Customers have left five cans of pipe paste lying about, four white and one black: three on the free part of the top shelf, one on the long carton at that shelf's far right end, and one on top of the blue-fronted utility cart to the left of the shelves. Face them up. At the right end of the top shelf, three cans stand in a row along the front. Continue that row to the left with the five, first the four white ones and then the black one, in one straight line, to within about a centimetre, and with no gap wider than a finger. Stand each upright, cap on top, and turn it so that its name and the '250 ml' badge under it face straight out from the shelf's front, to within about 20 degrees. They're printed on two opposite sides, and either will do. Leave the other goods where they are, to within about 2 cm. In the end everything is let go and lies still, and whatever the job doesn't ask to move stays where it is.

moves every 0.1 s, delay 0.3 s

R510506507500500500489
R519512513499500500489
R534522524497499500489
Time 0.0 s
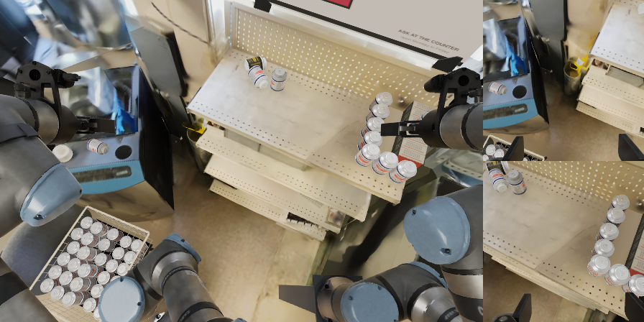C566 R594639330500587549600500501088 L415636330499587550600502499087

R546531532495498500490
R558539539492497499500
R566544545489496499500
R572547548487495499500
R576549550485494499500
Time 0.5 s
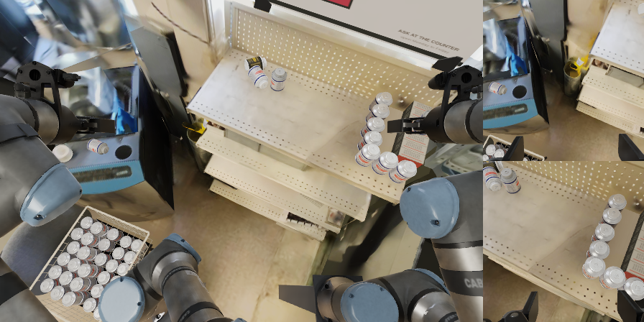C566 R601643335500588547600500502077 L415636330499587550600502499087

R578551551484494499500
R578551551483494499500
R578552551483494499500
R578553551482494499500
R578554551482493499500
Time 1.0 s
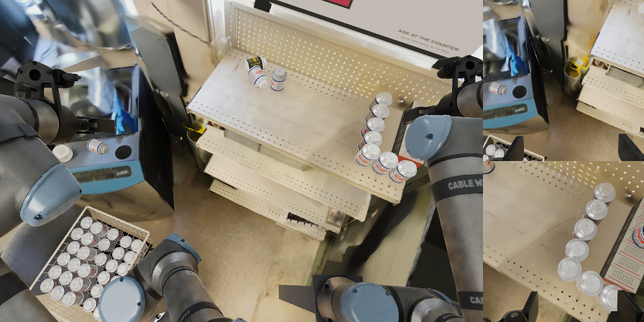C566 R624659352499595532600498507077 L415636330499587550600502499087

R578555551482493499500
R577556550483493499500
R576557549483494499500
R571555546486495499500
R566553542488496499500
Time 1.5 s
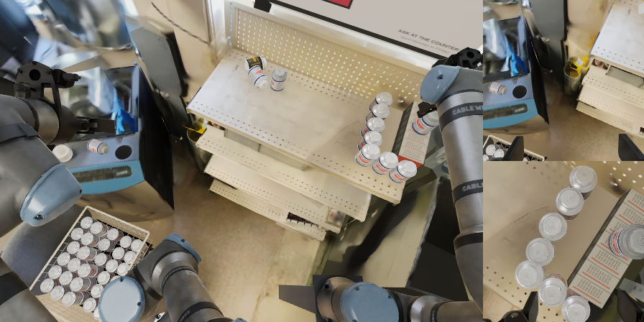C566 R645673366499599516599499514077 L415636330499587550600502499087

R554548535492497499500
R544544529495498499500
R530532519497499500500
R519521512
R511512507
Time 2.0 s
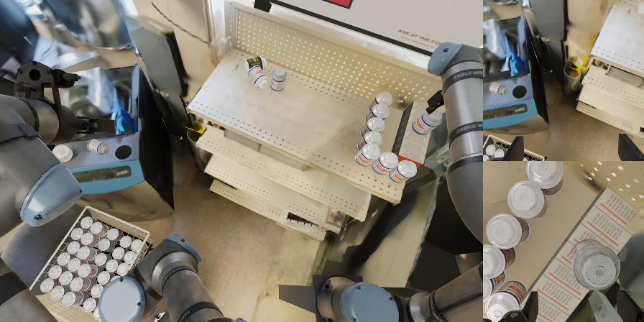C566 R665689380500600502598500519077 L415636330499587550600502499087

R506506504
R503503502
R501502501
hold
hold
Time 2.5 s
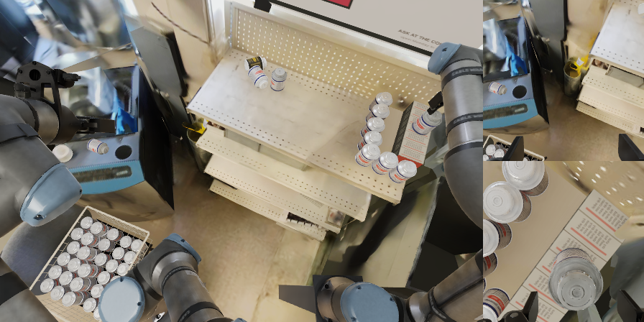C566 R671695383500600500598500519077 L415636330499587550600502499087

hold
R500512500
R500525499
R499535499
R499542499
R499540499
R499536499
R500526499
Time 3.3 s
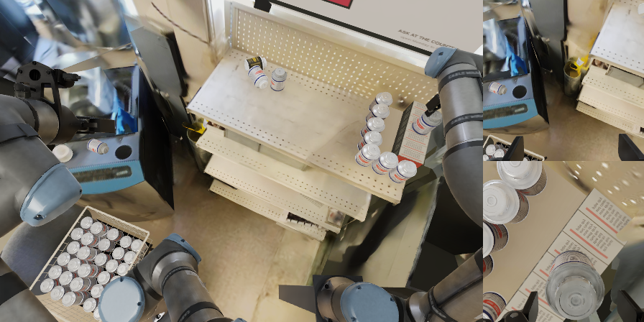C566 R671700384500600500598500519077 L415636330499587550600502499087

R500517499
R500510499
R500505500
R500503500
hold
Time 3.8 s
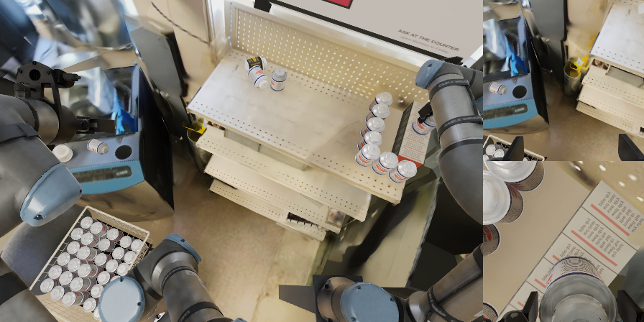C566 R671709384500600500598500519077 L415636330499587550600502499087

hold
hold
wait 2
R499499499500500500460
R499499499500500500460
R499499499500500500460
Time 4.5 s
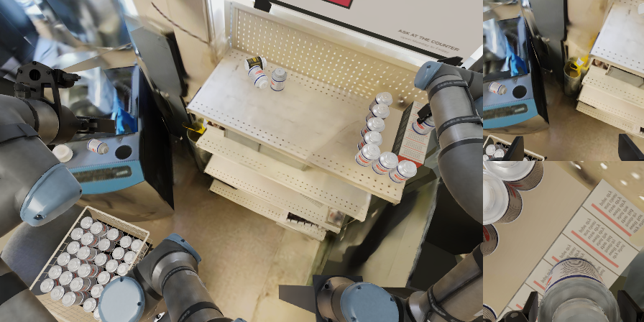C566 R671710384500600500598500519077 L415636330499587550600502499087

hold
R500498500500500500460
R500498500500500500460
R499483500500500500460
R499468500500500500460
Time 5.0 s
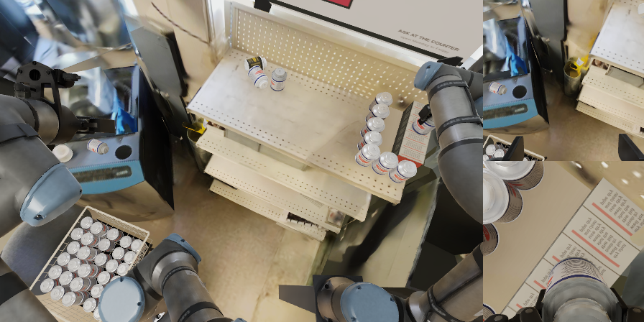C566 R671710383500600500598500519060 L415636330499587550600502499087

R490446500500499500490
R482429499501497499490
R455434494501491500490
R432444490501484500490
R411461486501477500490
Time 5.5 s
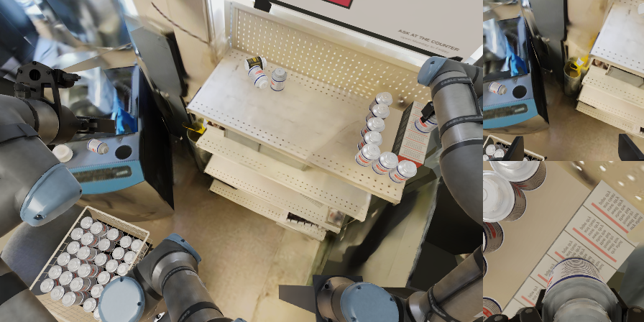C566 R669702383499600499598501520060 L415636330499587550600502499087

R398476483500471500490
R390487482500468500490
R387495481500466500490
R387507481500465500490
R388516481500464500490
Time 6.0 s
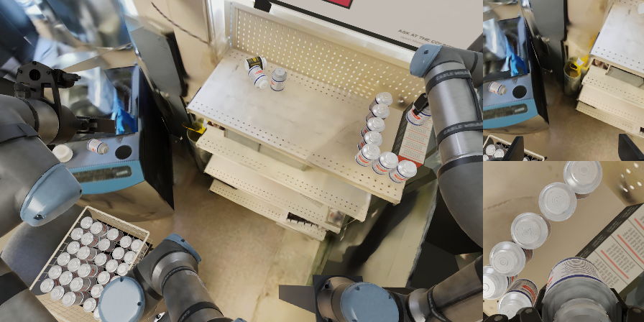C566 R649689380500600500593501537060 L415636330499587550600502499087

R399538483501464500490
R409556485501464500490
R430571487501468500490
R448581489500473500490
R468577490500480500490
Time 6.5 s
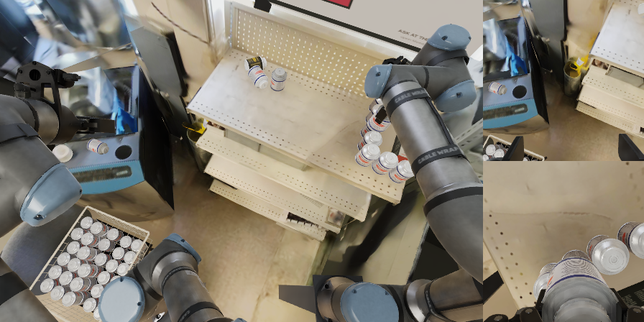C566 R616693374500600499574501568060 L415636330499587550600502499087

R483571491500487500490
R492551493500492500490
R497533496500496500490
R499518498
R500509499
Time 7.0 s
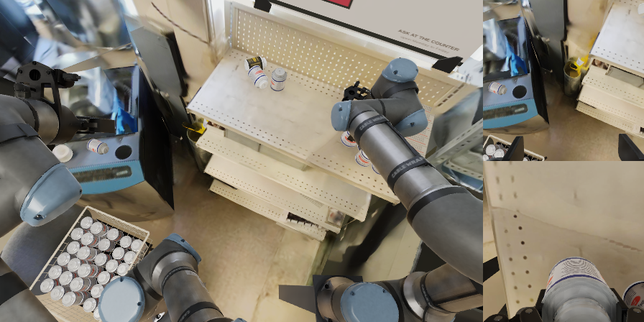C566 R601714370500600500554500584060 L415636330499587550600502499087

R500505500
R500502501
R500502501
hold
hold
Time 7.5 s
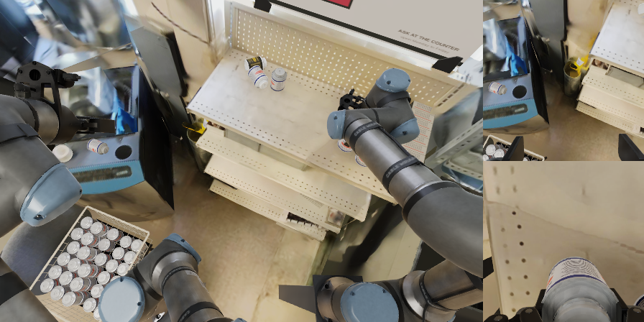C566 R601720369500600500552501586060 L415636330499587550600502499087

R507505497
R514509492
R514516492
R512521494
R507522496
R504521498
R502516499
R501510500
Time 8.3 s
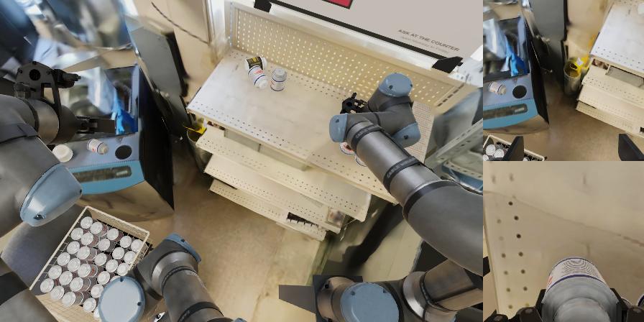C566 R604724368500600500552501586060 L415636330499587550600502499087

R501506500
R501503500
hold
hold
hold
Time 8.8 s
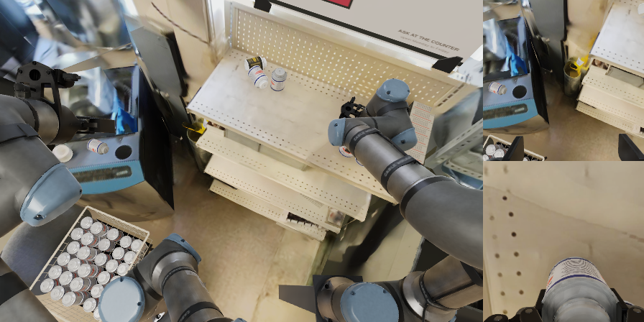C566 R604728367500600500552501586060 L415636330499587550600502499087

hold
R500500501500500500517
R500500501500500500517
R500500501500500500517
R500499501500500500517
R498485503500500500514
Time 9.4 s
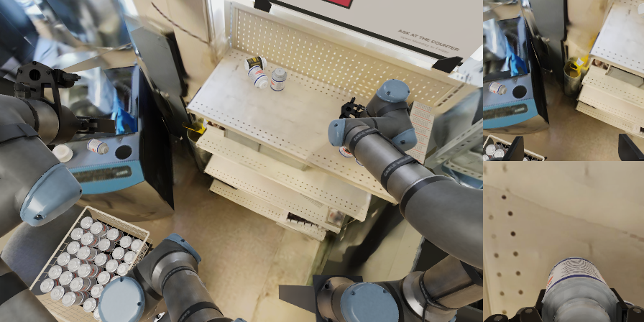C566 R604729367500600500552501586060 L415636330499587550600502499087

R496471505
R486454517
R477441529
R463440546
R453442560
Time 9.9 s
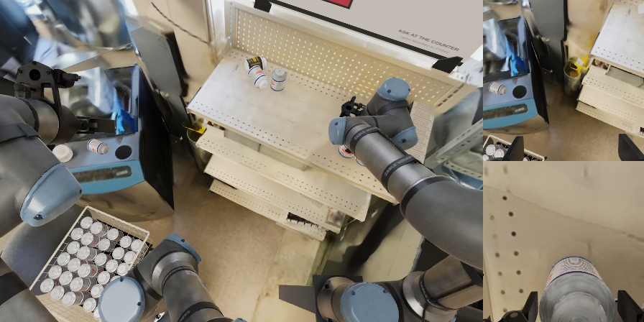C566 R604725368500600499552501586077 L415636330499587550600502499087

R443451571501501500500
R437460579500502500500
R433469583500506500500
R431476586500509500500
R430483588500513500500
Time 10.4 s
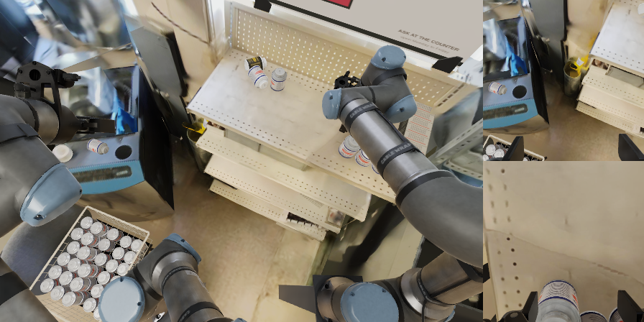C566 R593710382500600500552500586077 L415636330499587550600502499087

R429489588500515500500
R428496589500516500500
R428502589500517500500
R428508588500517500500
R429514587500518500500
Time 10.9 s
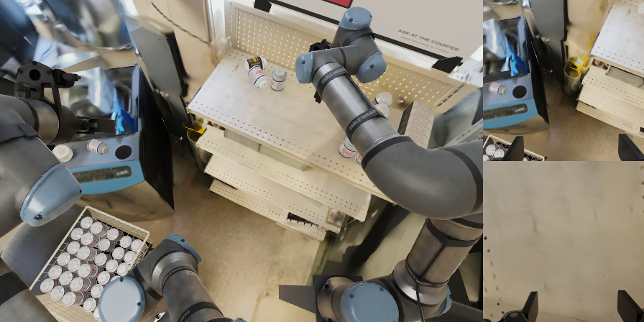C566 R573703408500600500560500580077 L415636330499587550600502499087

R434519581500516500500
R439523574500514500500
R451528559500510500500
R461532546500507500500
R474526529500504500500
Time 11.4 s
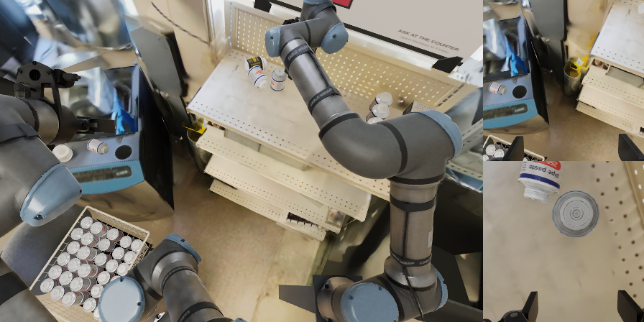C566 R550706437500600500574500567077 L415636330499587550600502499087

R484519517
R491511509
R495506504
R497502501
R498501500
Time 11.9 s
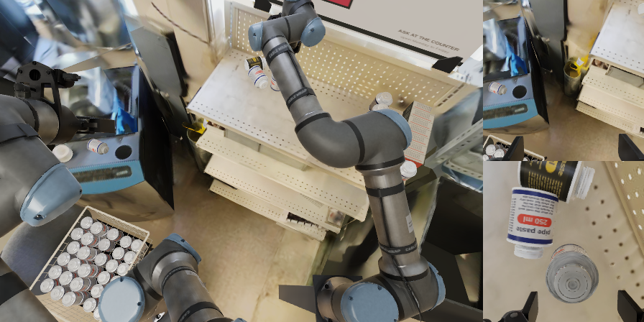C566 R541713448500600500578500563077 L415636330499587550600502499087

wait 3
R498513499
R497526499
R497537499
R498543499
R499540499
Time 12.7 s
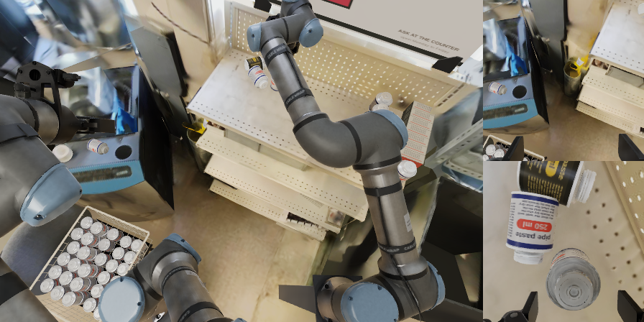C566 R540715449500600500578500562077 L415636330499587550600502499087

R500536500
R500525500
R500517500
R500510500
R500506500
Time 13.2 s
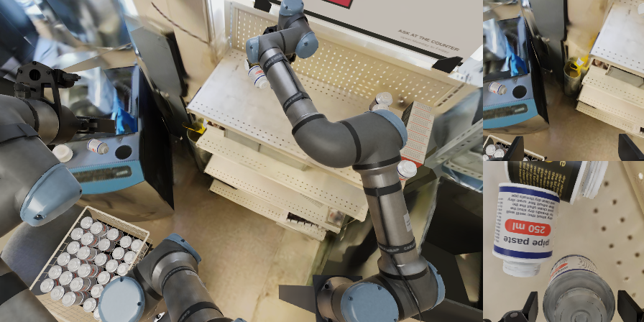C566 R539726449500600500578500562077 L415636330499587550600502499087

R500503500
R500502499
hold
hold
hold
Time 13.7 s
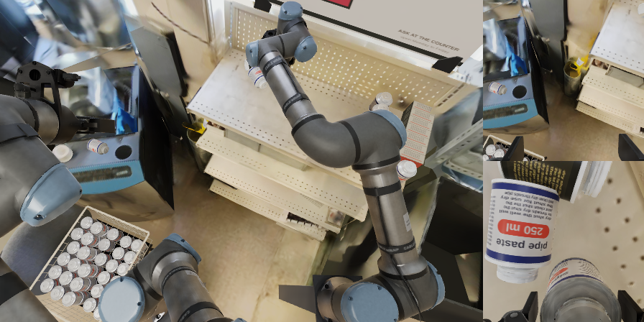C566 R539729449500600500578500562077 L415636330499587550600502499087

hold
hold
R500498501
R500498501
R500498501500500500460
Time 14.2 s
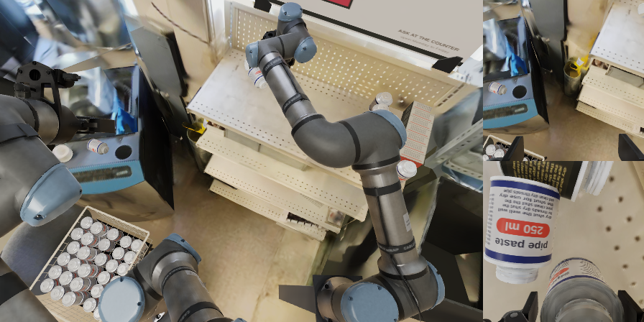C566 R539730448500600500578500562077 L415636330499587550600502499087

R500498501500500500460
R500498501500500500460
hold
R500500500500500500460
R500501500500500500460
R503488495500500500460
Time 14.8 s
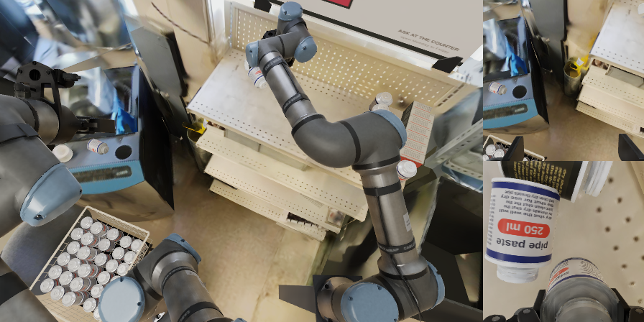C566 R539730449500600500578500562061 L415636330499587550600502499087

R506475491500500500460
R517465473500498500490
R527458458500497500490
R540463438500488500490
R548469424500479500490
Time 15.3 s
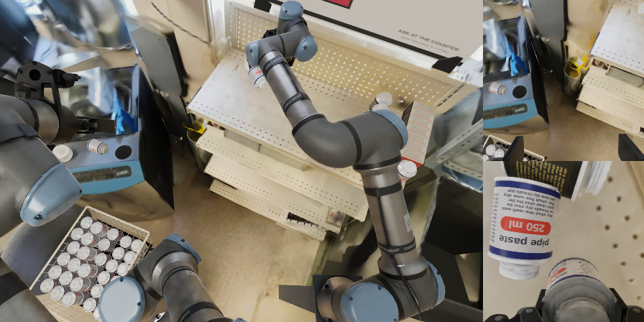C566 R539727448500600500578500562059 L415636330499587550600502499087

R554479413500470500490
R558487407500463500490
R560494404500459500490
R561499402500457500490
R561503402500456500490
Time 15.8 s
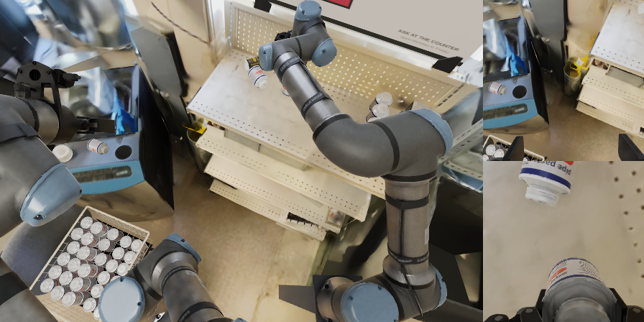C566 R553716427500600500565500576059 L415636330499587550600502499087

R562505402500456500490
R559508408500460500490
R556510413500465500490
R548513428500474500490
R541516440500482500490
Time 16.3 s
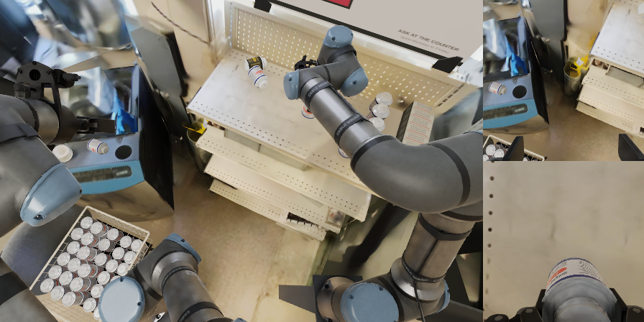C566 R569716401500600500529501596059 L415636330499587550600502499087

R529513459501489500490
R518510474501494500490
R510506486501497500490
R506503493
R503501497
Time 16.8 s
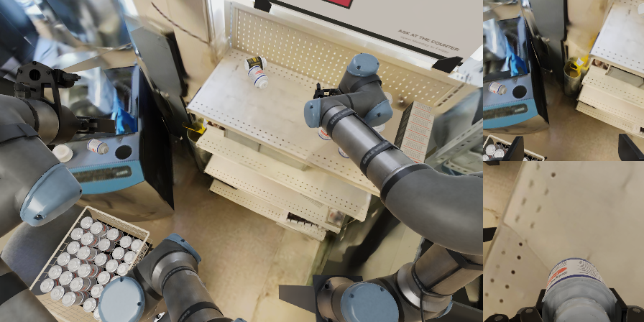C566 R583720381500600499504501600059 L415636330499587550600502499087

R502500499
hold
hold
hold
R508505496
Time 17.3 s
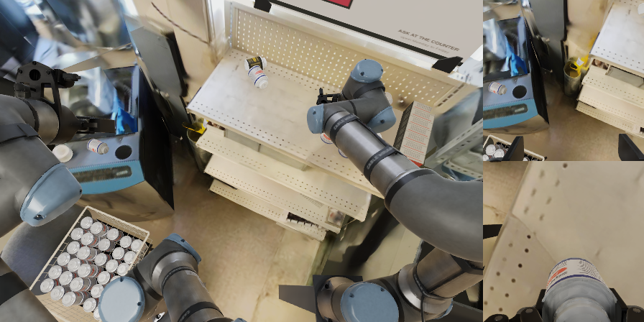C566 R585721378500600500502500600060 L415636330499587550600502499087

R514509491500501500490
R514515491
R512520493499502500490
R507521495
R504522497
R502517498
R500512499
R500507499
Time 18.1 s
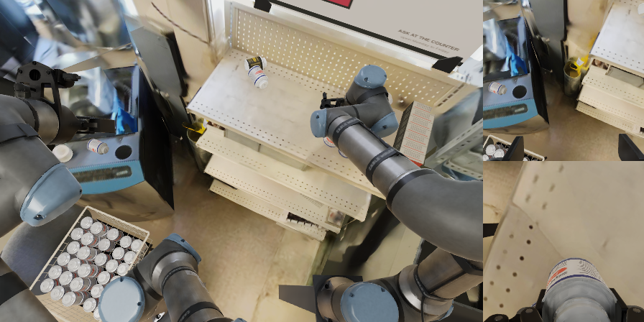C566 R589725376500600500503500600060 L415636330499587550600502499087

R500504500
R500503500
R499502500
R499502500
R499502500
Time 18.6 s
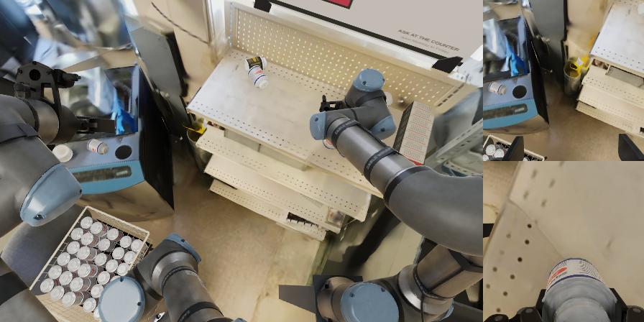C566 R589728376500600500503500600060 L415636330499587550600502499087

hold
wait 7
R500499500501500500517
R500499500501500500517
R500499500501500500517
R501499499500500500517
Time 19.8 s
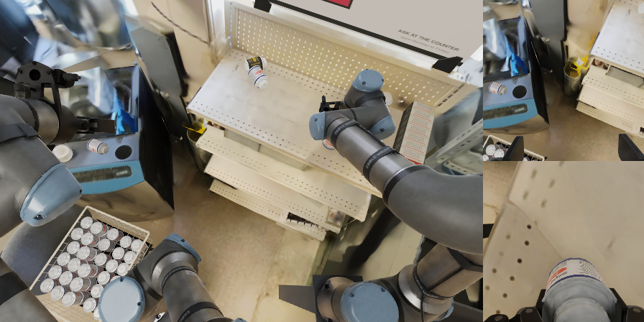C566 R589729376500600499504501600060 L415636330499587550600502499087

R501484500500500500514
R501469499
R492454508
R483442517501501500500
R462450536506507504500
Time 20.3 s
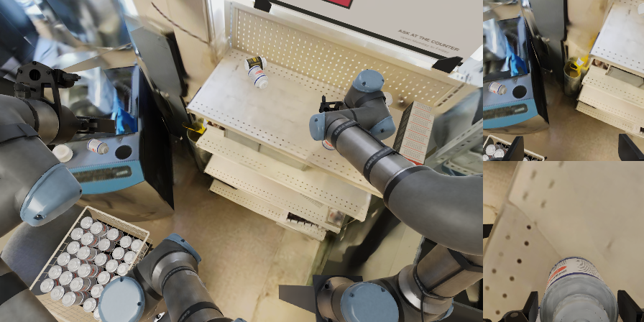C566 R589728376500600500504500600077 L415636330499587550600502499087

R444461552510512507500
R429475565517521513500
R420485574522528517500
R415492579526533520500
R413496581529535522500
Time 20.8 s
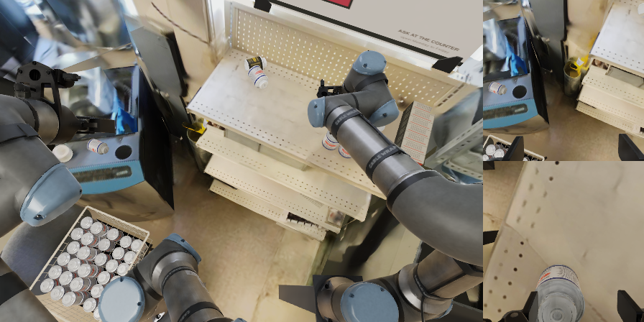C566 R581714383497600504508496600077 L415636330499587550600502499087

R412499582530537523500
R413501581530537523500
R414504581530537523500
R415505581530537524500
R420508578527533521500
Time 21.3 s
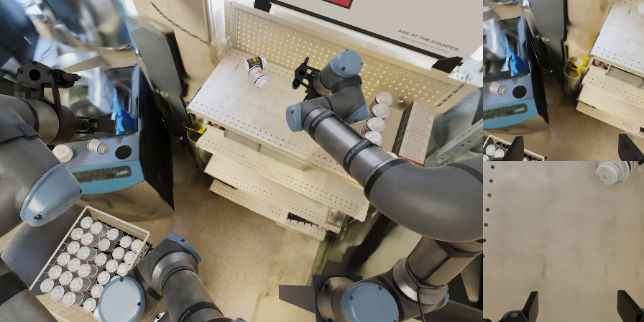C566 R553711410483591538547474584076 L415636330499587550600502499087

R426511575524529519500
R440516565517521514500
R452521556512515510500
R469518539507509506500
R481513525504505503500
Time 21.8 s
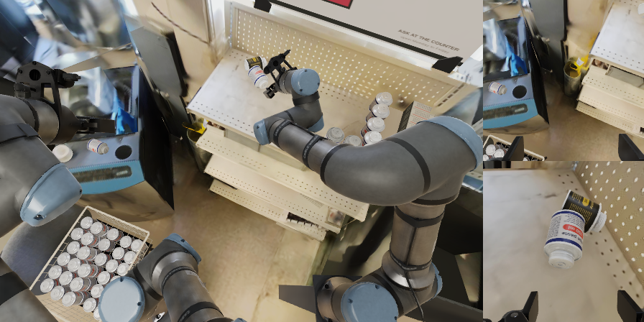C566 R531713431483574565576468556076 L415636330499587550600502499087

R490508513502502501500
R496505507
R498503503
R500502502
hold
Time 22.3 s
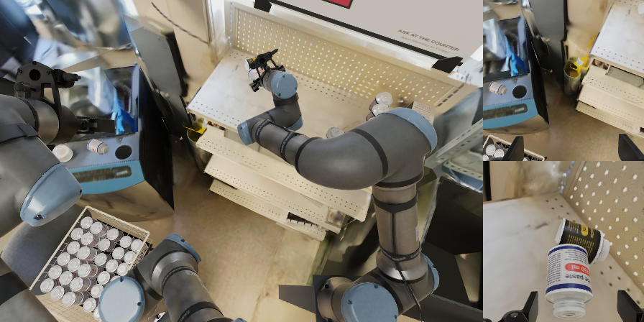C566 R521717442485567572583469546076 L415636330499587550600502499087

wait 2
R499511508
R498521514
R497531522
R496538527
R496539528
R496538527
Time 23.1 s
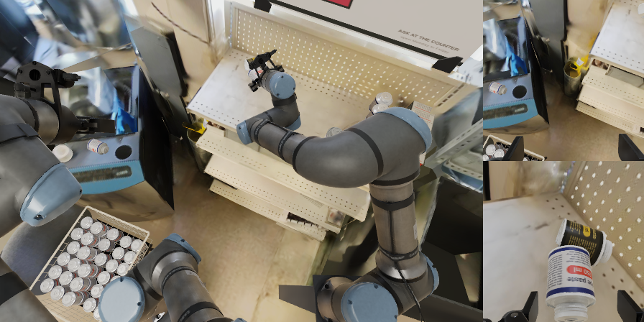C566 R520720444485567573583469546076 L415636330499587550600502499087

R496533524
R497528520
R498520514
R499513509
R500507505
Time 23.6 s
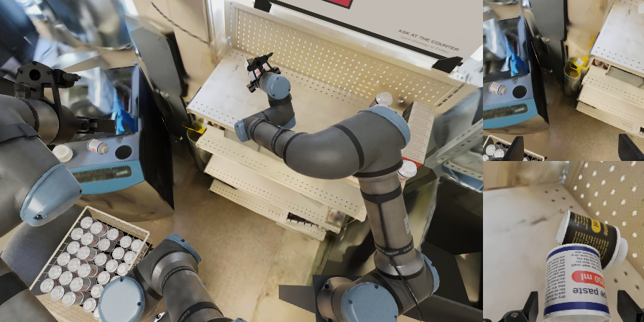C566 R519731452485567573583469546076 L415636330499587550600502499087

R500504503
R500502501
hold
hold
hold
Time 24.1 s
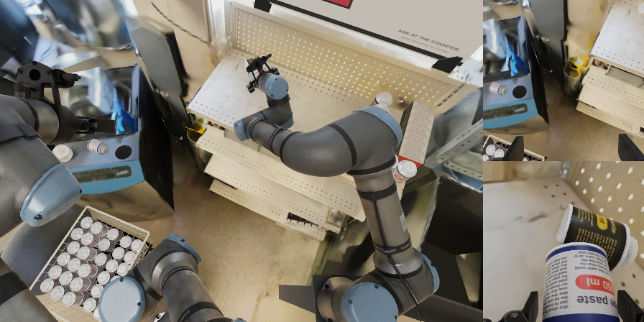C566 R518735455485567573583469546076 L415636330499587550600502499087

R500498499
R501498499
R501498499
R500498499
R500498499
R500498499
R500498499500500500460 L493511506500500500489
R500498499500500500460 L487523511500499500489
R500498499500500500460 L476541520500498500489
R500498499 L468554526500497500490
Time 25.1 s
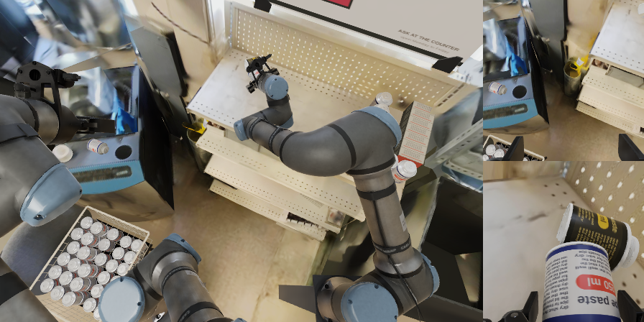C566 R518735455485567573583469546076 L415636330499587550600502499087

R500498500500500500460 L460567532500493500495
R500499500500500500460 L455576536501491500500
R502486497500500500460 L452583539501487500500
R504474494500500500460 L451586541501484500500
R515463480498500500490 L450588541501481501500
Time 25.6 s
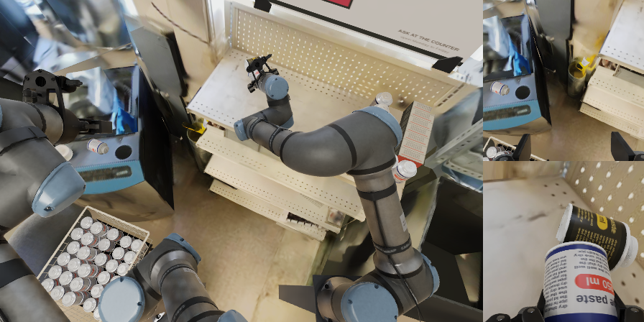C566 R518735455485567572583469546057 L407648336498587550600502501076

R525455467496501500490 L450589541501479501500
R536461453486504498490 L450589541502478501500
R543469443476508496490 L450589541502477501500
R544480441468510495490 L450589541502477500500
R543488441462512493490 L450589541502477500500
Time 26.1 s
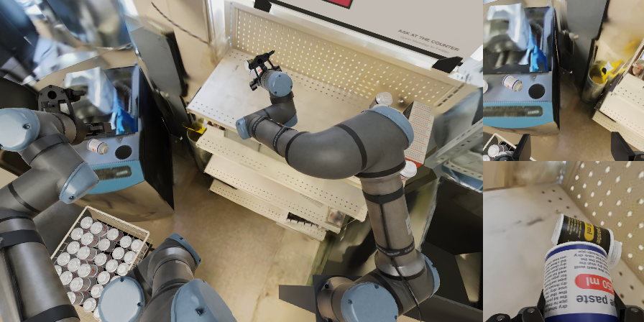C566 R521727450486569571583469546057 L392673348489586550598502518076

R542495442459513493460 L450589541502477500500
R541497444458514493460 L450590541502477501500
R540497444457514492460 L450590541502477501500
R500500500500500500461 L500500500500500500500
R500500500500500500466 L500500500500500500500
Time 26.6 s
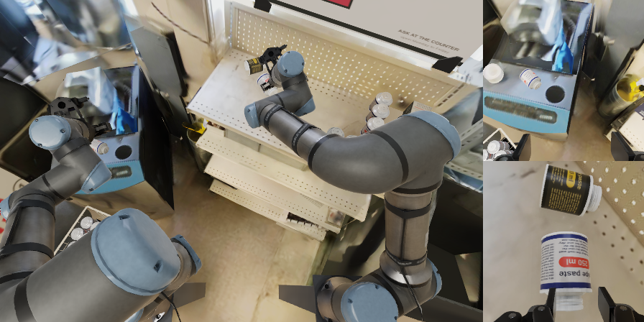C566 R534721434496589546586479546042 L376700361476585547591502541076

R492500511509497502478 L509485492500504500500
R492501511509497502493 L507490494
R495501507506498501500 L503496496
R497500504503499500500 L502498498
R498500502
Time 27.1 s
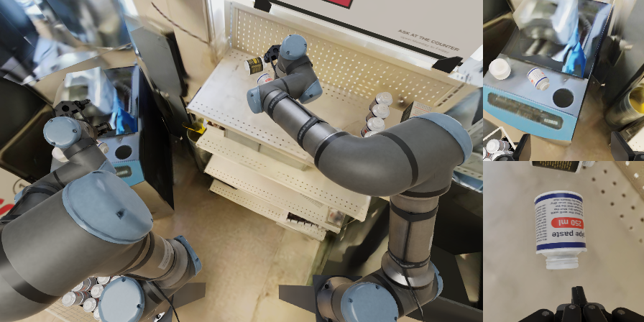C566 R538721428501595532588484545001 L371708365472585546587502548076

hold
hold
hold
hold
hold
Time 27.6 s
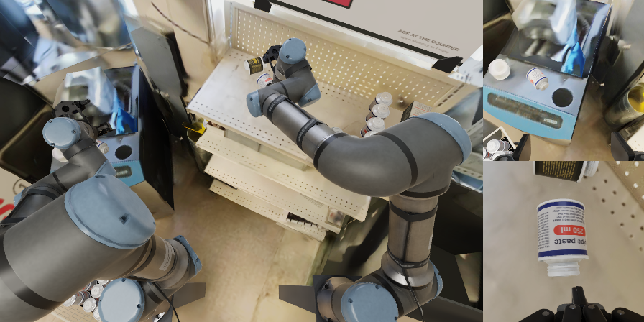C566 R538721429501594534588483545001 L371708364473584546588502548076

R496496501505499501540
R492492501509497502540
R489488501516495503540
R486485501522493504540
R484485503527491505540
R482485505531490506540
R483490507531490506536
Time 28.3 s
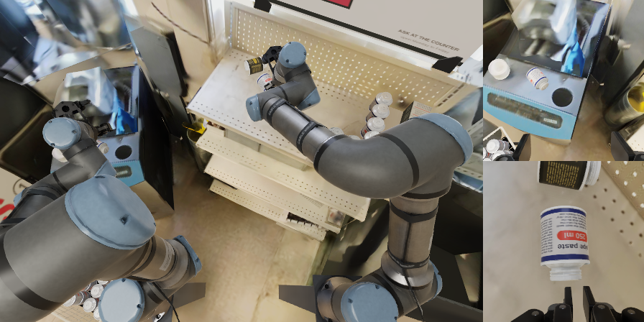C566 R536720429498591540587481546022 L371708364473585546588502548076

R485494509530491505536
R488501510526492504524
R491508511521494503509
R494508508514496502500
R497507506509497501500
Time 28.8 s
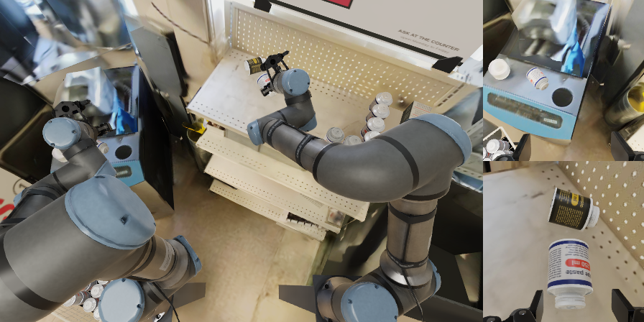C566 R530716431487573567584471547076 L371708364473585546588502548076

R499505503505498501500
R500504501
R500503500
R501503500
R501503500
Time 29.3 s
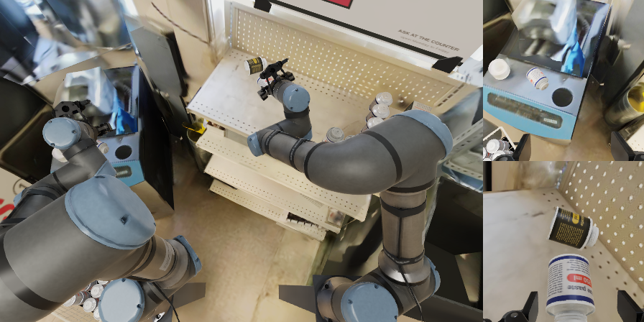C566 R529717434483564575583467546077 L371708364473585546588502548076

R501503500
R501502500
hold
hold
hold
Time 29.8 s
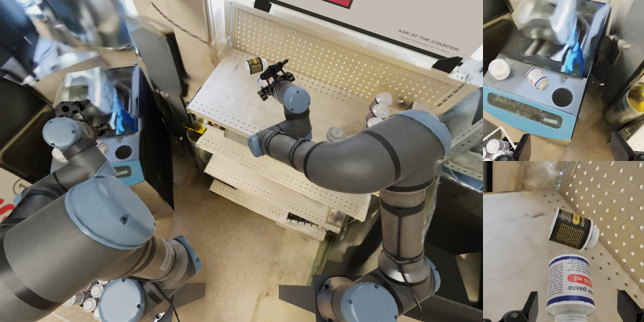C566 R529717434482563576582467546077 L371708364473585546588502548076

hold
R501511504498501500500
R503522509497501499500
R502532517495502499500
R500538523494502499500
R498538525495502499500
R497536525496502500500
R497531522
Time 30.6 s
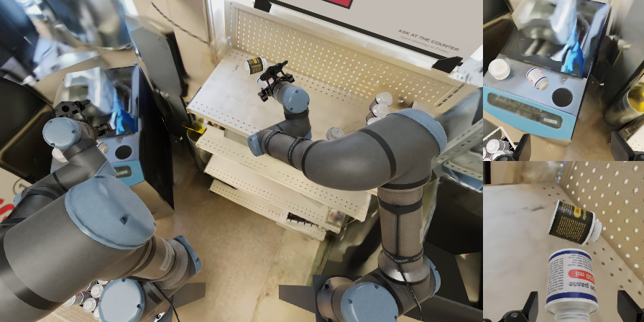C566 R529723436484565574583468547077 L371708364473585546588502548076

R497527520
R498518514
R498512509
R499506505
R499503503
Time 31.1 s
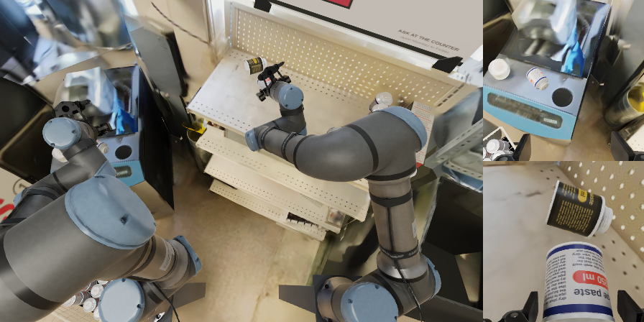C566 R529732442485568572583469546077 L371708364473585546588502548076

R499501502
hold
hold
hold
R500499501500500500460 L493512506
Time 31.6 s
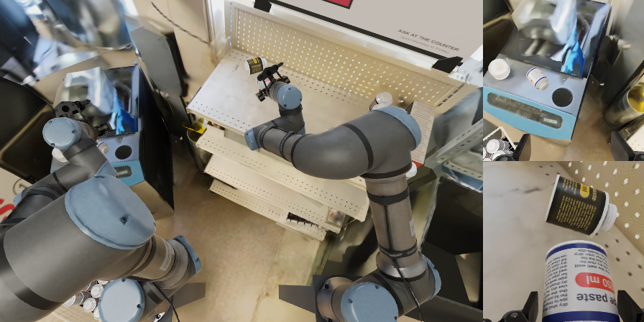C566 R528735444485568572583469546077 L371708364473585546588502548076

R500499500500500500460 L487523511
R500499500500500500460 L477541520500496500500
L469554526500494500500
R500499500500500500460 L461568532501488500500
R500499500500500500460 L456577537501484500500
R502486497500500500460 L453584539501481501500
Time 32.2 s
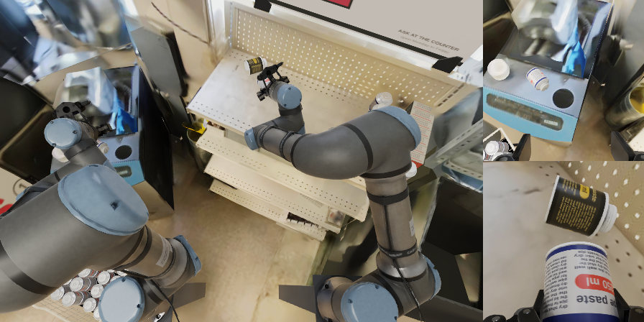C566 R528735444485568572583470546057 L368714368472585545587502549076

R503473495500500500460 L451588541501479501500
R513460481498501499490 L450590541502477501500
R523451468495502499490 L450591542502477501500
R531458457485505497490 L450591541502476501500
R535466451476508496490 L450591541502476501500
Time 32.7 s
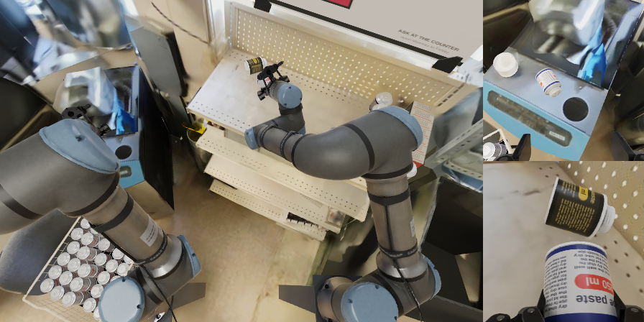C566 R529733444485568572583470546057 L355735378465584541578502562076

R535478450468510495490 L450591541502476501500
R534486451464512494490 L450592541502476501500
R533492452461513493490 L451592541502477501500
R531493453460513493490 L451592540502477500500
R531494453459514493490 L454587537501481500500
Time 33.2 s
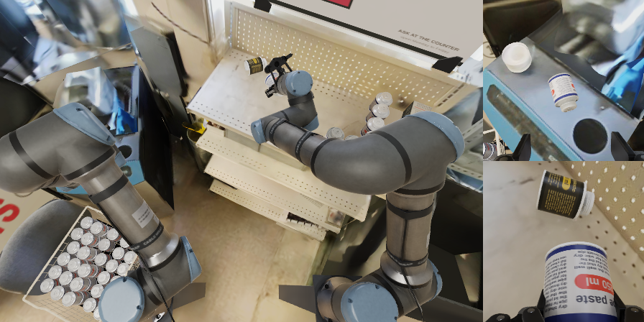C566 R537722432491580559585475547057 L339762390455583533560502580076

R531494452458514493490 L457582534501484500500
R532494452457514493490 L463571529500489500500
R532494451456514492490 L469562524500493500500
R533495450454515492490 L479544516500496500500
R533494449454515492490 L487528509
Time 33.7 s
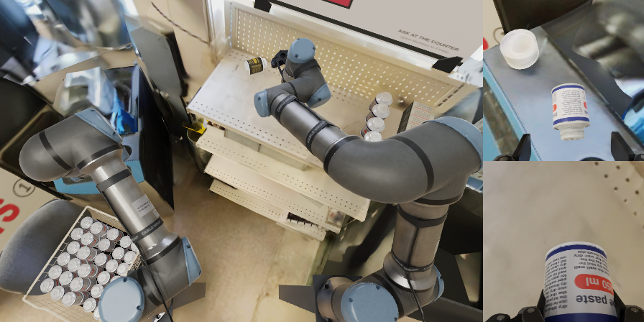C566 R547721418504598521590487542057 L324789402448582523541500591076

R533493448453516492490 L492516504
R534492448452516492490 L496508501
R535492447454515492490 L498505500
R536493446456515492490 L499503500
R534500452465512494490 L500502499
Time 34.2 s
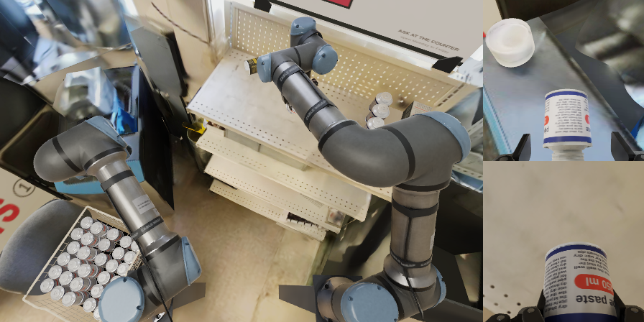C566 R557720404512595472595497532057 L318801407447582521537500593076

R532508457473509495490
R524509470483505497490
R516508481490503498490
R509505490495501499490
R504503494
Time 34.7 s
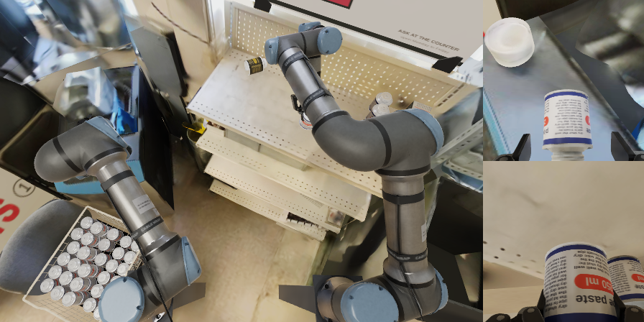C566 R568720388513573433598500518057 L317802407447582521537500593076

R502502497
R501501498
hold
hold
hold
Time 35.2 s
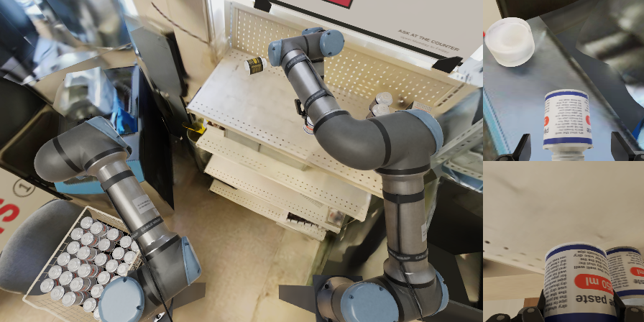C566 R570721385513570430599500517057 L317802407447582521537500593076

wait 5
R508503495 L496510502
R515507490 L493521503
R516514490 L488531505
R513519492 L484537506
R508520495 L483538507
R505520498 L483537507
R502515499 L485532506
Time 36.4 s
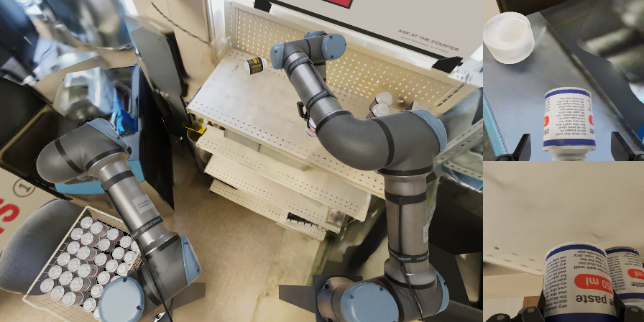C566 R573724383513570430598500517057 L316807407447582521537500593076

R501510500 L487527506
R500507500 L491519504
R500504500 L494512503
R500502500 L496506502
L498503502
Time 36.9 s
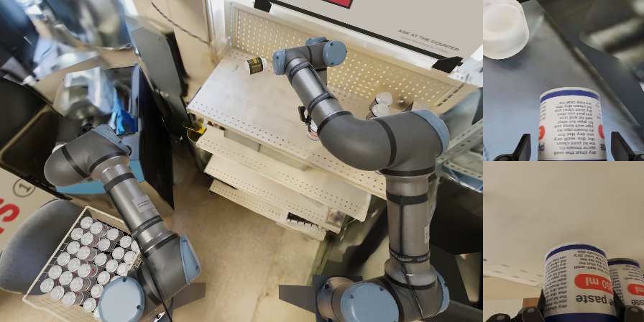C566 R574728382513570430598500517057 L311817409447582521537500593076

L499501501
hold
hold
hold
hold
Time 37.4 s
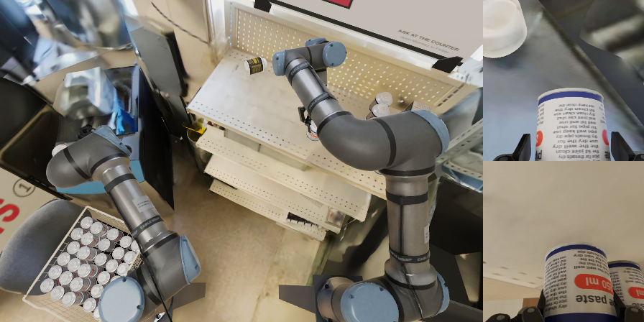C566 R574729382513570430598500517057 L310819409447582521537500593076

R500500500500500500514 L500499501500500500460
R500499500500500500509 L500499501500500500460
R500499500500500500509 L500499501500500500460
R500499500500500500509
R499486507500500500506 L500499501500500500460
R498474514 L500499500500500500460
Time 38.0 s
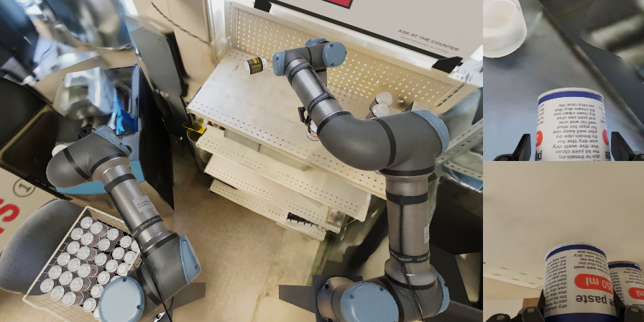C566 R574729382513570430598500517059 L310819409447582521537500593072

R500453521 L505485500500500500460
R503437525 L510471500500500500460
R519424516505507497500 L523452499
R535416505510513494500 L535438499
R549412494516522490500 L550428497499500499490
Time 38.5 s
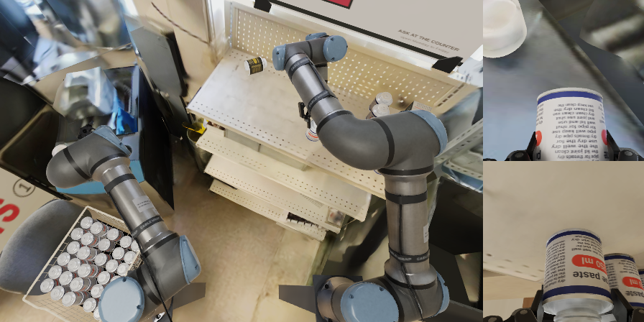C566 R574723385513570430598500517066 L310819409447582521537500593059

R559409487521528487500 L562422496499501497490
R564410482524532485500 L571421495497501495490
R567411479526535484500 L577421494497501493490
R565416478525533484500 L582422493495501490490
R563421478523531485500 L585423492494501488490
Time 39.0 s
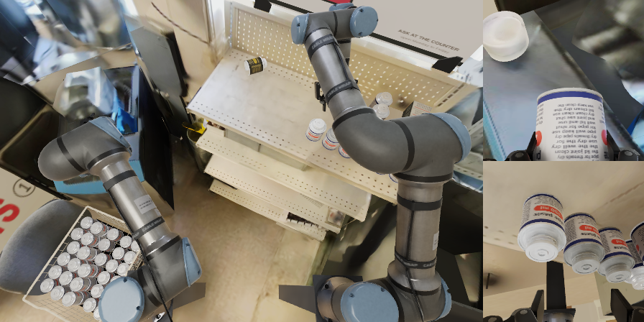C566 R585699387507577437600492501066 L322801409448583520537501593059

R554432480517524489500 L587425492492501485490
R547442482513517492500 L589426492491501483490
R533459487508510495500 L590428491490502481490
R521474492505506497500 L591429491490502480490
R511485495502503499500 L592430491490502479490
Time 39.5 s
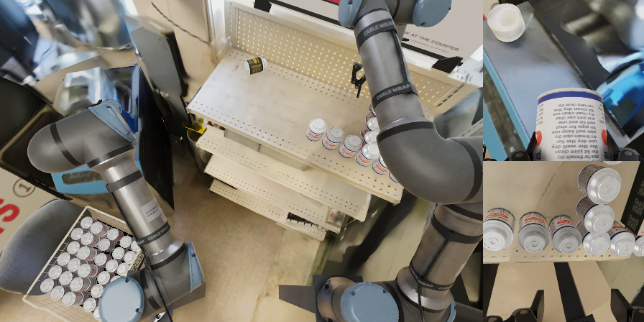C566 R604675381503590455592481467066 L346778408458589516538502592059

R505491498 L593431491490502479490
R502495499 L595432491490502479490
R501496499 L596433491490501479490
R500497500 L597435492490501480490
R500498500 L598437491489501480490
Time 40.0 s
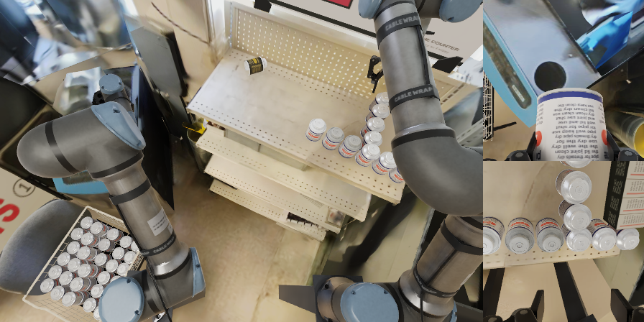C566 R610667379502591460589480459066 L373757406478597507541503591059

L600440491489502480490
L601443491489502479490
L603446491490502479490
L605449491490502479490
L607454491490502479490
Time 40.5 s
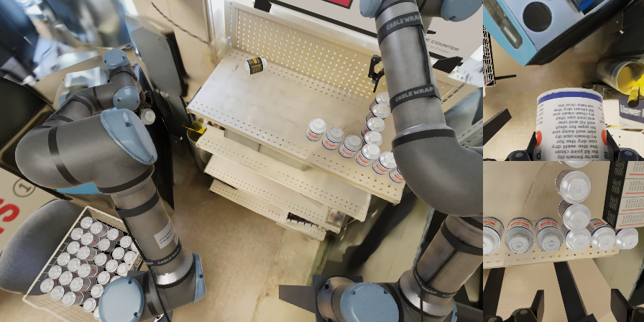C566 R611667379502592460589480459066 L402739404500600496543504590059

L608457491490502479490
L609462491490502479490
L610465491489501480490
L611471491489501480490
L613477491489501480490
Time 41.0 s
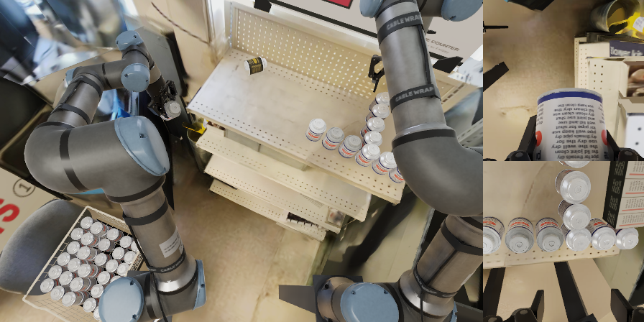C566 R611667379502592460589480459066 L434725401522597485546503589059

L614482491489502479490
L614487491489502479490
L614492491489502479490
L614497490489502479490
L614500490489502480490
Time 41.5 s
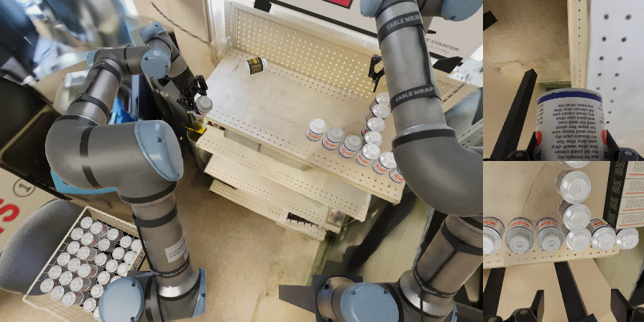C566 R610667379502592460589480459066 L467716399541587475548503588059

L614503490490502480490
L614505490490501481490
L614507490491501483490
L614508490492501485490
L614510490493501487490
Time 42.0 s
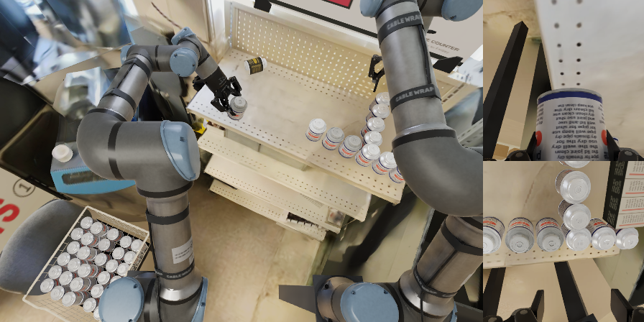C566 R610667379502592460589480459066 L502715397558573465550502587059

L608511490495501490490
L602513490496501492490
L587515490498500495490
L574517490498500497490
L552514493
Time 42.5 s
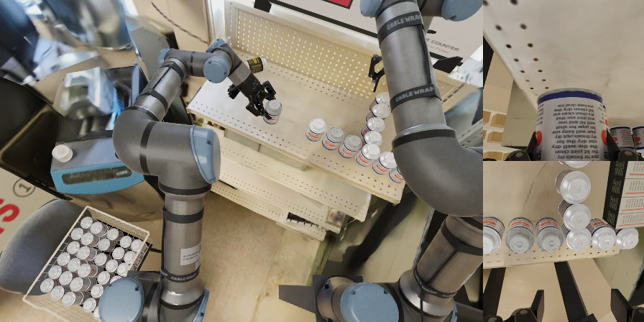C566 R610667379502592460589480459066 L536718395568561459551501586059

L533510495
L519506497
L509503499
L505502499
L503501500
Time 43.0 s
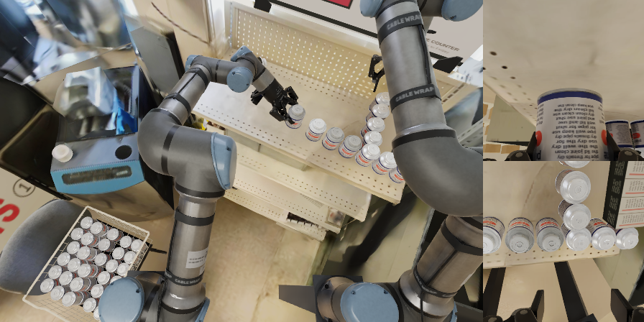C566 R610667379502592460589480459066 L555722393570557458551501586059

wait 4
L508506498
L515511496
L514517496
L511522497
L507523498
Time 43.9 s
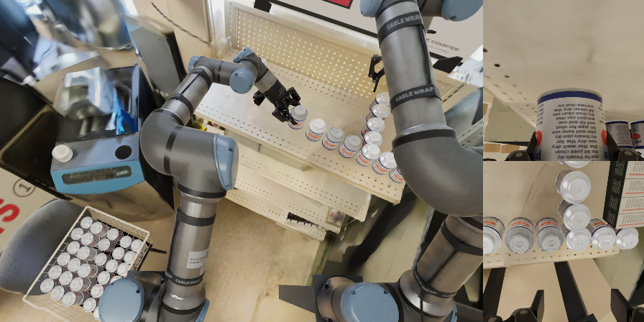C566 R610667379502592460589480459066 L558722393570557458551501586059

L503522498
L502517498
L501511499
L500507499
L500504499
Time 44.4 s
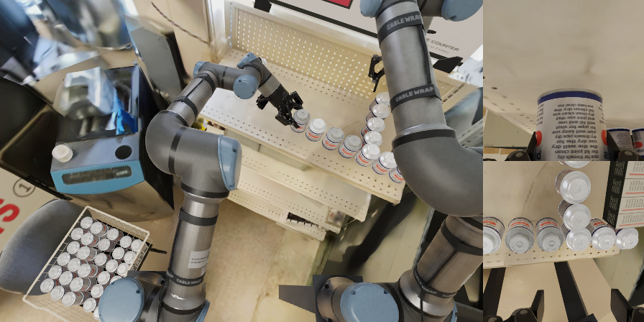C566 R611667379502592460589480459066 L561728392570557458551500586059

L499502499
hold
hold
hold
L499501499500500500517
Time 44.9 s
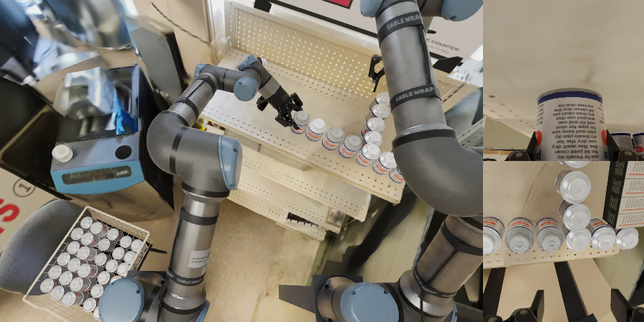C566 R611667379502592460589480459066 L561730392570557458551501586059

L500500499500500500517
L500500500500500500517
L500499500500500500517
L493489505500500500517
L487479511
L476468524
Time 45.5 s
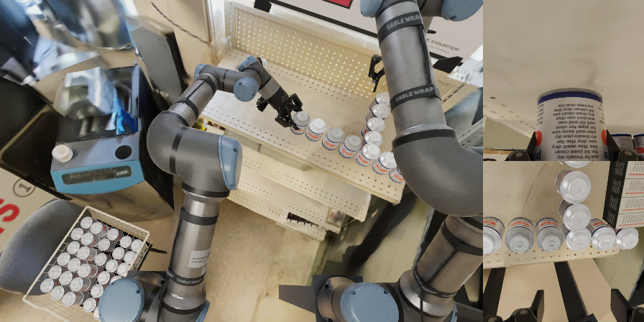C566 R611667379502592460589480459066 L561730392570557458551501586066

L466459537
L458459553504494504500
L451462565506487509500
L448471575510477516500
L447476582513469522500
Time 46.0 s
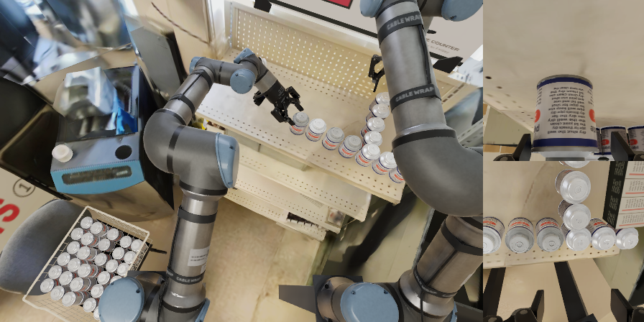C566 R611667379502592460589480459066 L556724396570557458551501586076

L447480587516463526500
L447486589517459529500
L447490592518457530500
L447492593518456530500
L447495594518456530500
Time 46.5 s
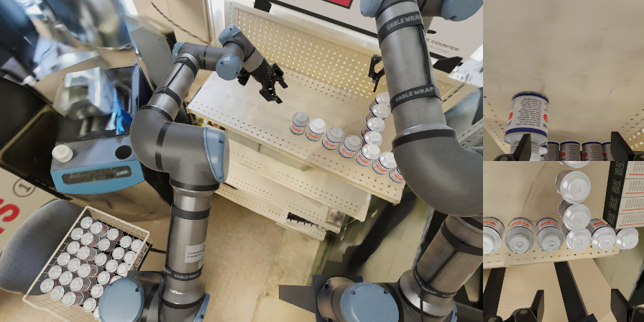C566 R611667379502592460589480459066 L540716421564575484526498596076

L449496594519456530500
L453503588516461526500
L456506583515466523500
L466512568511475517500
L473517556508483512500
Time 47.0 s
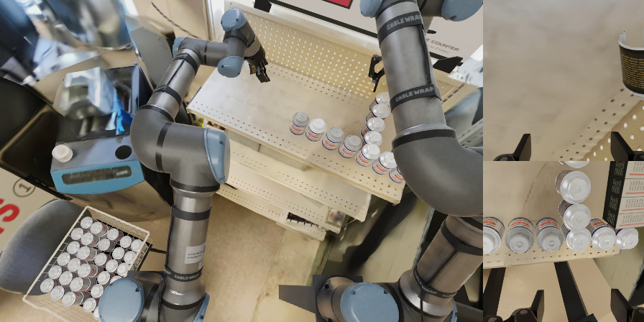C566 R611667379502592460589480459066 L525715445538590519489485598076

L483515537505490507500
L490512523502495504500
L494507512501497502500
L497504506
L498502503
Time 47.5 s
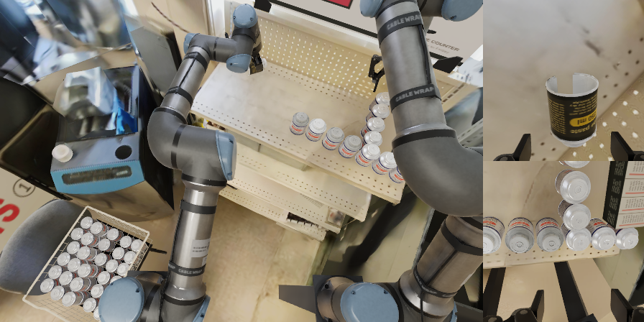C566 R611667379502592460589480459066 L515719465516592536469470590076

L499501501
L499500501
hold
hold
L498513504
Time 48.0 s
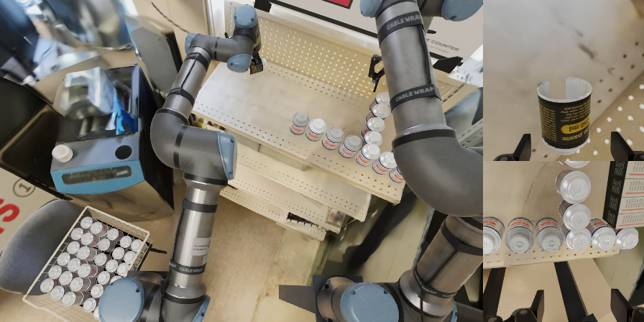C566 R611667379502592460589480459066 L514720467514592536467470590076

L498526508
L499537510
L500544512
L500542511
L501538510
L500527507
L500517505
L500509503
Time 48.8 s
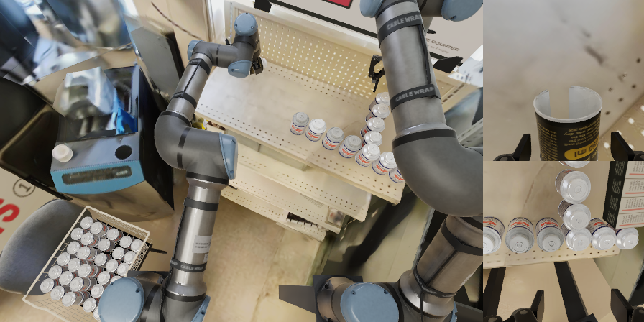C566 R611667379502592460589480459066 L515732470514592536467470590076

L499504502
L499502501
hold
hold
hold
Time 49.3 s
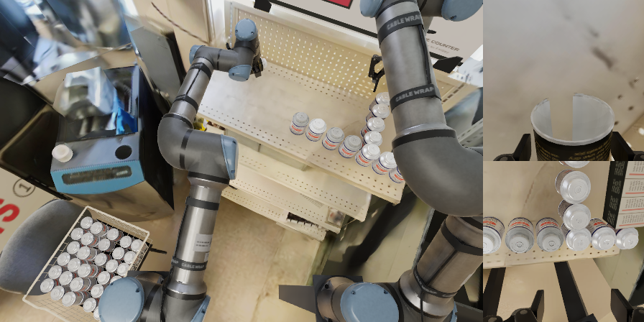C566 R611667379502592460589480459066 L515736471514592536467470590076

L499500501500499500460
L499500500500499500460
L499500500500499500460
hold
L500500500500500500460
L500500500500500500460
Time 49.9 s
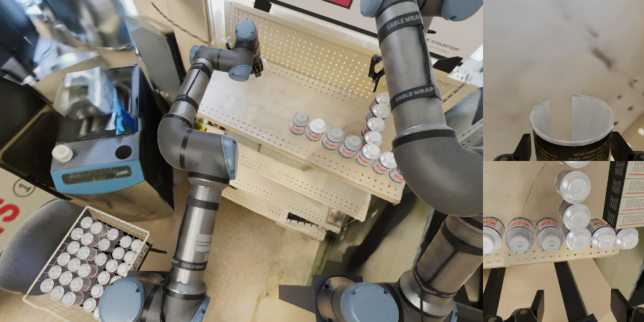C566 R611667379502592460589480459066 L515736471514592536467470589071

L500486495500500500460
L499473490500500500460
L499462470498503500490
L499452452497505500490
L500457430490517502490
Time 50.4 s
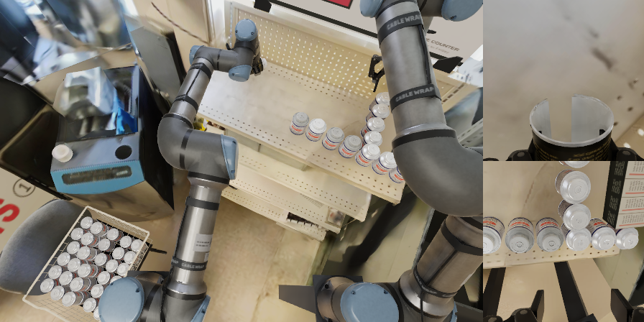C566 R611667379502592460589480459066 L515736471514592536467470589057

L501465413483529503490
L501476404477538504490
L500484401473544505490
L498490405472545504490
L498494409472545504490
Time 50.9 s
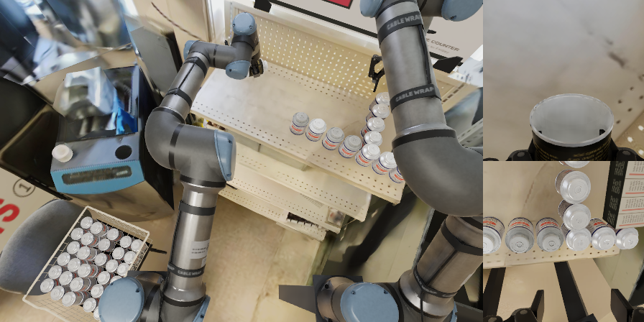C566 R611667379502592460589480459066 L515725455516595527478477595057

L498498415473543504490
L499499421475540503490
L500503429477537503490
L499508435479534503490
L499514442482530503490
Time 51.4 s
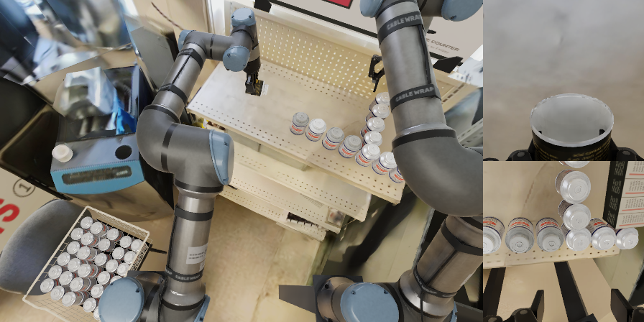C566 R611667379502592460589480459066 L514724427515598491524505597057

L499517448484526502490
L500521458488520502490
L500524467491515501490
L500525476494509501490
L500524484496506501490
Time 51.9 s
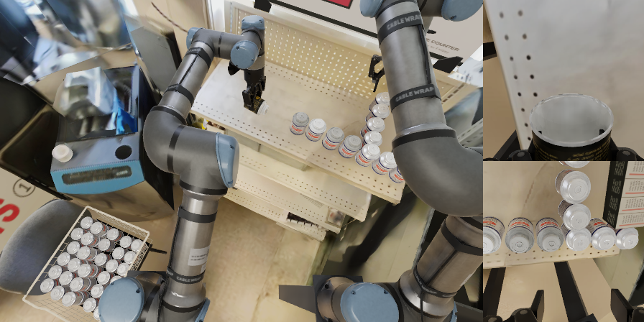C566 R611667379502592460589480459066 L514726408505594467554525580057

L501518490498503500490
L501512495
L501507497
L501503499
L501501499
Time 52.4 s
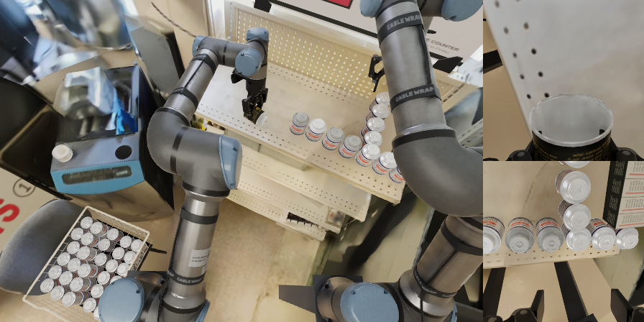C566 R611667379502592460589480459066 L514733401501592460561531573057

hold
hold
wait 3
L501499500500501500527
L501499500500500500527
L501499500500500500527
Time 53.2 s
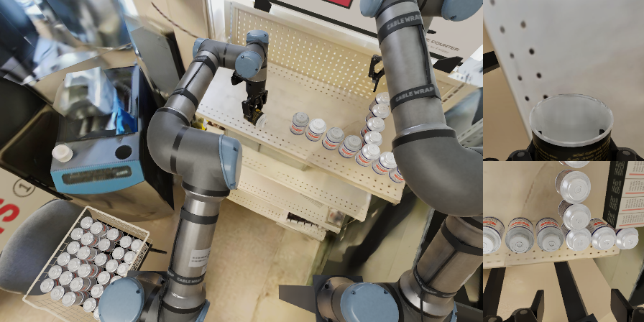C566 R611667379502592460589480459066 L514735401501592460562531572057

L500499501500500500527
L500500501506502503527
L501501501512504506511
L501501501521506511500
L501500501529507515500
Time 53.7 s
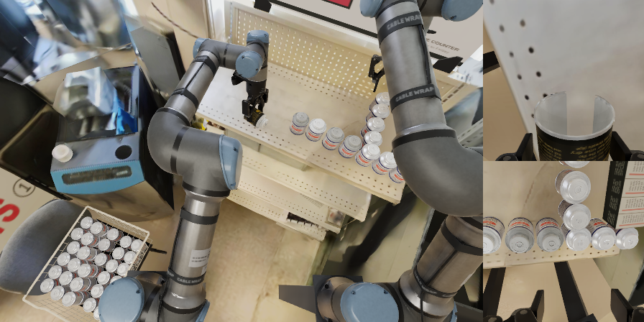C566 R611667379502592460589480459066 L514734400500592460562531572079

L501500501537508519500
L502500501543508521500
L502499501546507523500
L502497501549505524500
L502496500550503525500
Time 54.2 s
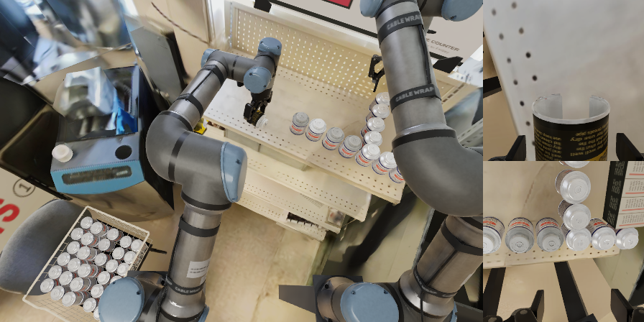C566 R611667379502592460589480459066 L515736401484598487564520574084

L502495500550501525500
L502495499547499524500
L502494499545498522500
L502497497538497519500
L501498497532496516500
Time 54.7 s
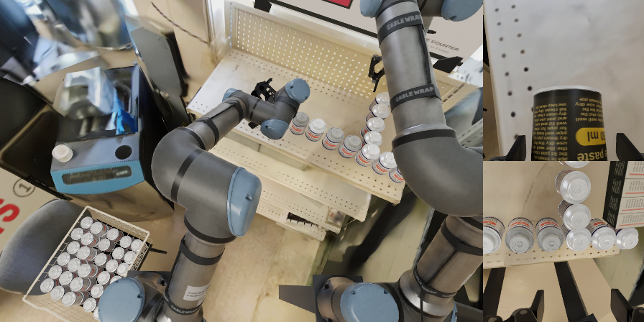C566 R611667379502592460589480459066 L515736402462587531565501576084

L501499497522497511500
L500500498514498507500
L500501498508499504500
L499501499504499502500
hold
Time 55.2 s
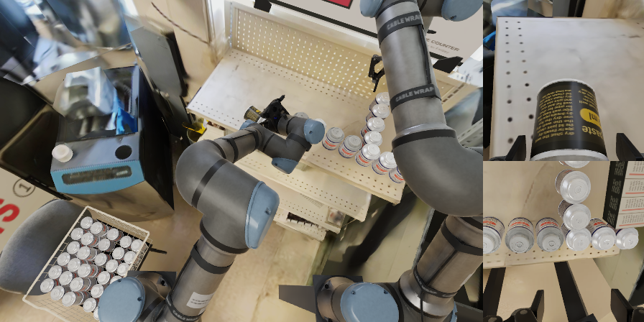C566 R611667379502592460589480459066 L516734402446560559564484575084

hold
hold
hold
hold
hold
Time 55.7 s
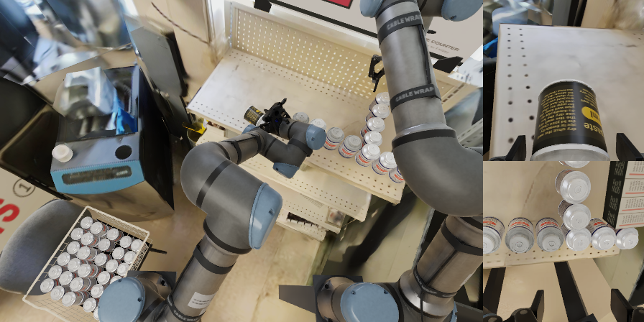C566 R611667379502592460589480459066 L516734401444557561564483575084

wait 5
L501499500500500500460
L501499500500500500460
L501499500500500500460
hold
L500499501500500500460
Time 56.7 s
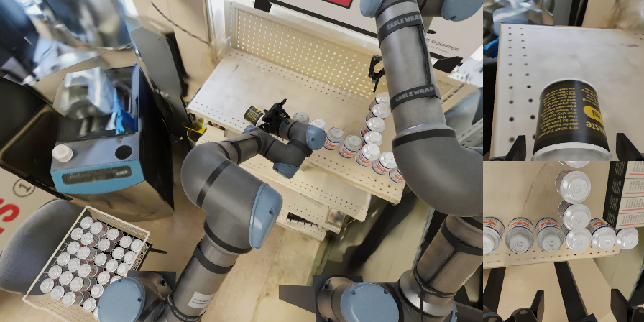C566 R611667379502592460589480459066 L516735401444557560564483575084

L500499501500500500460
L501486501500500500460
L502473501500500500460
L509459503496501496490
L516449505491502491490
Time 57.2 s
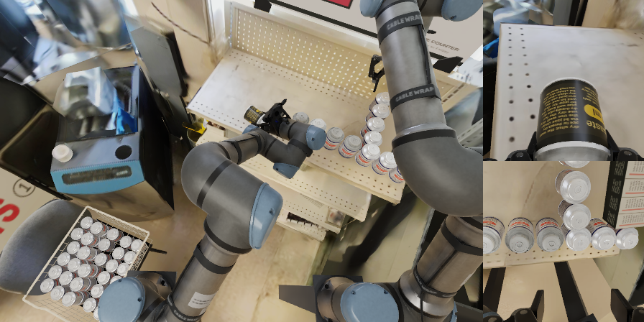C566 R611667379502592460589480459066 L516735401444557560564483575059

L521457505480505483490
L523467505471507476490
L524479504464508471490
L526486503460509467490
L527490503458510466490
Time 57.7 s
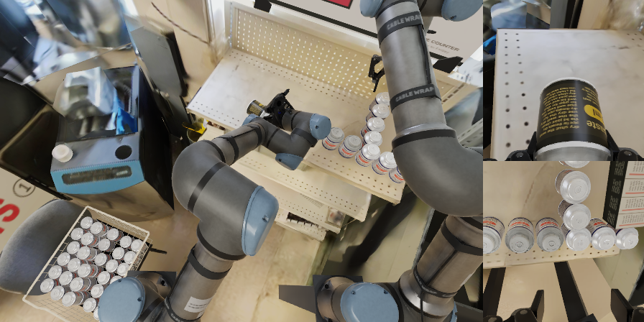C566 R611667379502592460589480459066 L519725402449565556564485575059

L527492502457510465490
L527491502456510464490
L527491502456510464490
L526491502456510464490
L525489503456509464490
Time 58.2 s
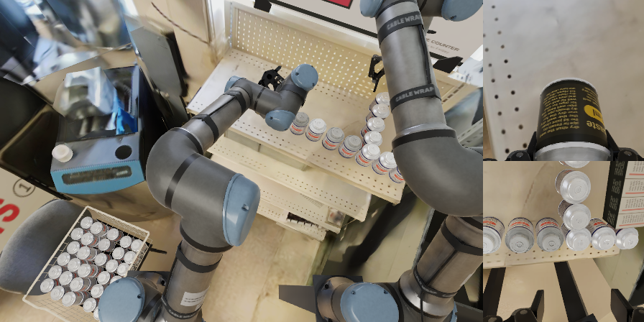C566 R611667379502592460589480459066 L527722403480595526568495573059

L524490502459508466490
L522492501462508469490
L520500499468506474490
L518507497474505478490
L513508498482503485490
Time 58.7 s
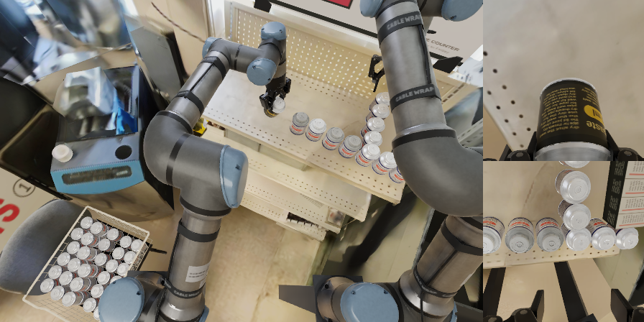C566 R611667379502592460589480459066 L535720404517597480575501566059

L508507498489502490490
L504504500494501494490
L502502500497500497490
hold
hold
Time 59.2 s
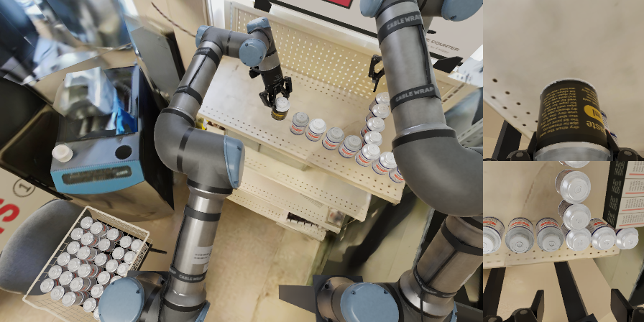C566 R611667379502592460589480459066 L540721403534583456578501562059

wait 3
L506503497
L513506492
L514512492
L514517491
L510516494
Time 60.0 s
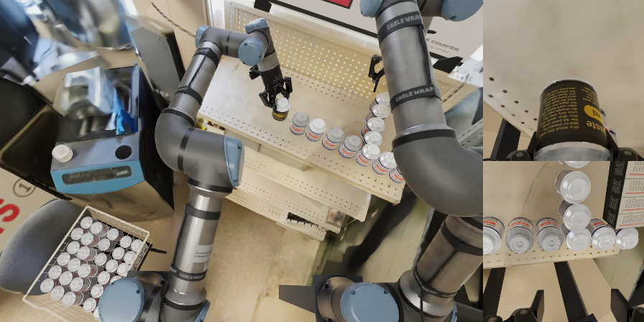C566 R611667379502592460589480459066 L541722403536582455578500563059

L506516496
L504511497
L502507498
L502504498
L501502499
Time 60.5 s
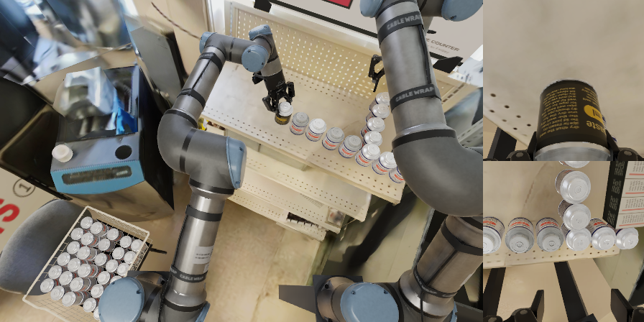C566 R611667379502592460589480459066 L544727401536582455578500563059

hold
hold
hold
hold
hold
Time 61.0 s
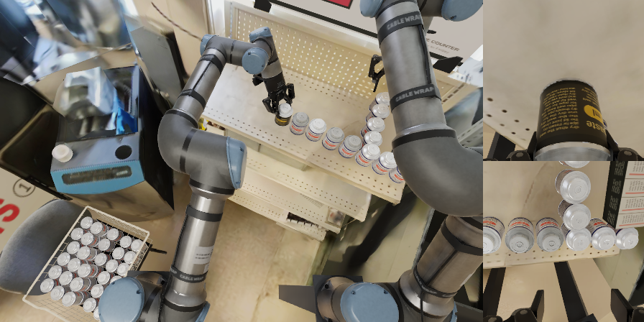C566 R611667379502592460589480459066 L544728401536582455578500563059

hold
L501499499500501500529
L500499499500500500529
L500499500500500500529
L500499500500500500529
L496488504500500500529
L491476507501500500513
L481459512
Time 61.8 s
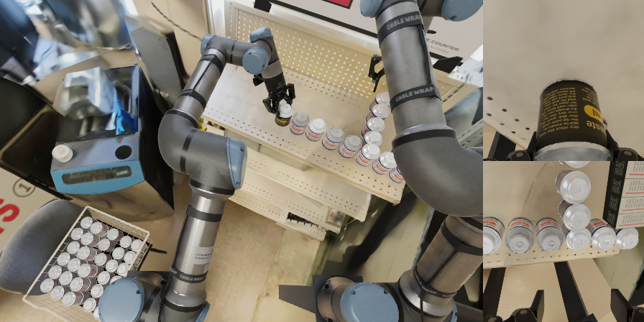C566 R611667379502592460589480459066 L545728401536582455578501562067

L471448516
L460435520502498500500
L451426521503496500500
L443421522505493500500
L438419522507490500500
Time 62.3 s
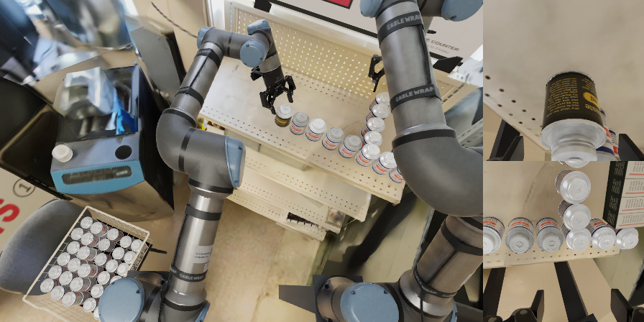C566 R611667379502592460589480459066 L541720403536582455578501562087

L435419522508489500500
L432420521509488500500
L431422521509487500500
L430423520509487500500
L433428519508488500500
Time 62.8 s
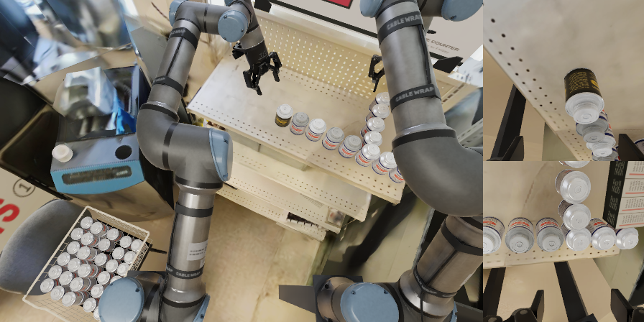C566 R611667379502592460589480459066 L525698409539584462573497568087

L437433517507490500500
L446443514505493500500
L453450512504495500500
L467465508502497500500
L478478505
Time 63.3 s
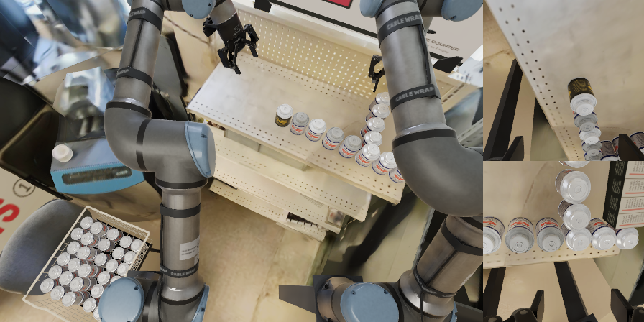C566 R611667379502592460589480459066 L503674415543587475564491576087

L487490503
L493496502
L496499502
L498500501
hold
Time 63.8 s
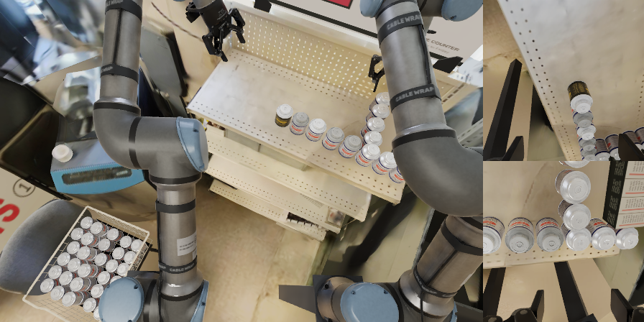C566 R611667379502592460589480459066 L496665417543587477562489578087

hold
hold
hold
hold
hold
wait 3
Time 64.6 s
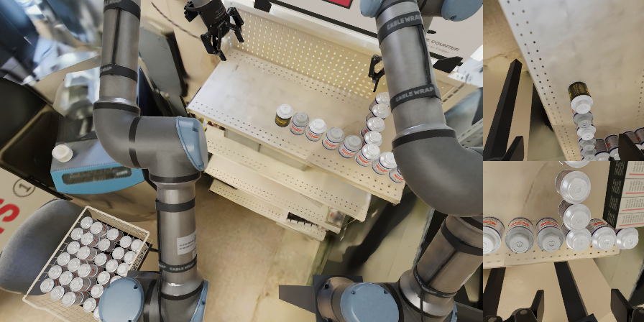C566 R611667379502592460589480459066 L495665417543587477562489578087

L500498500
hold
hold
hold
hold
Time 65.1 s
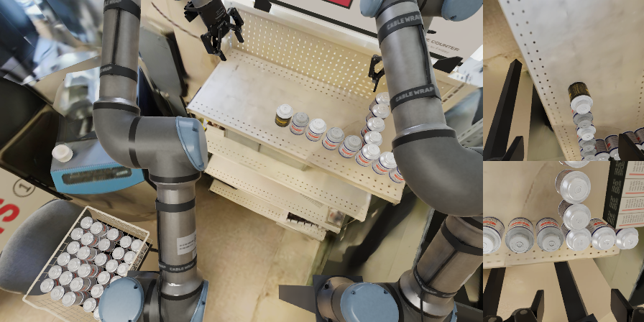C566 R611667379502592460589480459066 L495665417543587478562489578087

done
